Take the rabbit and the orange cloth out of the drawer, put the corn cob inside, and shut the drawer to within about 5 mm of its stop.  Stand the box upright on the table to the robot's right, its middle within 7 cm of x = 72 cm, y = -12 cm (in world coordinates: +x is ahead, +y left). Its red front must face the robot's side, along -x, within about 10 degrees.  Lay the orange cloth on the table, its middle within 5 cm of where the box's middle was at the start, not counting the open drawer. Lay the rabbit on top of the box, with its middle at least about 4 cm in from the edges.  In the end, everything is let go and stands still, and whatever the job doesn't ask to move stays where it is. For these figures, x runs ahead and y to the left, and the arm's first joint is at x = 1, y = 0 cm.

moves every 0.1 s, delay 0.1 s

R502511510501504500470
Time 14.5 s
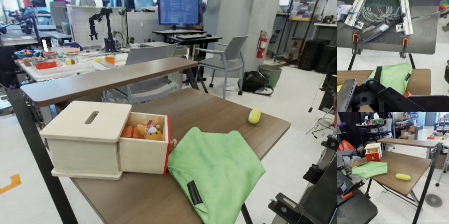C527 R555455312515596476430493429089e632391247

R504523519502508500470
R506533529503512500471
R507530525502510499482
R509532527503511499492
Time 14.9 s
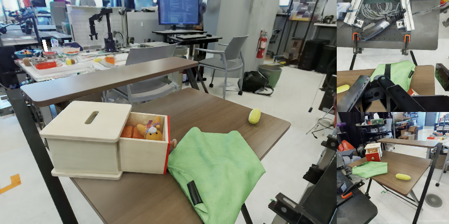C527 R556459316513596476426493433062e631391248

R509533528504512499500
R510536532505514499500
R509528525504511499500
R510529526504511498500
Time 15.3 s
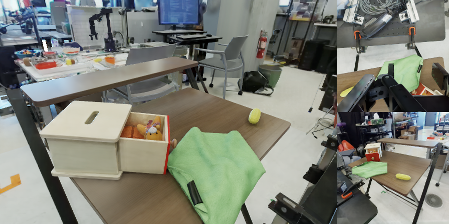C527 R557469324510597476419494441059e629391250

R509531528505512498500
R510536532505513498500
R509529525504510498500
R510530526504511498500
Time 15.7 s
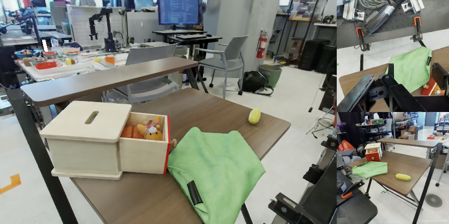C527 R559478332508597478413496451059e627390254

R510531528504512498500
R511535532505514499500
R510528525504510499500
R510530526504511498500
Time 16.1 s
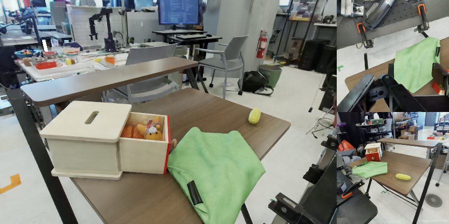C527 R560486339506598480408498460059e624390257

R510531528504512498500
R510535531505513498500
R510528525503510498500
R510530526503511498500
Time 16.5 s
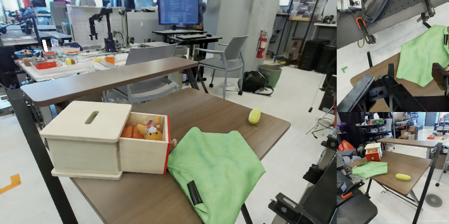C527 R562495346504598481405499470059e622391262

R510532528504512498500
R510535532505513498500
R510528525504510498500
R510530525503510498500
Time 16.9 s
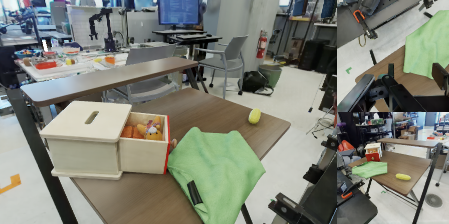C527 R564505355503599484402500482059e618392269

R510531528504512498500
R511534532504513498500
R509527526503510498500
R509529527503511498500
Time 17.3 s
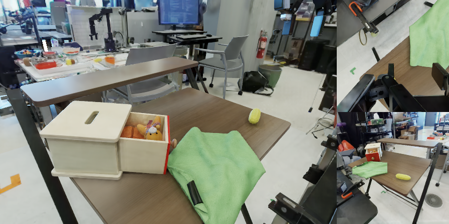C527 R566514361501599486400500493059e615393275

R508530530503512498500
R508533535504513498500
R507526529503510498500
R507528530503511498500
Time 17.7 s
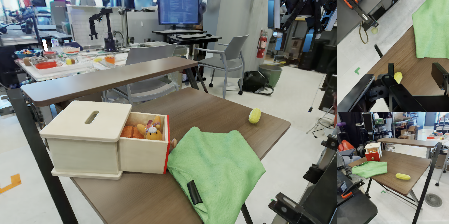C527 R568521367501599488400501502059e612395281

R506530532503512499500
R507533536503514499500
R506527529502511499500
R505529530502511499500
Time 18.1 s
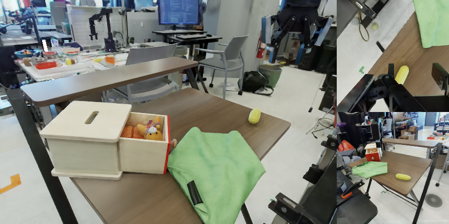C527 R570530375501600491401502513059e609399289

R504530531503512500500
R504534535503514500500
R503527528502511500500
R504529529502512500500
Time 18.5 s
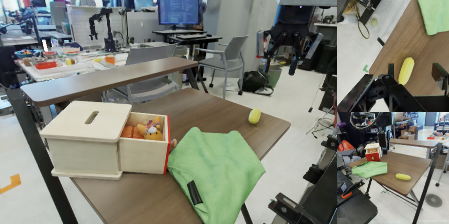C527 R572538383501600494403502523059e606403296

R504531531503513500500
R504535535503514501500
R504528528502511501500
R504531528502512500500
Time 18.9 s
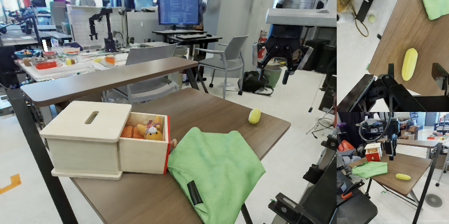C527 R574547390501600496406502533059e603409303

R504533528503513500500
R503534528503513500500
R502531525502511500500
R501529519501508501500
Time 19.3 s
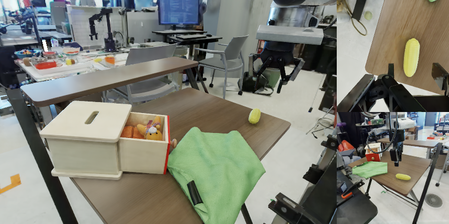C527 R575557397501600499410501544059e600416310

R500525515501505501500
R500521511501503501500
R500518509
R499515507
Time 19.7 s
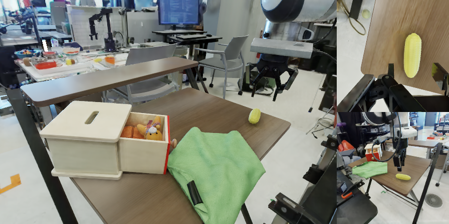C527 R576563400501600499411501547059e598420314

R499513506
R499512506
R498511505
R498511505
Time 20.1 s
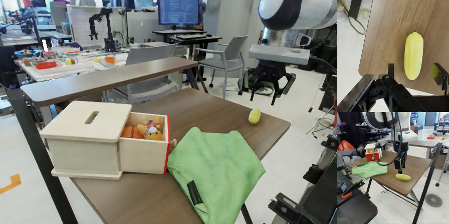C527 R576567400501600499412501547059e597423316

R498509504
R498506504
R498504504
R498502503
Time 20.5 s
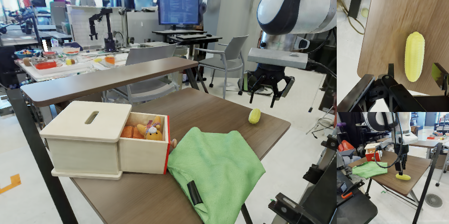C527 R576569401502600500412502547059e597424317

R498501503
R498501502
R498501502
R499501501
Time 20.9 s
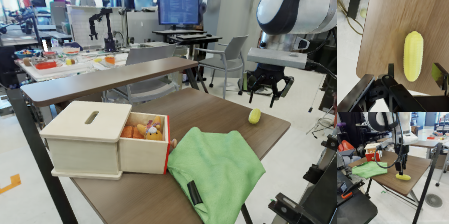C527 R576569401501600500412501548059e597425317

hold
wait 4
R498510501500500500500
R497518502
R496521502500501500500
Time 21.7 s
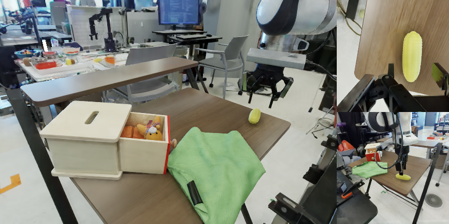C527 R575570402500600500413500549059e597426318

R497523502
R498521503
R498517503
R498513503
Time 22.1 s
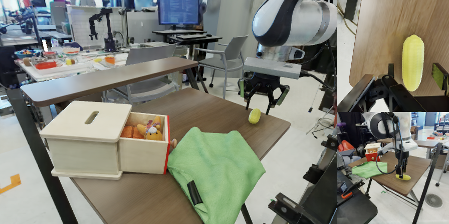C527 R575577402500600499413500549059e596430320

R498511502
R499509502
R500509502
R500510501
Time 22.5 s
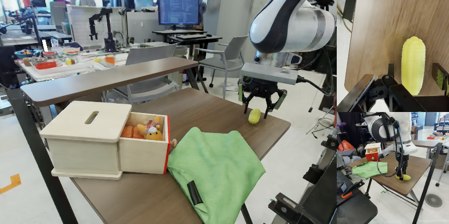C527 R574580402500600500413500549059e595432322

R500508501
R500506501
R500503501
hold
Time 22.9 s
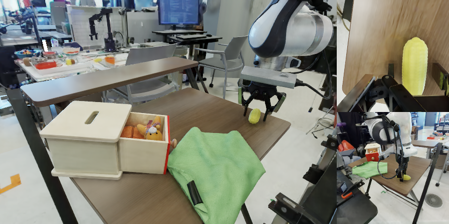C527 R574582402500600500413500549059e595434323

hold
hold
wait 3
R500500499500501500460
R500500499500501500460
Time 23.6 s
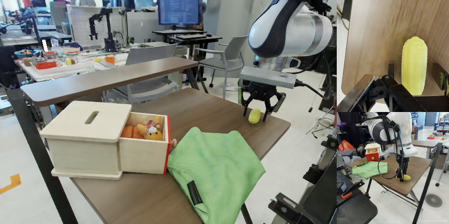C527 R574582402500600500413500549058e595434323

R500500500500501500460
R500500500500500500460
R500500500500500500464
R500500499500500499470
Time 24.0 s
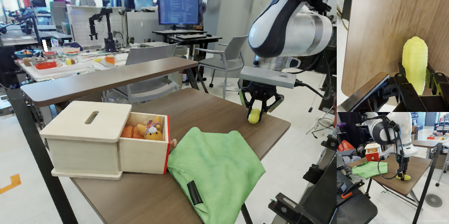C527 R574582402500600500413500549030e595434323

R500500499500500499470
R500500499500500499471
hold
hold
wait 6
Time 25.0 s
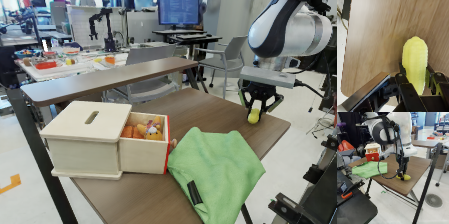C527 R574582402500600500413500549030e595434323

R502500500
R503500500
R503500500
R503500500
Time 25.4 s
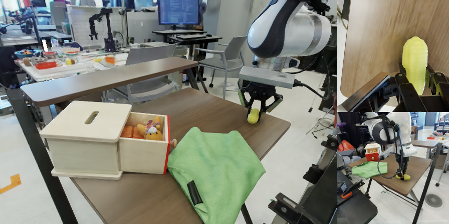C527 R574582402500600500413500550030e594434322

R502500500
hold
hold
hold
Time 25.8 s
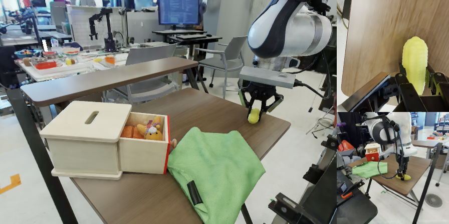C527 R574582402500600500413500549030e594434322

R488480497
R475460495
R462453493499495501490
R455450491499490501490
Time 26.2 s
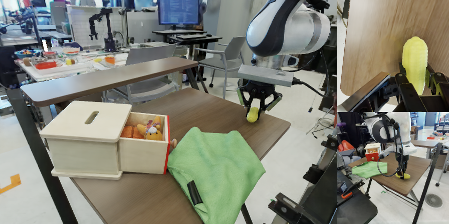C527 R570578402501600500413501548030e593432320

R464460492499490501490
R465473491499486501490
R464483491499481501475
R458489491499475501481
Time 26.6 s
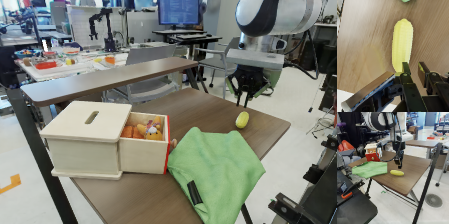C527 R559569400501600500408501540016e590428316

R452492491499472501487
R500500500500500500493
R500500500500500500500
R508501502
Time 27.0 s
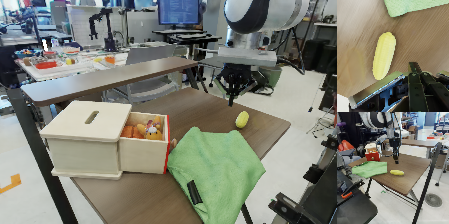C527 R552568398502600501404502526000e588428315

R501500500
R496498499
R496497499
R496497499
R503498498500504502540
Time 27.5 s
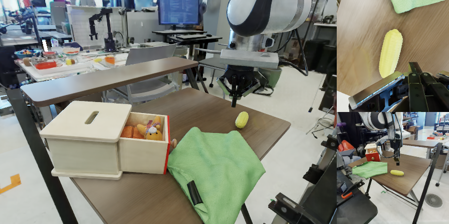C527 R553569398503600501404503527000e588428315

R509499496500508503540
R513499495499512503540
R512498496500510503540
R511497496500510504537
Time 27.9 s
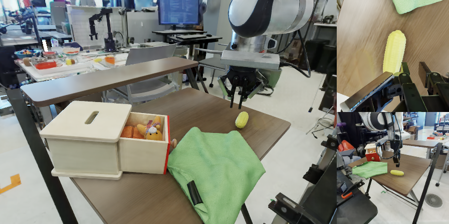C527 R555570398503600500405503532026e589428315

R509495496500510504528
R510494495500510504518
R510493495501510504509
R510493495501510504500
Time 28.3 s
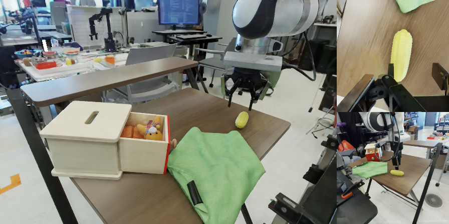C527 R558571397502600499408502539059e589428316

R510493494501510503500
R507493495501508503500
R504492496501506503500
R501492496501504503500
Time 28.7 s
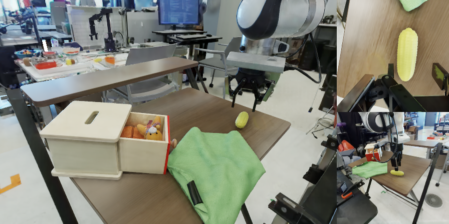C527 R561571397501600499411502545059e590427316

R500492497500503503500
R500492497500503503500
R500492497500503503500
R500493497501502502500
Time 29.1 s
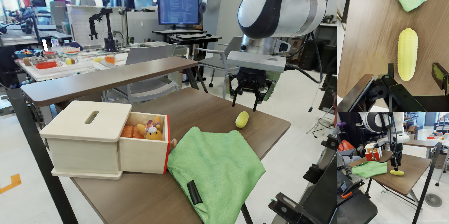C527 R561570397500600499411501546059e591426315

R500495498
R499498498
R499500498
hold
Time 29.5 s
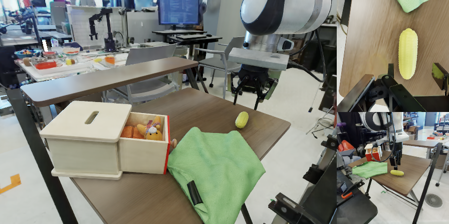C527 R561569396499600500412499548059e591425314

hold
R499501502
R500501502
R500501502
R499501502
R499501502
R499501502
R499501502
R499501502
R499501502
R499501502
R500501502
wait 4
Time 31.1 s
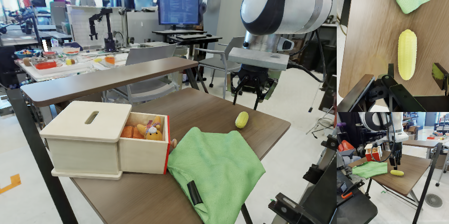C527 R561569396499600500412499548059e591425315

R501512499
R501521498499501499500
R501523499
R500524500
R498521501
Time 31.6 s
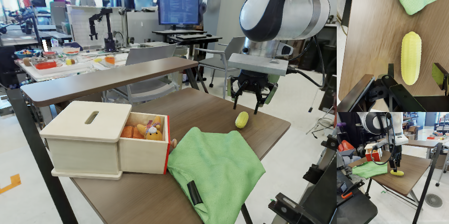C527 R562573395500600499412500548059e591427316

R498518501
R497514501
R498512502
R498510502
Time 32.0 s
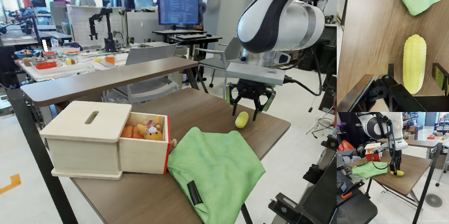C527 R562578395500600499412501548059e589430318

R498510502
R498511501
R498509501
R498507501
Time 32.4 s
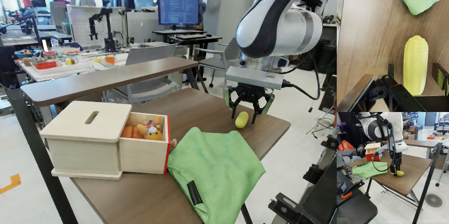C527 R562581395500600499412501548059e589432319

R498504501
R498501501
R498500501
hold
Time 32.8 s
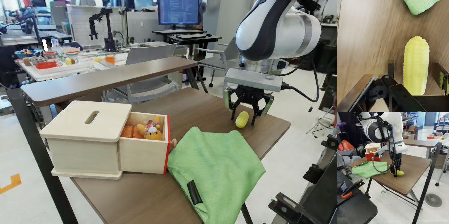C527 R562582395500600499412501548059e589433319

hold
hold
hold
R500501500500500500460
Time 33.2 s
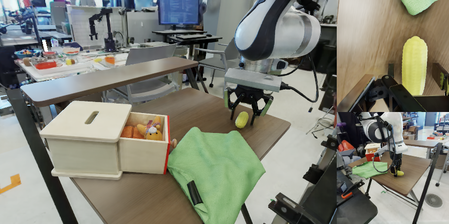C527 R561582395500600499413500549059e589433319

R501501500500500499460
R501501500500500499460
R500500500500500499460
R500500500500500500464
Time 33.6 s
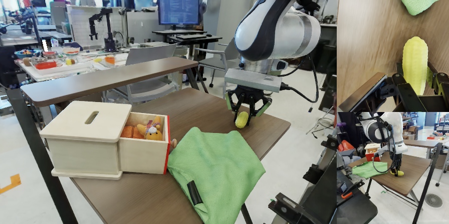C527 R561582395500600499413500549031e589433319

R500500500500500500470
R500500500500500500471
R500500500500500499471
hold
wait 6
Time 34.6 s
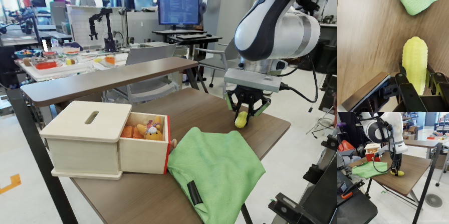C527 R561582395500600499413500549030e588433319

hold
hold
hold
hold
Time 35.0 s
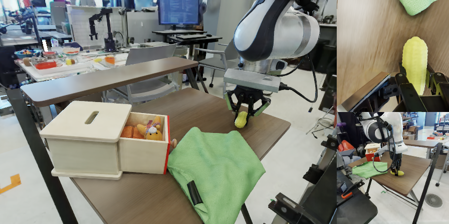C527 R561582395500600500413500549030e588433319

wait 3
R490480498
R478459497
R466452497500494500490
R460450494500488501490
R460461493499482501490
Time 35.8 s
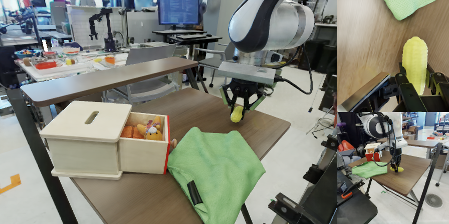C527 R553574396501600500411501545030e586431316

R464473492499477501490
R464485493499473501490
R462491494499471501490
R460494495499471501490
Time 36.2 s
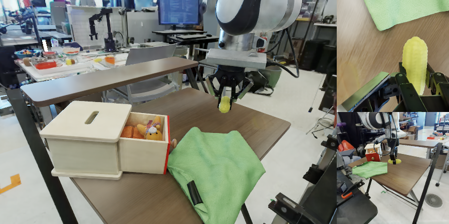C527 R542568393502600499403502524029e584429313

R457496497500470501490
R456499498500470502490
R455500499500470502490
R455501499499470501490
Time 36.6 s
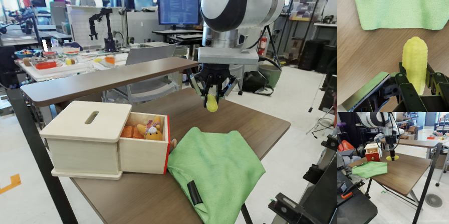C527 R531567392502600500400502501029e582430313

R455500500499470501490
R454500501499470501490
R453500501500470502490
R455501501500470502490
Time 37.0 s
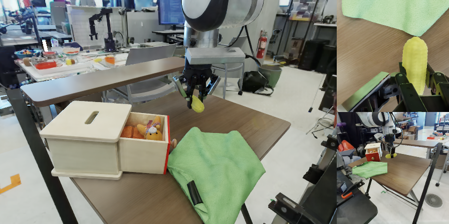C527 R519567390502600499404502473029e579435314

R457502501500470502490
R459507501499472501490
R460511502499475501490
R466519503499482502490
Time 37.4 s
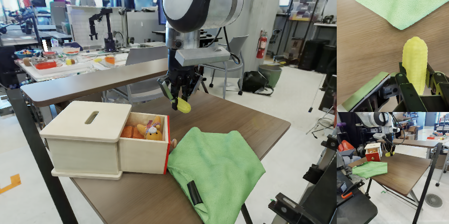C527 R506568389503600499416502447029e575442315

R472524504500489502490
R479525504500493502490
R484522505500495502490
R486516505500496502490
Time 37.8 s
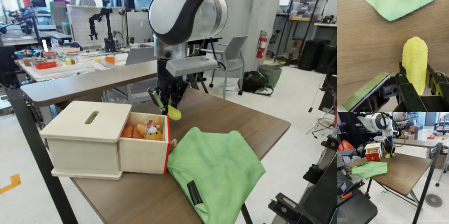C527 R501576389503600499419502441029e572450316

R488508505500496502490
R490505504500496502490
R492505503500497502490
R493506502500497502490
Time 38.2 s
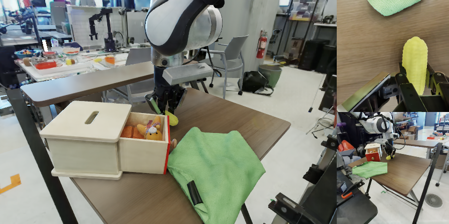C527 R499579389503600500419502441029e571454316

R494507502500497502490
R493507502500497502490
R493505503500497502490
R493502503500497502490
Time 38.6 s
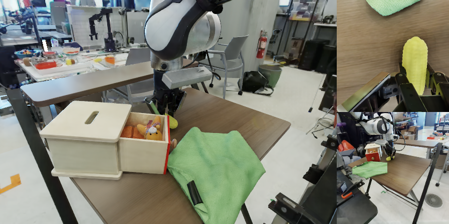C527 R499582389503600499419502441029e571456316

R494500503500497502490
R495499502500497502530
R495499501500497502530
R495499501500497502530
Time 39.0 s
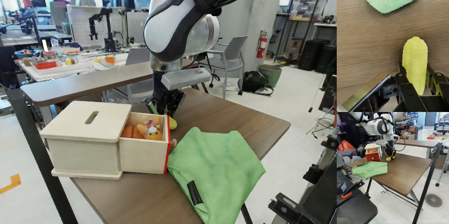C527 R499582390503600500420502440037e571457317

R496499501500497502521
R496499501500498502512
R497499500
R498500500
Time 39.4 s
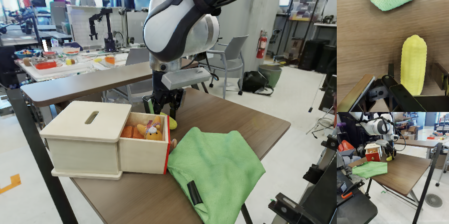C527 R498582390502600500421502439059e571457317

hold
hold
hold
hold
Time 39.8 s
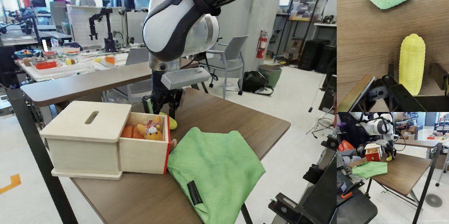C527 R497582390501600500421501438059e571457317

hold
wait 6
R500477498
R499455497
R495435490499506500500
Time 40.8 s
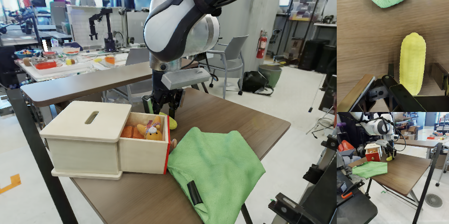C527 R497580391500600500421500438059e571455316

R493423481499512499500
R491420469498518498517
R489423461498522497517
R487439455498522496515
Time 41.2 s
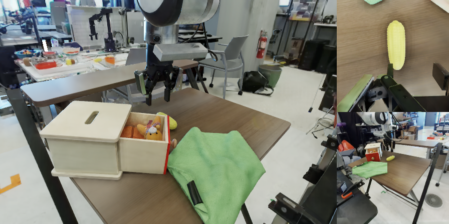C527 R490559388497600501415498448070e572444313

R488454454498522496505
R491468459498520495500
R490481460499520496500
R488489460499521496500
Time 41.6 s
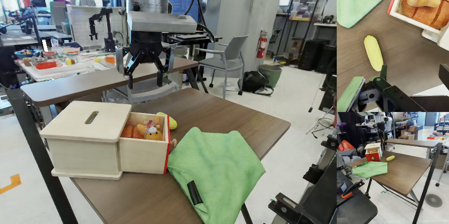C527 R484549377497600500408497462076e570436307

R486493460499520496500
R484496459500520496500
R482497460500519497500
R483498462500518497500
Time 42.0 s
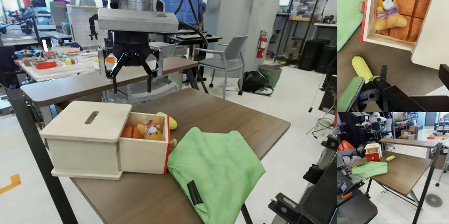C527 R476549364498600499402498480076e567435301

R489497472500515497500
R491497478501513498500
R493498482501512498500
R493499484501511498500
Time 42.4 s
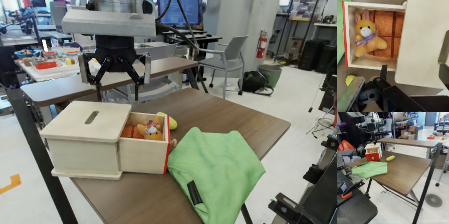C527 R471549356499600498401499490076e564435298

R493499485501510498500
R493499487501509498500
R495499489501508498500
R495500491501508498500
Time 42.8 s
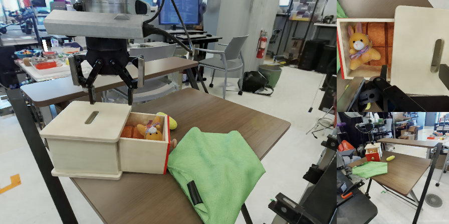C527 R468549351499600499400499497076e563435295

R496500492501507498500
R496501492501507498500
R495501492501507499500
R496500495501506499500
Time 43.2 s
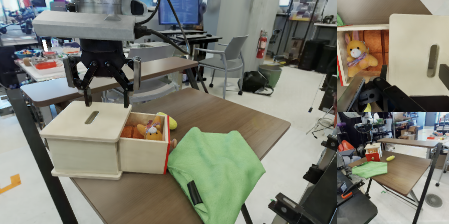C527 R467550349499600499400499500076e562435294

R498500497501505499500
R499499500501504499500
R499499500501504499500
R499499500501503499500
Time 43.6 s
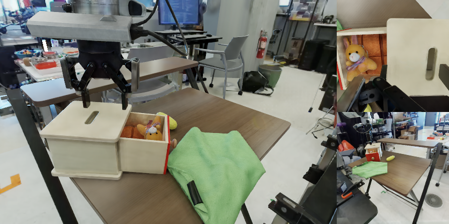C527 R467550348499600498400499502076e562435294

R499499500501503499500
R499499500501503499500
hold
hold
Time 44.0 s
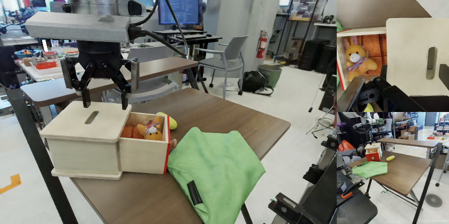C527 R467550348500600499400500504076e561435293

hold
hold
hold
hold
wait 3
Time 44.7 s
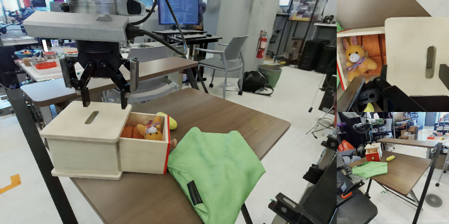C527 R466550349500600500400500505076e561435293

hold
hold
R501505500
R502509501500501499500
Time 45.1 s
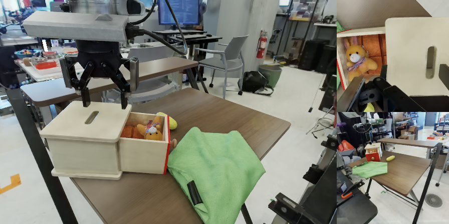C527 R467550348500600500400500505076e561435293

R504513502
R504515503501502499500
R503511504
R500506504
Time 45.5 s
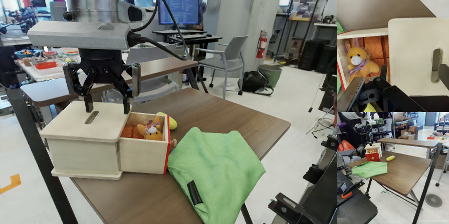C527 R468553348502600499400502506076e560436293

R498502503
R497500503
R498500502
R498500502
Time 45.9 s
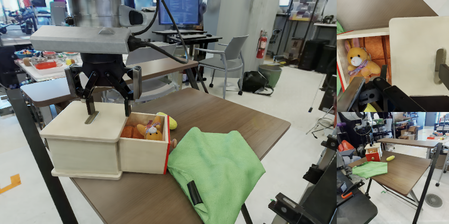C527 R468554349502600499400502506076e560437293

R498500502
R499500502
R499504501
R500507501
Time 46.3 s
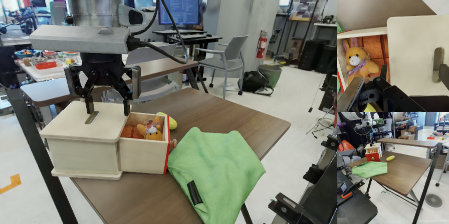C527 R468554349501600500400501507076e560437293

R501510500
R501511500
R501508500
R501508500
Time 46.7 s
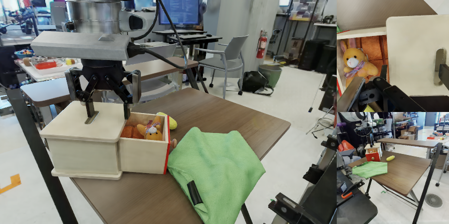C527 R468557349501600500400501507076e559438293

R501508500
R500506500
R500508500
R499511500
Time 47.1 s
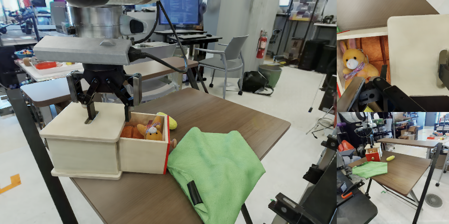C527 R468558349502600500400502507076e559439294

R499510500
R499509500
R498507499
R498506499
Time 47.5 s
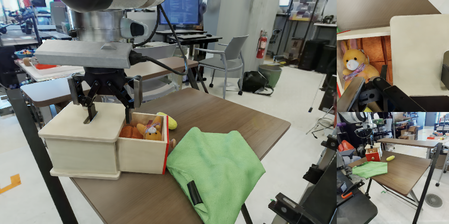C527 R468559349502600500400502507076e559440294

R498506499
R498506499
R499506499
R499506500
R499505500
R500505500
R500505500
R500505500500500500460
R500505500500500500460
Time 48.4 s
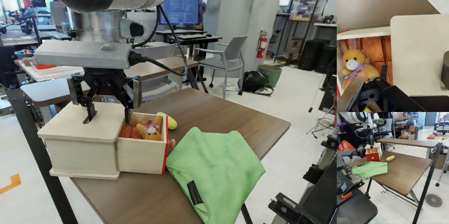C527 R468559349501600500400501507074e559440294

R501506499500500500460
R504507499500500499460
R504507499500500499460
R504507499500500499460
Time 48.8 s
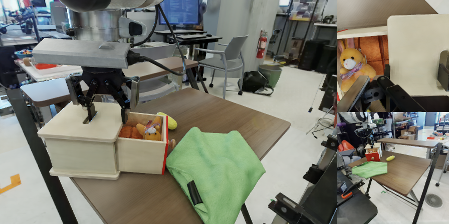C527 R467559349501600501400500507068e559439293

R504507499
R504507499
R504507499
R504507499
R504507499
R504507499
R505493498
R507479497
R508465496
R510452495
R515439497
R520429499
R532433508499504498490
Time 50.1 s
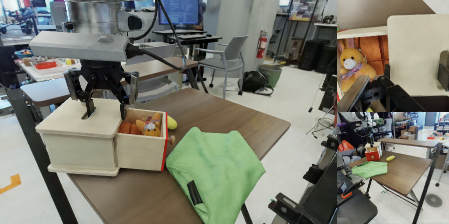C527 R467554350500600501400500507068e560437293

R542442516499508498490
R549453520499511499490
R552464523498512499490
R551471523497513500490
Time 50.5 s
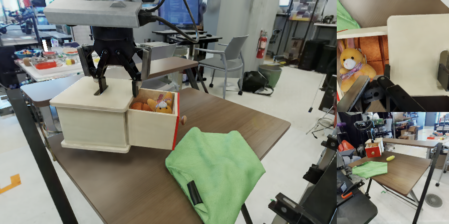C527 R475545357502600503401502514068e564430293

R548473523497513501490
R535474513498509502490
R533473513498509502490
R533472514499510503490
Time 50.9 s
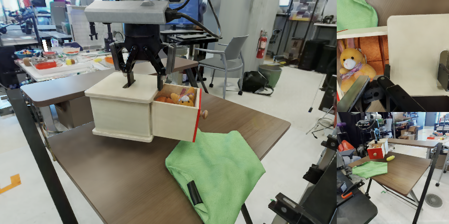C527 R488545366504600501404504526068e568427296

R536472518499511503490
R530472514499508503490
R532472516499509503490
R533472517499510504490
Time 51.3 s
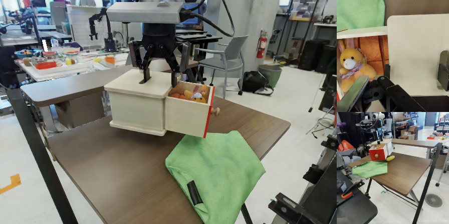C527 R497544374505600501406504535068e571426298

R536473520499511504490
R529473514499508504490
R530473515499509503490
R531473516499510503490
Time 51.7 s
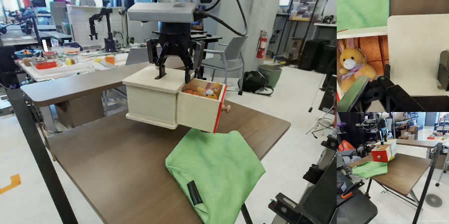C527 R506544381505600501410504544068e574425300

R534473520499511504490
R527473514499508504490
R529473516499509504490
R530473517499509504490
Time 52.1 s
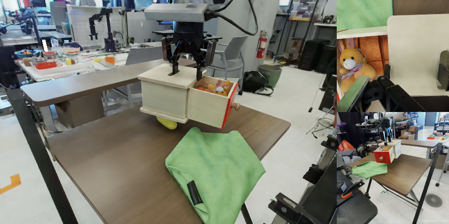C527 R514544389505600501415504552068e576425303

R534473520499511504490
R527474514499508503490
R528474516499509503490
R529475517499510503490
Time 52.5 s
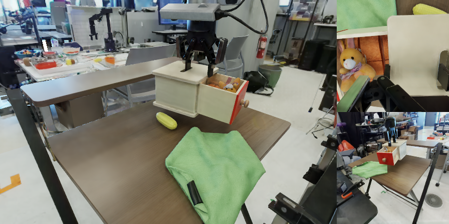C527 R524544396505600501420503560068e579425305

R531475521499511504490
R525476516499509504490
R526477519499509503490
R526478521499510503490
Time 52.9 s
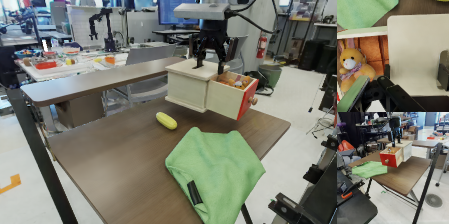C527 R533543403504600501426503567068e581425307

R529479525499511503490
R521479520499509503490
R520489521498508503490
R519499521498508503490
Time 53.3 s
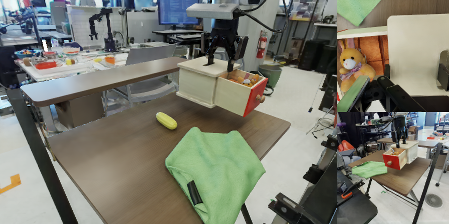C527 R541543408504600501432502573068e583425310

R514500516498507503490
R508508512499505502490
R502511509499503503490
R496508507500501503490
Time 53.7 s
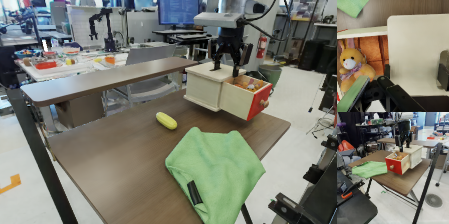C527 R547550412504600499437504577068e584430313

R494506506500501503490
R493502506500500504490
R493498506500500504490
R493495506500500504490
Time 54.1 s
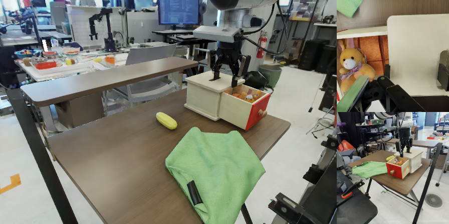C527 R547558412505600499437504578068e582434315

R494494504500500504490
R494494503500500504490
R495496502499500504490
R496499501499500503490
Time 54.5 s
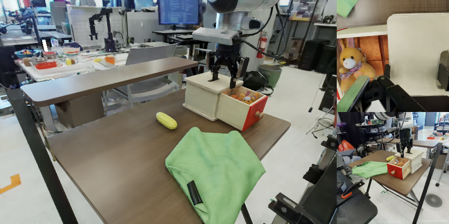C527 R546558413504600500437502578068e582435316

R496501500499500503490
R496503500498500503490
R497503499498500503490
R497502498498500503490
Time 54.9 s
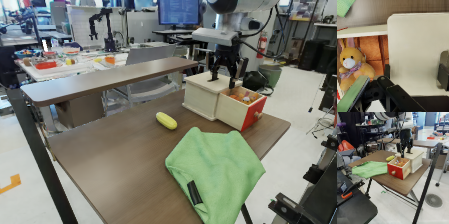C527 R546558414504600501437502578068e582435316

R498502498498500503490
R498502497498500503490
R498502497497500503514
R498502497497500503508
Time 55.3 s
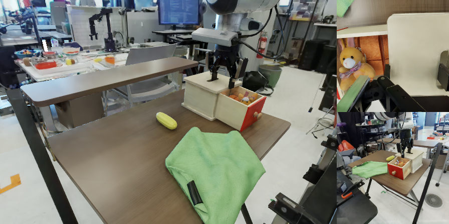C527 R546559414504600502437501578068e582435316

R498502497497500503508
R498500498498500502500
R498499498
R499499497
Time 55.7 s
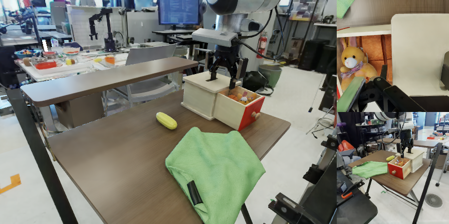C527 R546559414503600501438501578076e582435316

R499499497
R499499497
R499499497
R499499497
R499499497
R499499497
R499499497
R499499497
R499499497
R499499497
R499499497
R499499497
R499499497
R499499497
R500490496
R500480495
R501471493
R502462492
R504460490498492501500
R507463488498486501500
R510472486498479500500
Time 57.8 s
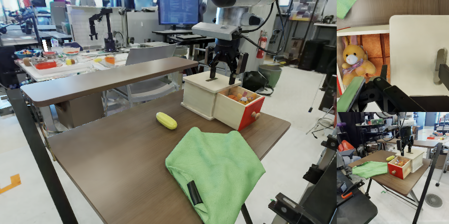C527 R545554415501600501436500577076e583433316

R513479484498475499500
R515484483498472499500
R516485483499471499500
R516484484499471499500
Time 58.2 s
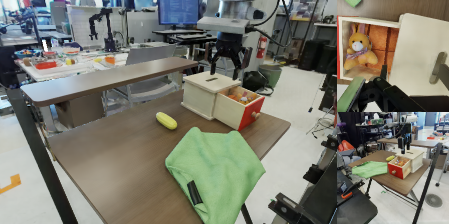C527 R546552413501600500420501560076e585430315

R515483485500471499500
R514484486501471499500
R514485486501470499500
R514486486501470499500
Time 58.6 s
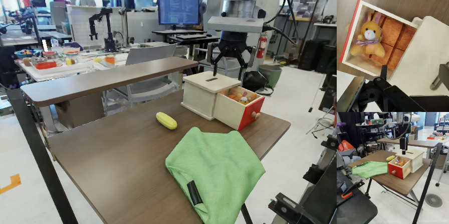C527 R548551412501600499407501537076e588428315

R515486486501470500500
R515486487502470500471
R514486487502470500471
R514487487502470499473
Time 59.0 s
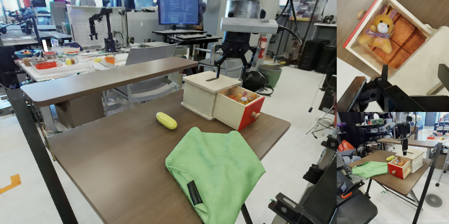C527 R550551410501600499401501510069e590426315

R513487487502471499483
R513488488502471499493
R513488488502470499500
R513488489502470499500
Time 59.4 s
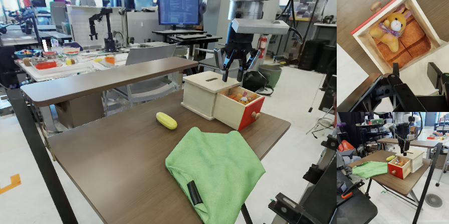C527 R552552408500600499402500480046e593425315

R514488489502470499500
R514488489502470499500
R514488489502470499500
R514488488502470499500
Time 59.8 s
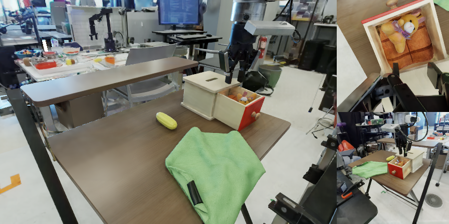C527 R553552407500600499410500457046e595424316

R514489488502470499500
R512488490502478499500
R510487491502486499500
R509486493502492499500
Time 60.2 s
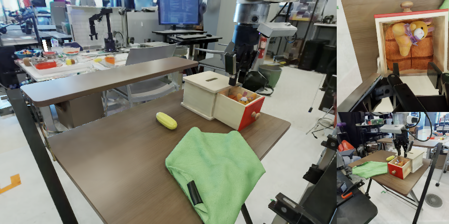C527 R555553406500600499422499437046e598423316

R508486493502495499500
R508486494502496499500
R508487494502496499500
R507488494502497499500
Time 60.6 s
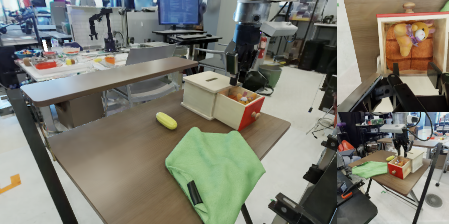C527 R555552406500600499425499434046e598422316

R506492494
R504496495
R502500497
R500503500
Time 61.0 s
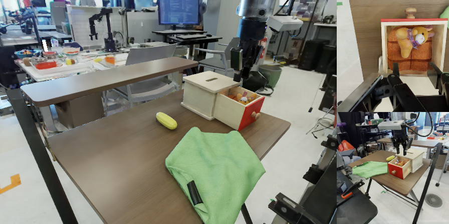C527 R557549404500600501426501433046e600419313

R499503502
R499503503
R498502503
R498502503
R498502503
R498502503
R498502503
R498502503
R498502503
R498502503
R499501503
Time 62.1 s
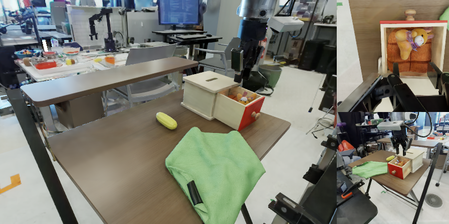C527 R557549404500600501426501433046e600419313

R499501502
hold
hold
hold
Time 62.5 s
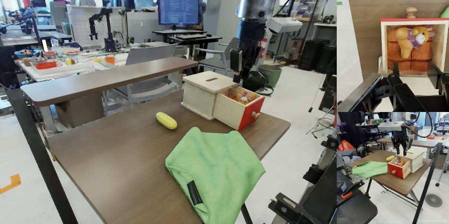C527 R557550404500600501426501433046e599420314

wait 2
R502513498499499500500
R503523498
R504530498499498500500
R504532500
R503528502
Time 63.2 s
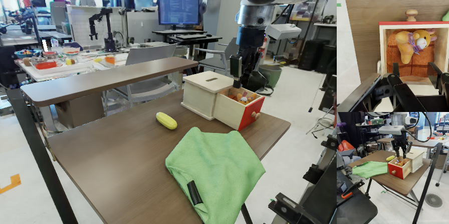C527 R558556403501600500426500432046e599422316

R502522503500497500500
R501517503
R501513504
R501509504
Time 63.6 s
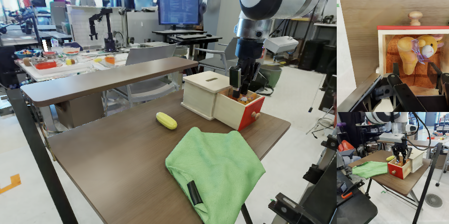C527 R558563403501600499427500432046e598426318

R501508503
R501508503
R501509503
R501509503
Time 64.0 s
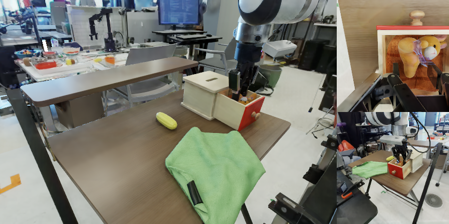C527 R558565403501600499427500432046e598427319

R502507503
R502504503
R502502503
R502500503
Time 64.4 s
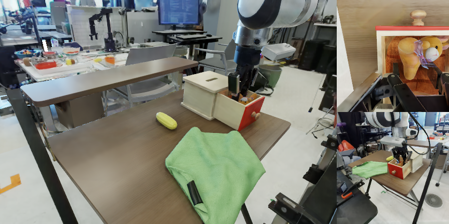C527 R558566403501600499427500432046e597428320

R502500502501498500460
R501500502501498500460
R501501501500499500460
R500501500500500500467
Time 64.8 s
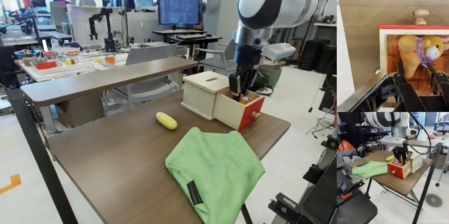C527 R558566404501600500428500430029e597428320

R500501499500500500477
R500501499500500500486
R500501499500500500490
R500500499500500500490
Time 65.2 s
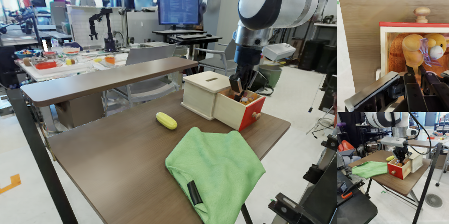C527 R558567404501600500428500430010e598428320

R500500499500500500490
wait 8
R504497494
R508495490
R509480487
R511464486
R510445486
R509431486
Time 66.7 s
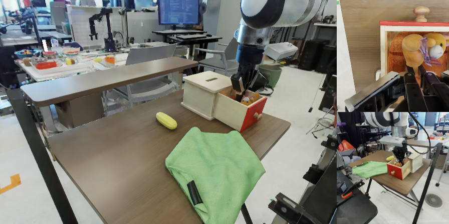C527 R559563403500600501428501430010e599424318

R507428488498502500491
R504431492498504499491
R500449499497512500491
R495467506497520500491
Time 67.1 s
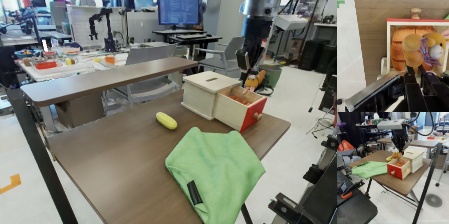C527 R559544404501600502427502431010e601417312

R489484515497527500491
R485493523497529500491
R480498530497530500491
R477501534498531500491
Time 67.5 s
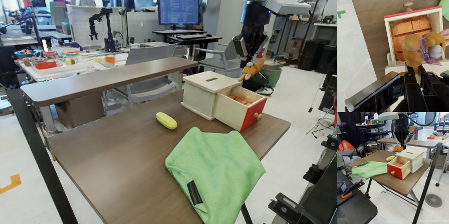C527 R558539409501600502413501451010e600417312

R476502536498531501491
R475502536498531501491
R475501536497531500491
R475501537497530500491
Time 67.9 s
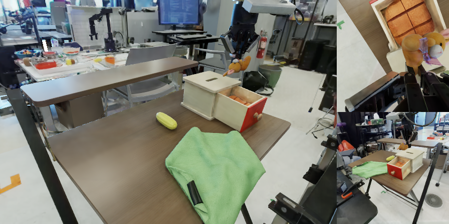C527 R553540419500600501403501477010e596425317

R474501537498530500491
R474502535498530500491
R479502526498522500491
R481507521498519500491
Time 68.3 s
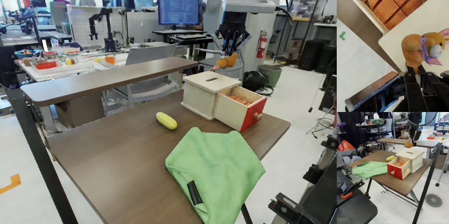C527 R548540428501600501400501503010e593435322

R483510517498516500491
R485510514498514500491
R487511509498510500491
R488511505498507501491
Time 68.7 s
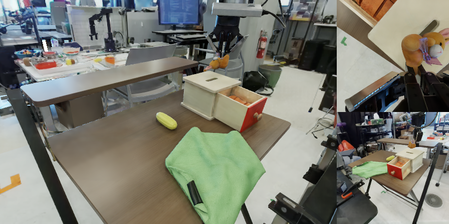C527 R546543433501600501401501514009e591443325

R490510501498505501491
R491508499498504500491
R492507499498504500491
R492506499498504500491
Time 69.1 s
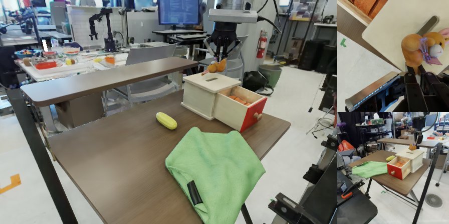C527 R546547434501600501401501516009e590447326

R492505499498503501491
R493503498498503501491
R493501498498503501491
R493499498498503501536
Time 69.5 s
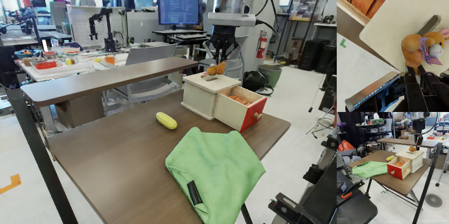C527 R545549434501600500401501516009e590448327

R493498498499503501536
R494497498499503501536
R494497497498503501526
R495498498499503500516
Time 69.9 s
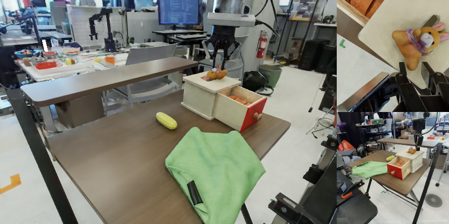C527 R545549434500600500401500517034e590449327

R496499497499502499507
R497500498
R499501499
hold
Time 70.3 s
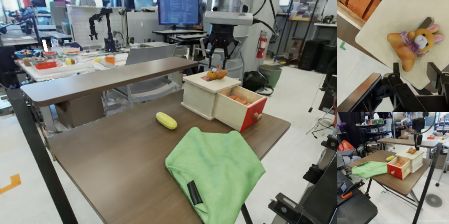C527 R543548433500600500402501519045e589449326

R502500501
hold
hold
hold
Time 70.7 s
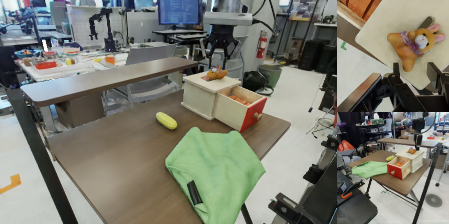C527 R544548434501600500402501519045e588449326

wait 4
R500485499
R500470498
R503464489500505502500
R506461479501510503500
R511472464501517505500
R515482451502522505500
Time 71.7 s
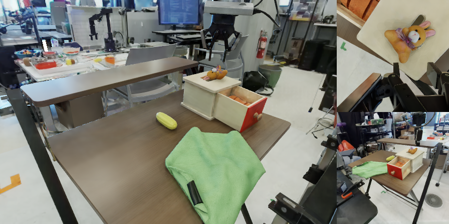C527 R543540434499600501403499524045e589444325

R517492441503525506500
R519496434503527506500
R521497430504527506500
R522495429504527506500
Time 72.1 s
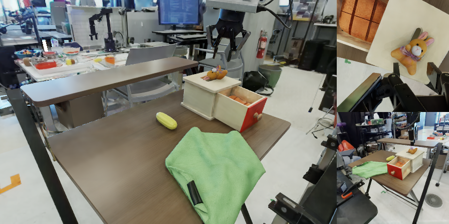C527 R546539422492600505414491550045e591428316

R522498432504527506500
R521501437504525506500
R517501450503518504500
R515506461503511503488
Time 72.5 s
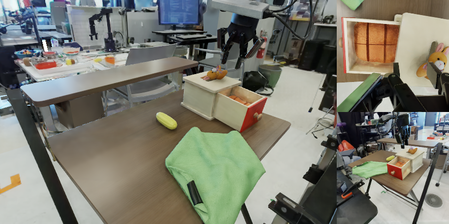C527 R549540410489599509428486568045e592417308

R512508471502505502488
R510509477502503501490
R508509481
R505506484
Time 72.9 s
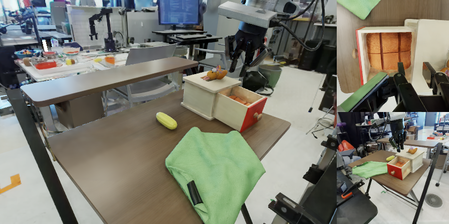C527 R553545403489599510433485573033e593414305

R503505486
R502504487
R501504488
R501505488
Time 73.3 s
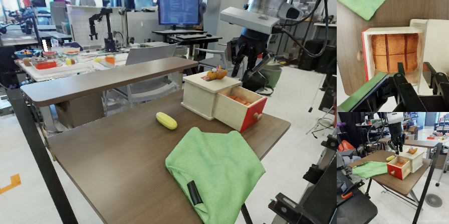C527 R554547401489599510434485574033e593414305

R500504489502499501500
R499502491502498501500
R499500492503498501500
R499499494503498501500
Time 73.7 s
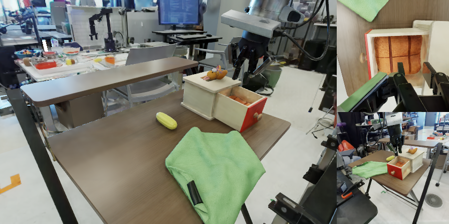C527 R554549400489599510434486574033e593414305

R499499494503498501500
R499499494502498501500
R499498493
R500497494
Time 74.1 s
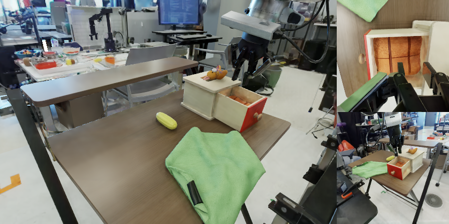C527 R554549400489599511434484573033e593414305

R501495496
R501495498
R501496499
hold
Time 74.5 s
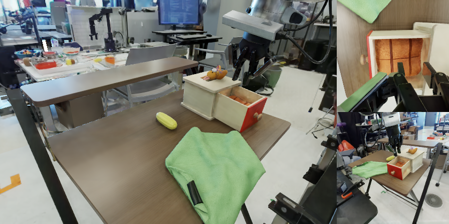C527 R554548398488599512433483572033e593413304

hold
hold
R500502501
R500502501
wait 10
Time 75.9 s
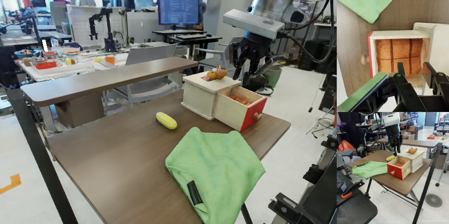C527 R554548398488599512433483572033e594413304

hold
R499500502
R499499502
R499499502
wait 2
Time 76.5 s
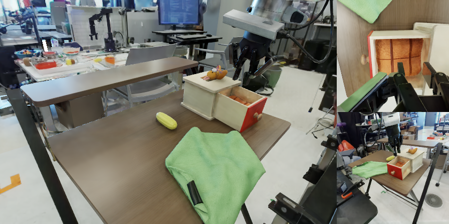C527 R554548398488599512433483572033e594413304

hold
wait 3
R500511500
R500522500
R499532500
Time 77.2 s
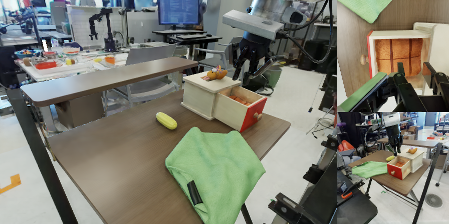C527 R554550398488599511433484573033e593414305

R498538502
R497539505503500500500
R497536506503500500500
R497528506503500500500
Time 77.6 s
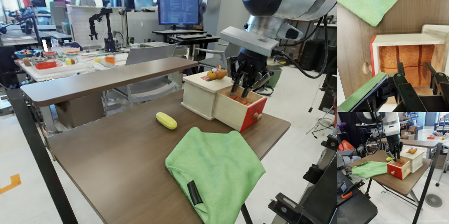C527 R555561397489599510434485574033e591419309

R497517506503500501500
R497507506503499501500
R497500505503499501500
R498498505503499501500
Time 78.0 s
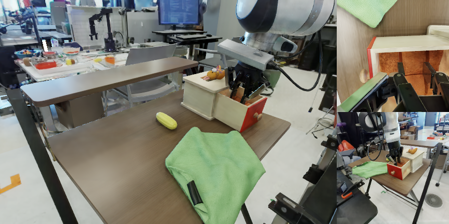C527 R554566398490599510434485574033e589423311

R498498504503499501500
R499498503503499501500
hold
hold
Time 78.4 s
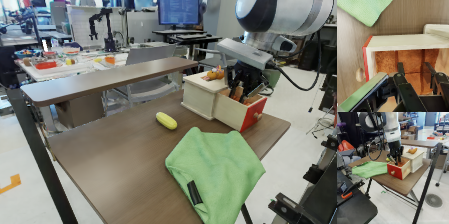C527 R554565399489599512434483573033e589423311

R501504498
R501507497
R501509497
R501510497
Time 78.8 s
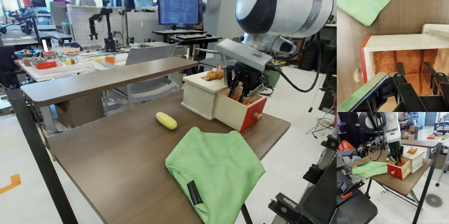C527 R553566399488598513434483573033e589423312

R501510498
R501510499
R501510499
R500510500
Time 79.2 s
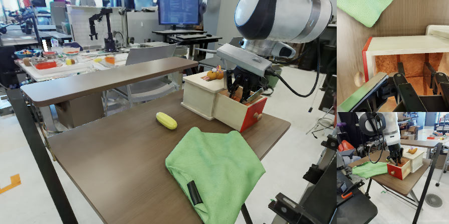C527 R554569398488598513434483573033e589425313

R500511500
R500512500
R500511501
R500509501
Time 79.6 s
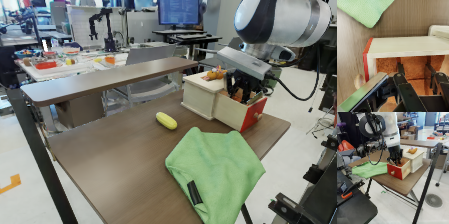C527 R554571398488598513434482573033e589426314

R499506501
R499505501
R499506501
R499506501
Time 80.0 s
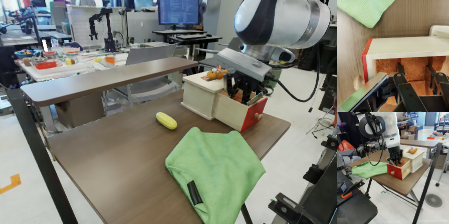C527 R554571398488598513434482573033e589426314

R499505501
R499505501
R499505501499500500467
R499505501499500500467
R499505501499500500470
R500504501499500500474
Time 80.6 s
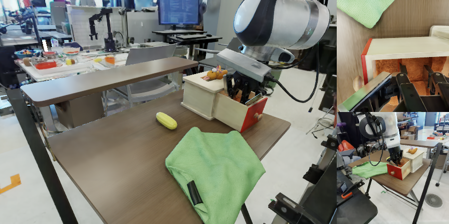C527 R554571399488598513434482573027e588426314

R501504499499500500474
R501504499499500499474
R501503499
R501503499
R501503499
R501503499
R501503499
R501503499
R501503499
R501503499
R501503499
R501503499
R501503499
R501503499
R501503499
R501504499
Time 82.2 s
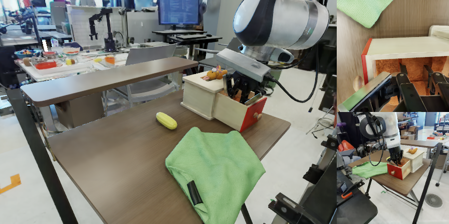C527 R554571399488598513434482573027e589426314

R501504499
R501504499
R501504499
R501504499
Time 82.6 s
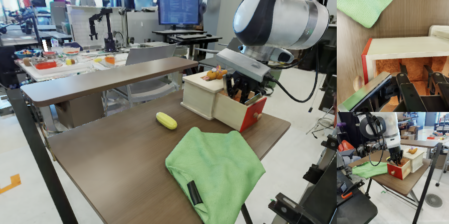C527 R553571399488598513434482573027e589426314

R501504499
R501504499
R501504499
R501504499
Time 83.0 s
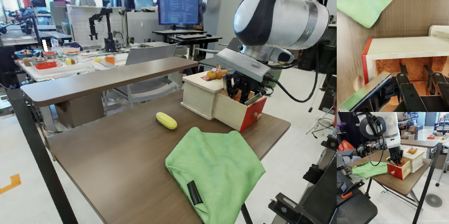C527 R553571399488598513434482573027e589427314

R501504499
R501504499
R501504499
R501504499
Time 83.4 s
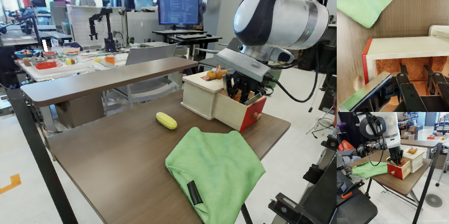C527 R553571399488598513434482573027e589426314

R501504499
R501504498
R501504498
R501504498
R501504498
R502489497
R503475495
R504460493
R505447491
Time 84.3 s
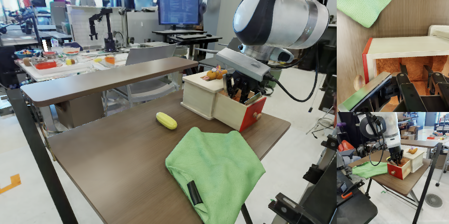C527 R553570399488598514434482573027e589425313

R505437487
R507432483
R503433476498499499490
R500437472
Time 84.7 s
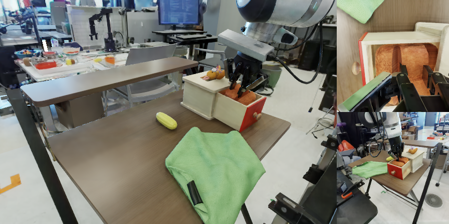C527 R553558401487598514433481572026e590419309

R487451466498493498490
R477463463499486498490
R479475467499487498490
R474484468499485498490
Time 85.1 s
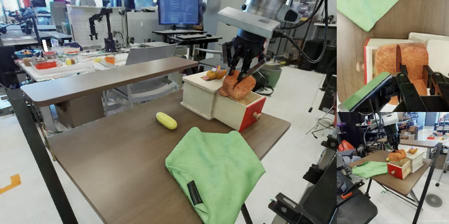C527 R545546395485598512427481565026e592412302

R473490469499483497490
R472492470499482497490
R468493470500481498490
R465494472500481498490
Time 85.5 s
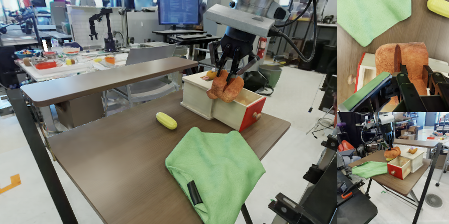C527 R535546388483598509417481552026e590412300

R466494475500481498490
R465496477500481497490
R463497478500480497490
R465498481500481497490
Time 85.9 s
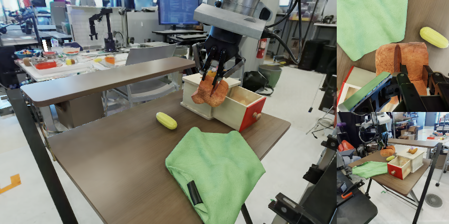C527 R523547380482598506409481536026e588413300

R463499481500481497490
R463499481501480497490
R464499482501481497490
R463499482501481497490
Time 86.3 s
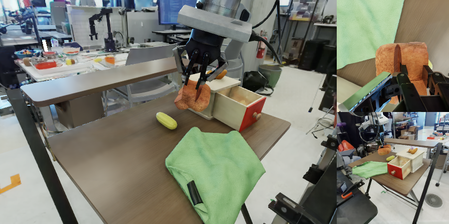C527 R511548374480598503404480518026e585415300

R462499481501481497490
R464499483501481497490
R463499483501481497490
R462500483501480497490
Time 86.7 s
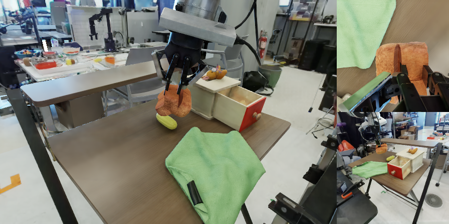C527 R500549368480598499402480502026e581418300

R464500484501481496490
R462500484501481496490
R461500483502480497490
R463500485502481497490
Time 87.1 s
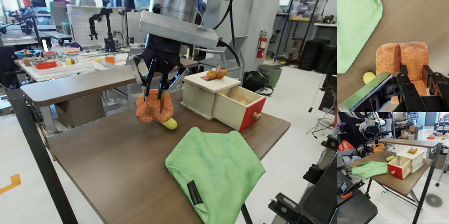C527 R488550362480598495403480484026e577423301

R462501484502480497490
R462503484502479496490
R466502487502481497490
R465506487503481497490
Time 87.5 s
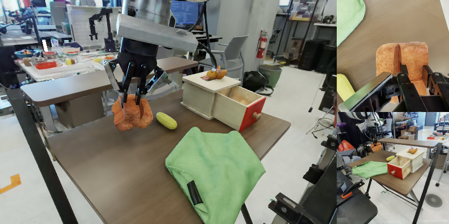C527 R474552355481598491409479463025e571429302

R465510487503480497490
R475508491503485496490
R477517492503490496490
R479523493503495496490
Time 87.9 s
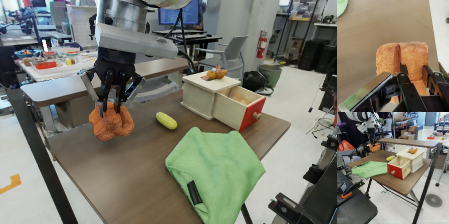C527 R466555351482598489415479451025e567436302

R482522494503497497490
R486524495503498497490
R489521498503499497490
R492518500504499497490
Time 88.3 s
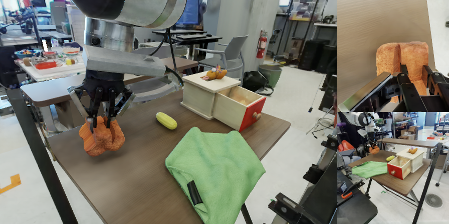C527 R461565347483598487417479449025e563444303

R493515501504499497490
R493511502504499497490
R494507502505500498490
R496505503505500498490
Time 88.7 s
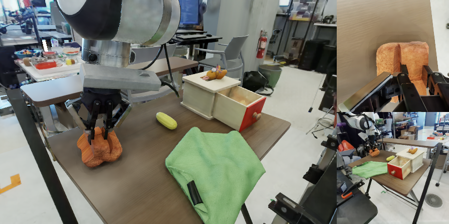C527 R460570347484598487417479448025e561449303

R497504503505500498490
R498504504505500497490
R499506503505500497490
R500507503505500497490
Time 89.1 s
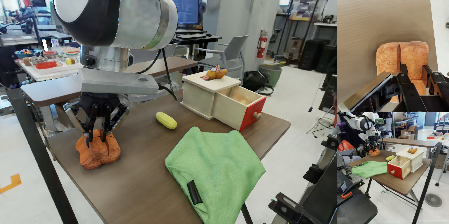C527 R458572346483598487417478448025e560451303

R502507503504500497490
R503507503504500497490
R504506503504500497521
R504506503504500496521
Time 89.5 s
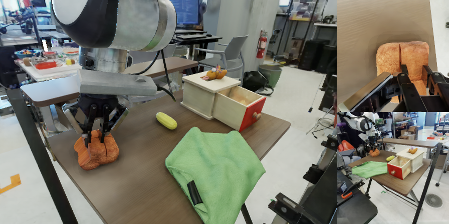C527 R458572347483598487417478448025e560452303

R504506503504500496521
R504505503504500497513
R502501503504501497500
R500497502503501498500
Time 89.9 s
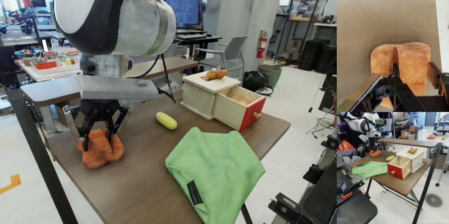C527 R459574347485598488417481447046e559453303

R500496501
R500496501
R500496501
R501496501
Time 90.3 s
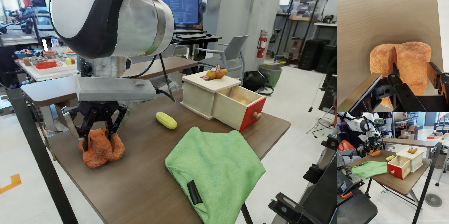C527 R458574347486599490417483447046e559453302

R501497500
R501497499
R501497499
R501497499
R501498499
R502498498
R502499498
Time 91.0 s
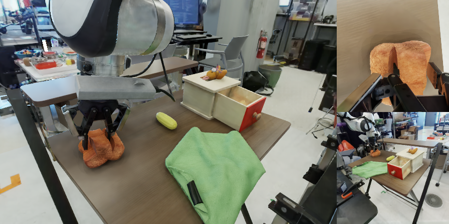C527 R458574348485599491417483448046e559453302

R502499498
R502499498
R502500498
R502500498
R503500498
R502500498
R502500498
R502500498
R501500499
hold
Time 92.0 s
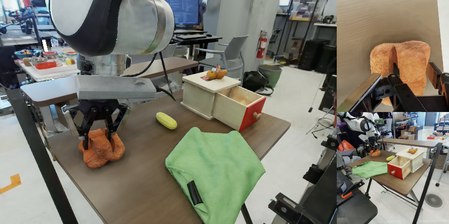C527 R459574347486599491417483448046e559452302

hold
hold
R500476500
R500452501
R512442510505500502500
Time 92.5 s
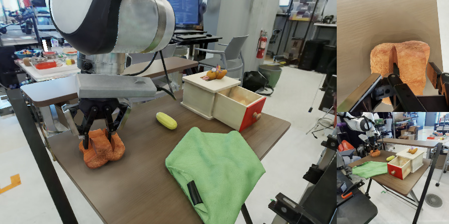C527 R459572348486599491417483448046e560450302

R524441519509499503500
R537462525513499504509
R544484531516499504509
R546500532517498505507
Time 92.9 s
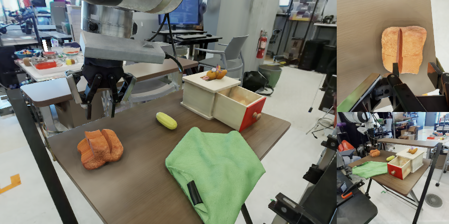C527 R464555355482598500417484447055e565437300

R535506523513497504500
R532506523513496504500
R531502526515496505500
R533500531517496506500
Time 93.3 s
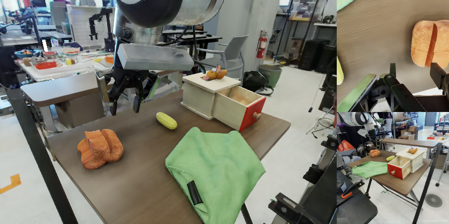C527 R475558362478597511417488445054e569430300

R526499525514496504500
R527499525514496504500
R526498527515496505500
R529498531517496505500
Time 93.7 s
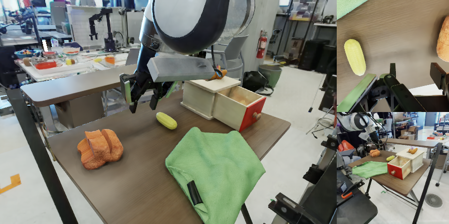C527 R484559369475594522418491444054e571428300

R523498525514496504500
R523500525515495504500
R520501525516495504500
R520502527517495504500
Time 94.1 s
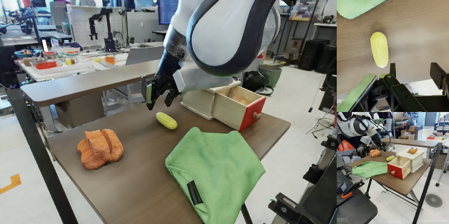C527 R494560377471590533418494443054e571428300

R515504523515495504500
R506511517511495502500
R499516513508495501500
R494517511507495501500
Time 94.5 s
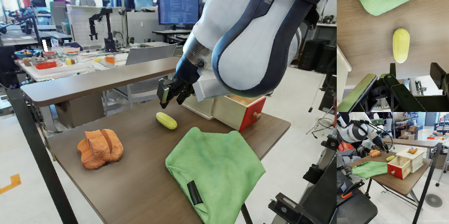C527 R502562382468585542418497442054e570430301

R491516511506495501500
R490514511506495501500
R489512513506495500500
R489510514506496500500
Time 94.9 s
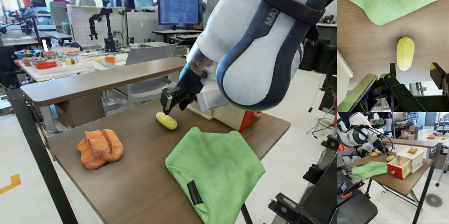C527 R504566382467585542419497442054e569432302

R488510515506496501500
R488510515506496501500
R487509514506496501500
R486506514505496501500
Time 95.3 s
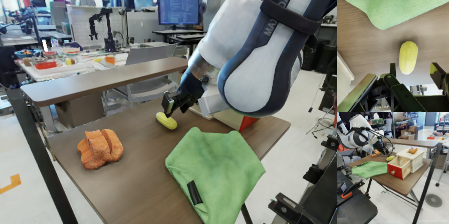C527 R505569382467584543419498442054e568434302

R486504513505496501500
R485502513505496501500
R486501513505496501500
R486502513505496501500
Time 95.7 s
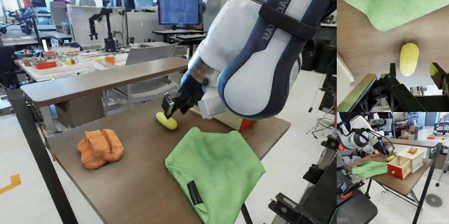C527 R504569382467584543419498442054e567436303

R488502511505496501500
R490502509503497500500
R493501505
R496499502
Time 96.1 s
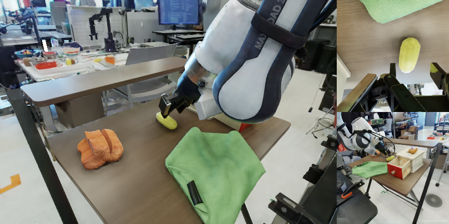C527 R502570385465582545421500439054e566438303

R498498500
R501498498
R502498498
R502499497
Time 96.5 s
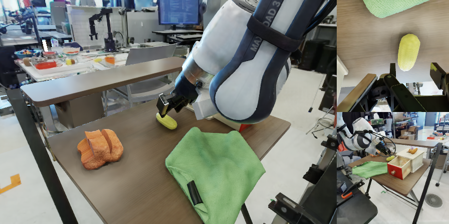C527 R500570386465582545421500438054e566440304

R502499497
R504507497499502500500
R505514497499503500500
R505518497499504499500
R504520498499504500500
R502519499499504501500
R499516502500504502500
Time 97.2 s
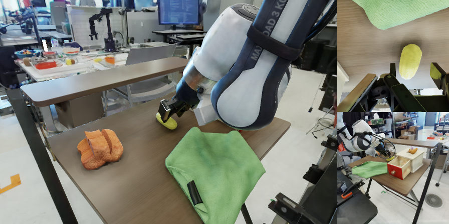C527 R502575384467583545421502438054e564442303

R498512504500504502500
R497511504501504503500
R497510504501504503500
R497511504500504503500
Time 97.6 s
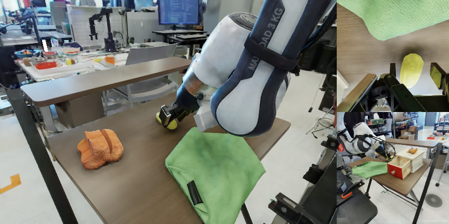C527 R503578384467583545421502439054e564444304

R497511504500504503500
R497508504500504503500
R497506504500503503500
R497504504500503503500
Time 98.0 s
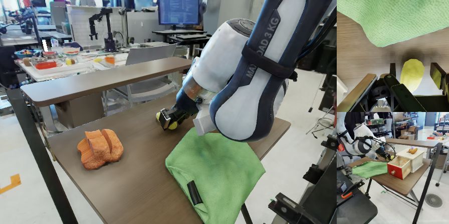C527 R503580384468583545421502439054e563446304

R497502504500503503500
R497502503500503503500
R498502503500503503500
R498502503500503503500
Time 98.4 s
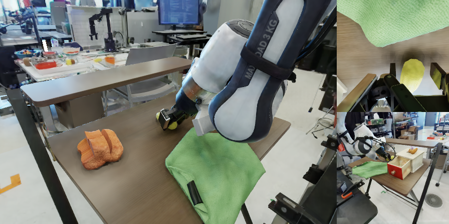C527 R502580385467583545420501440054e563446304

R498502501500502502500
R498502500500502501460
R499501499500501501460
R499500499500500500460
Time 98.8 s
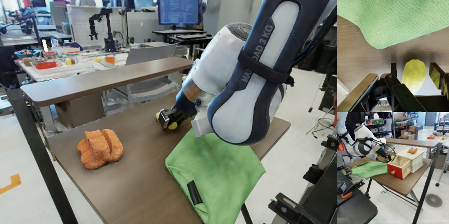C527 R502581386467582546419500441042e562448304

R499499499500500500460
R500499499500500500469
R500499499500500500472
R500499499500500499473
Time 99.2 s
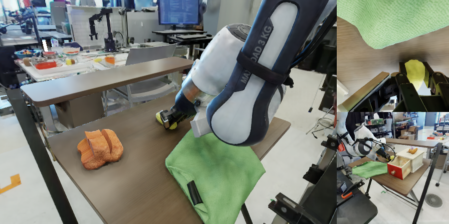C527 R502581385467582546419500441028e562448304

R501499499500500499473
hold
hold
R502500501
R502500501
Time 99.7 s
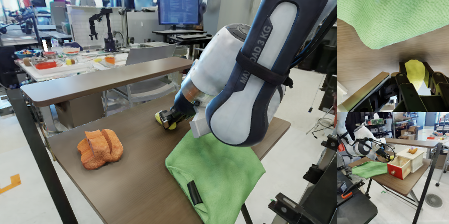C527 R501581385467582546419500441028e562448304

R502500501
R502500500
hold
hold
hold
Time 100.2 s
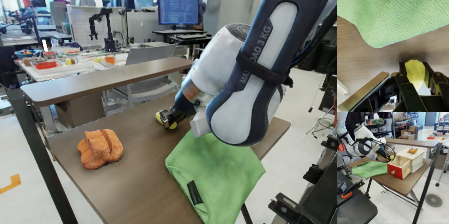C527 R502581386467582546419500441028e562448304

hold
hold
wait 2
R505478500
R509457501
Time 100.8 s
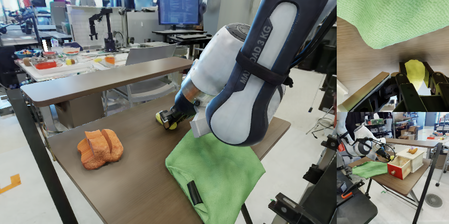C527 R502581386467582546419501441028e563446304

R520444502494499495490
R532438500487497490490
R544439499482495487490
R553439500481493486490
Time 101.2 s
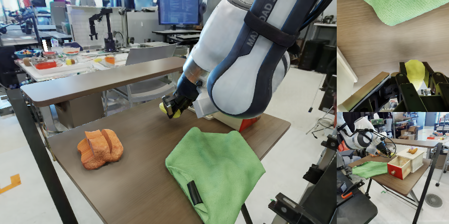C527 R507569388474588539418501443028e571434305

R558440502481492486490
R558444501482492486490
R555450500482492486490
R552455500482492486490
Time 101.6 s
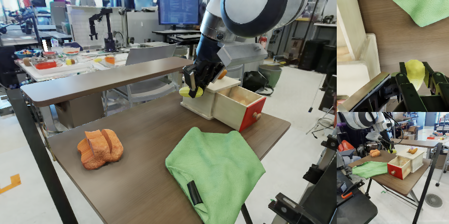C527 R525553389488598518421502439028e589419308

R548463503484493489490
R543470508486494491490
R535479510490495494490
R536486513494497497490
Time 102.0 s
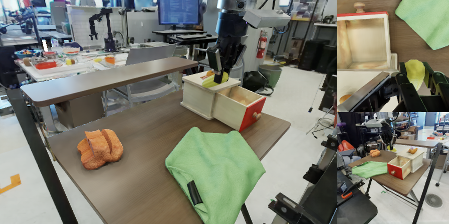C527 R540544389501600502424502435028e598414307

R537491514497498500490
R538493514
R531493511
R528494508
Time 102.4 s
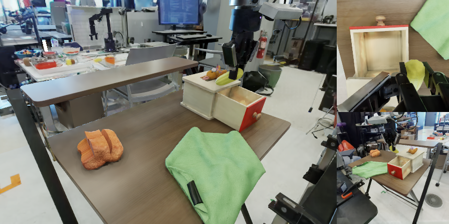C527 R550543392502600498424500435028e601413308

R525495505
R523495505
R521495506502498502490
R519495507503498502490
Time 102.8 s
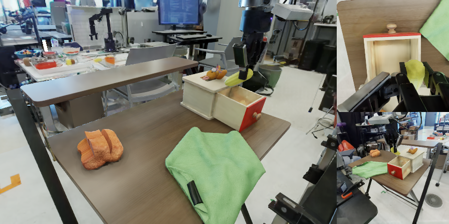C527 R556543392503600497424500435028e603412308

R516495507503499502490
R514495507503499502490
R512496508503499502490
R512496508504499503490
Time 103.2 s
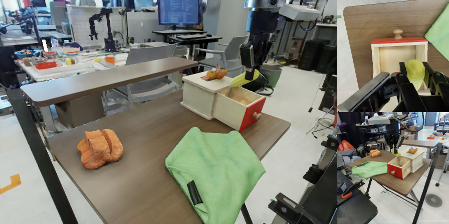C527 R560544393503600496424500435028e605411308

R511496509504499503490
R509495508504499503490
R507494508504499502490
R504494508504499502490
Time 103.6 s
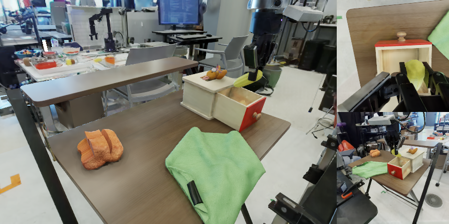C527 R562544393503600496424500435028e605411308

R503494508504499502490
R503494508504499502490
R503495507504499502490
R503495506503499502490
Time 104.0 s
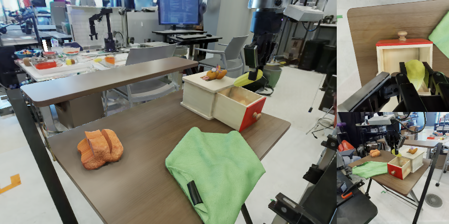C527 R562543394502600498424500435028e606411307

R503497504
R502498502
hold
R498501499
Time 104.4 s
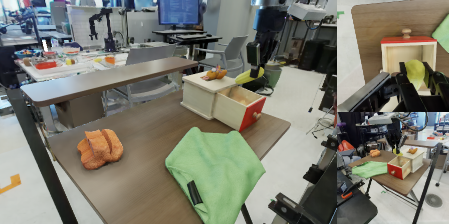C527 R564542395501600500425501434028e607410307

R497501499
R497501499
hold
hold
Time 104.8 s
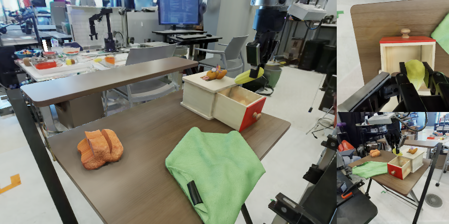C527 R563542394501600500425501434028e607410307

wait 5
R497515504
R495529507
R491541511
R488548516
R485548521
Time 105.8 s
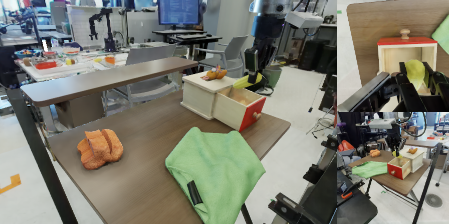C527 R563548394500600499425500434028e606413310

R484543523
R486533521
R488528519
R491523517
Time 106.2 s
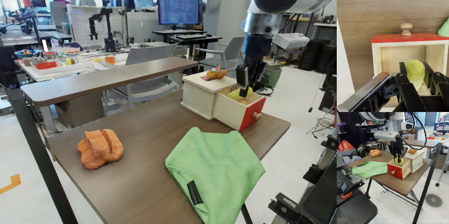C527 R559560398499600498425498434028e603421317

R493521516
R494519514502500497490
R496515513502500497490
R498515511502500497490
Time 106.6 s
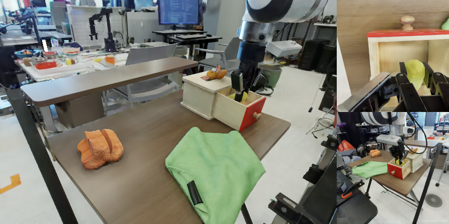C527 R557564399498600498425497434028e602425319

R499514510502500497490
R500515509502500497490
R500516509502500497490
R500515509502500497490
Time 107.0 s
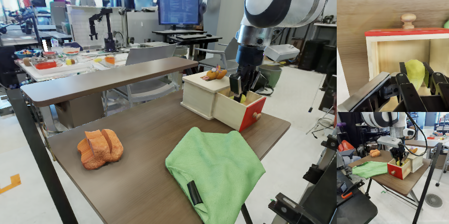C527 R557567399498600498425497434028e602426320

R500512509502500496490
R500510509502500496490
R500507509502500496514
R500506508502500497512
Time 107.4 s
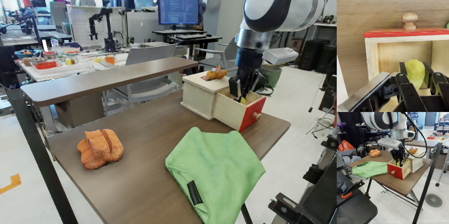C527 R557568400498600498425497434028e601428321

R500506508502500497512
R500506508502500497505
R500506507501500497500
R499505504
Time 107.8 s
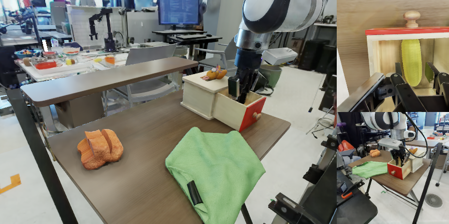C527 R557569401499600499425499434040e601428321

R500503502
hold
R502499500
R502498499
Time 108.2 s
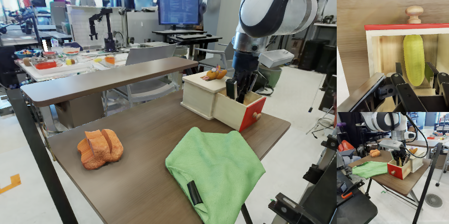C527 R557570402500600500425500434039e599430322

R502498498
R502499498
R502499498
R502499498
R502499498
R501499499
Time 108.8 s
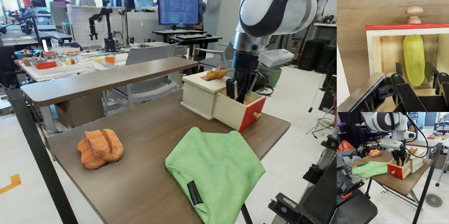C527 R557570402501600499425500434039e599430322

R501499499
R501499499
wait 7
R505476494
R510453489
R516447481505500504500
R520448473509499507500
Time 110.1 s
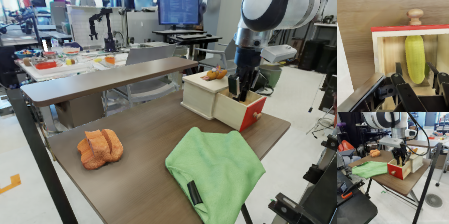C527 R559563403501600500424501435039e602425319

R522465464514499512500
R524481459517498516500
R524493457519498518500
R526498458521498519500
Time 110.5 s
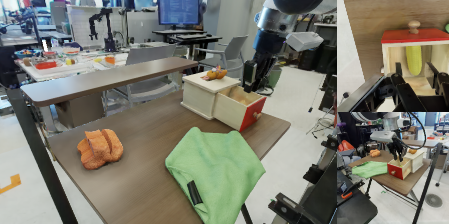C527 R565555396488598515424501435039e610414312

R524510465518499515500
R522522471515499512500
R513519482510500507500
R494520503507499504500
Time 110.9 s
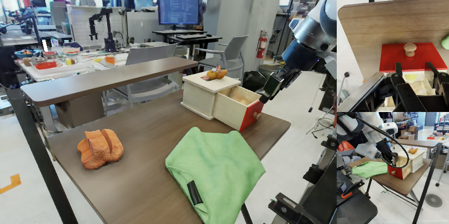C527 R573560385476593529424500435039e618413312

R479519521505499503500
R477513525504499502500
R472509535504499501500
R471507540503500500500
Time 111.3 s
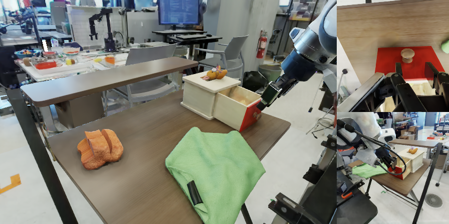C527 R569563387473592530425499434039e618417316

R476506535
R474506535
R475506533
R476506532
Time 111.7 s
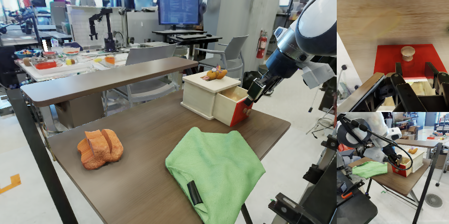C527 R562563396473591531425501434039e614420319

R481506526
R483506524
R485507521
R486506520
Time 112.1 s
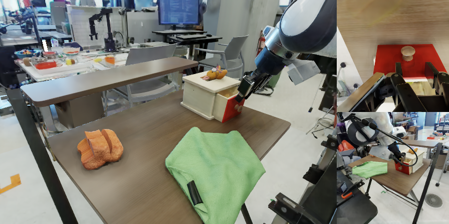C527 R558563401473591531426501433039e611423320

R487506518
R489506515
R489506514
R489506514
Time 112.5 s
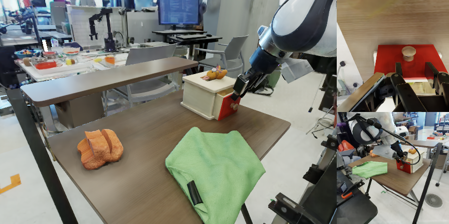C527 R556563404473591531426501433039e609424321

R489505514
R489505514
R490505512
R492505510
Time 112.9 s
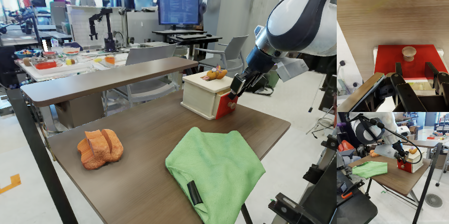C527 R554563406474591531426501433039e609425321

R494505508
R495505507
R495505506
R495505505
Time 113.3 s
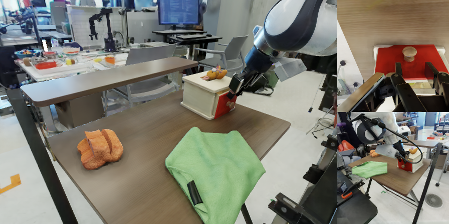C527 R554564407474591531425501434039e608426322

R496504503
R498502502
hold
R500499502
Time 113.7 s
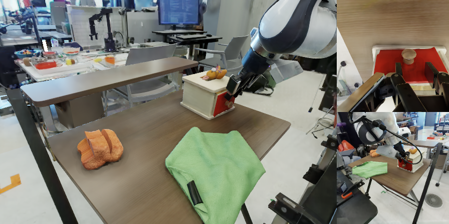C527 R552565408474591531424501434039e606427322

R500498501
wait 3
R510493490
R518487479
R523484474
R529471464
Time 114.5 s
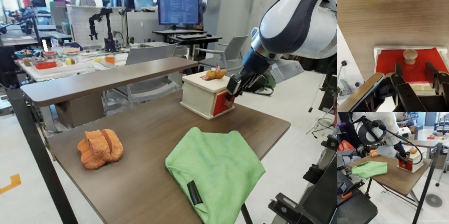C527 R554565408474591532424501435039e607426322

R531459458498499498500
R531447456497498497540
R530439455496497496540
R530435454494497495540
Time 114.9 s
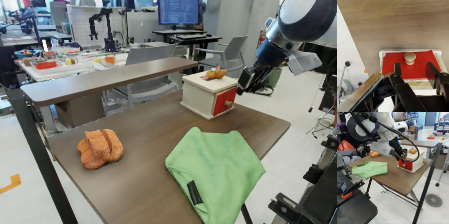C527 R560554401474591532423501436051e612416314

R531435454493497494538
R526453461495498495529
R520471469497498496519
R515489475498498497510
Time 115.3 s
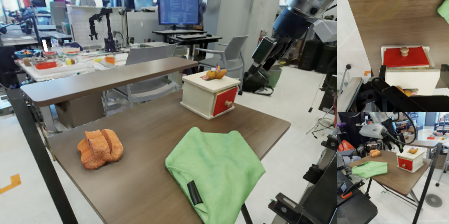C527 R565538395477593528423500436088e616405302

R511499480498498497500
R509502484498498498500
R508501487498498498500
R507498490
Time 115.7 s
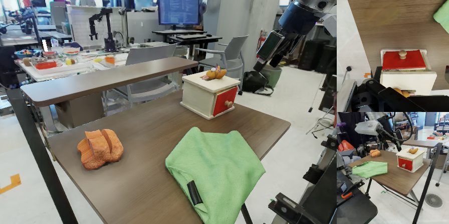C527 R566539392478594526424500435089e617403299

R506496493
R503496496
R501497498
hold
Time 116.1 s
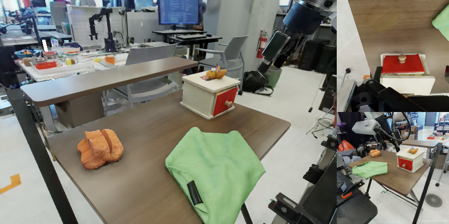C527 R568538390479594526424501434089e617402298

hold
R499501502
R499502502
R499502502
R499502502
R499502502
R499502502
R499502502
R499502502
R499502502
R499501502
R499501502
R499501502
R499500502
R499500502
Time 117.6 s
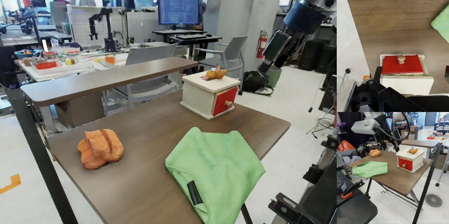C527 R568538389479594525425501434089e617402297

R499500502
hold
hold
hold
hold
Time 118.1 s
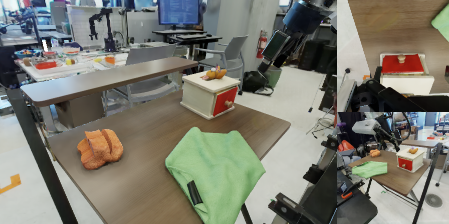C527 R568538390479594525425501434089e617402298

hold
hold
hold
hold
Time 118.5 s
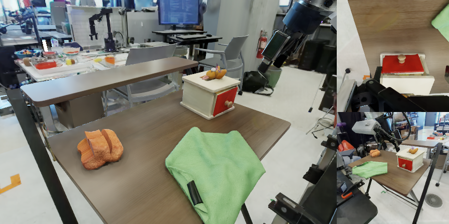C527 R568538390479594525425501434089e617402298

hold
hold
hold
hold
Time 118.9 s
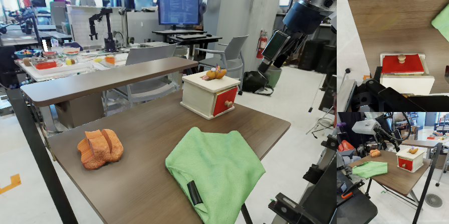C527 R568538390479594525425501434089e617402298

hold
hold
hold
hold
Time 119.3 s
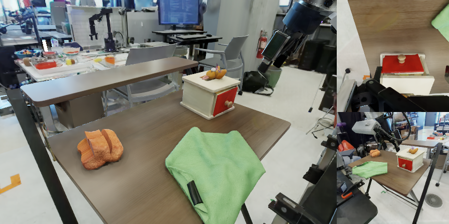C527 R568538390479594525425501434089e617402298

done
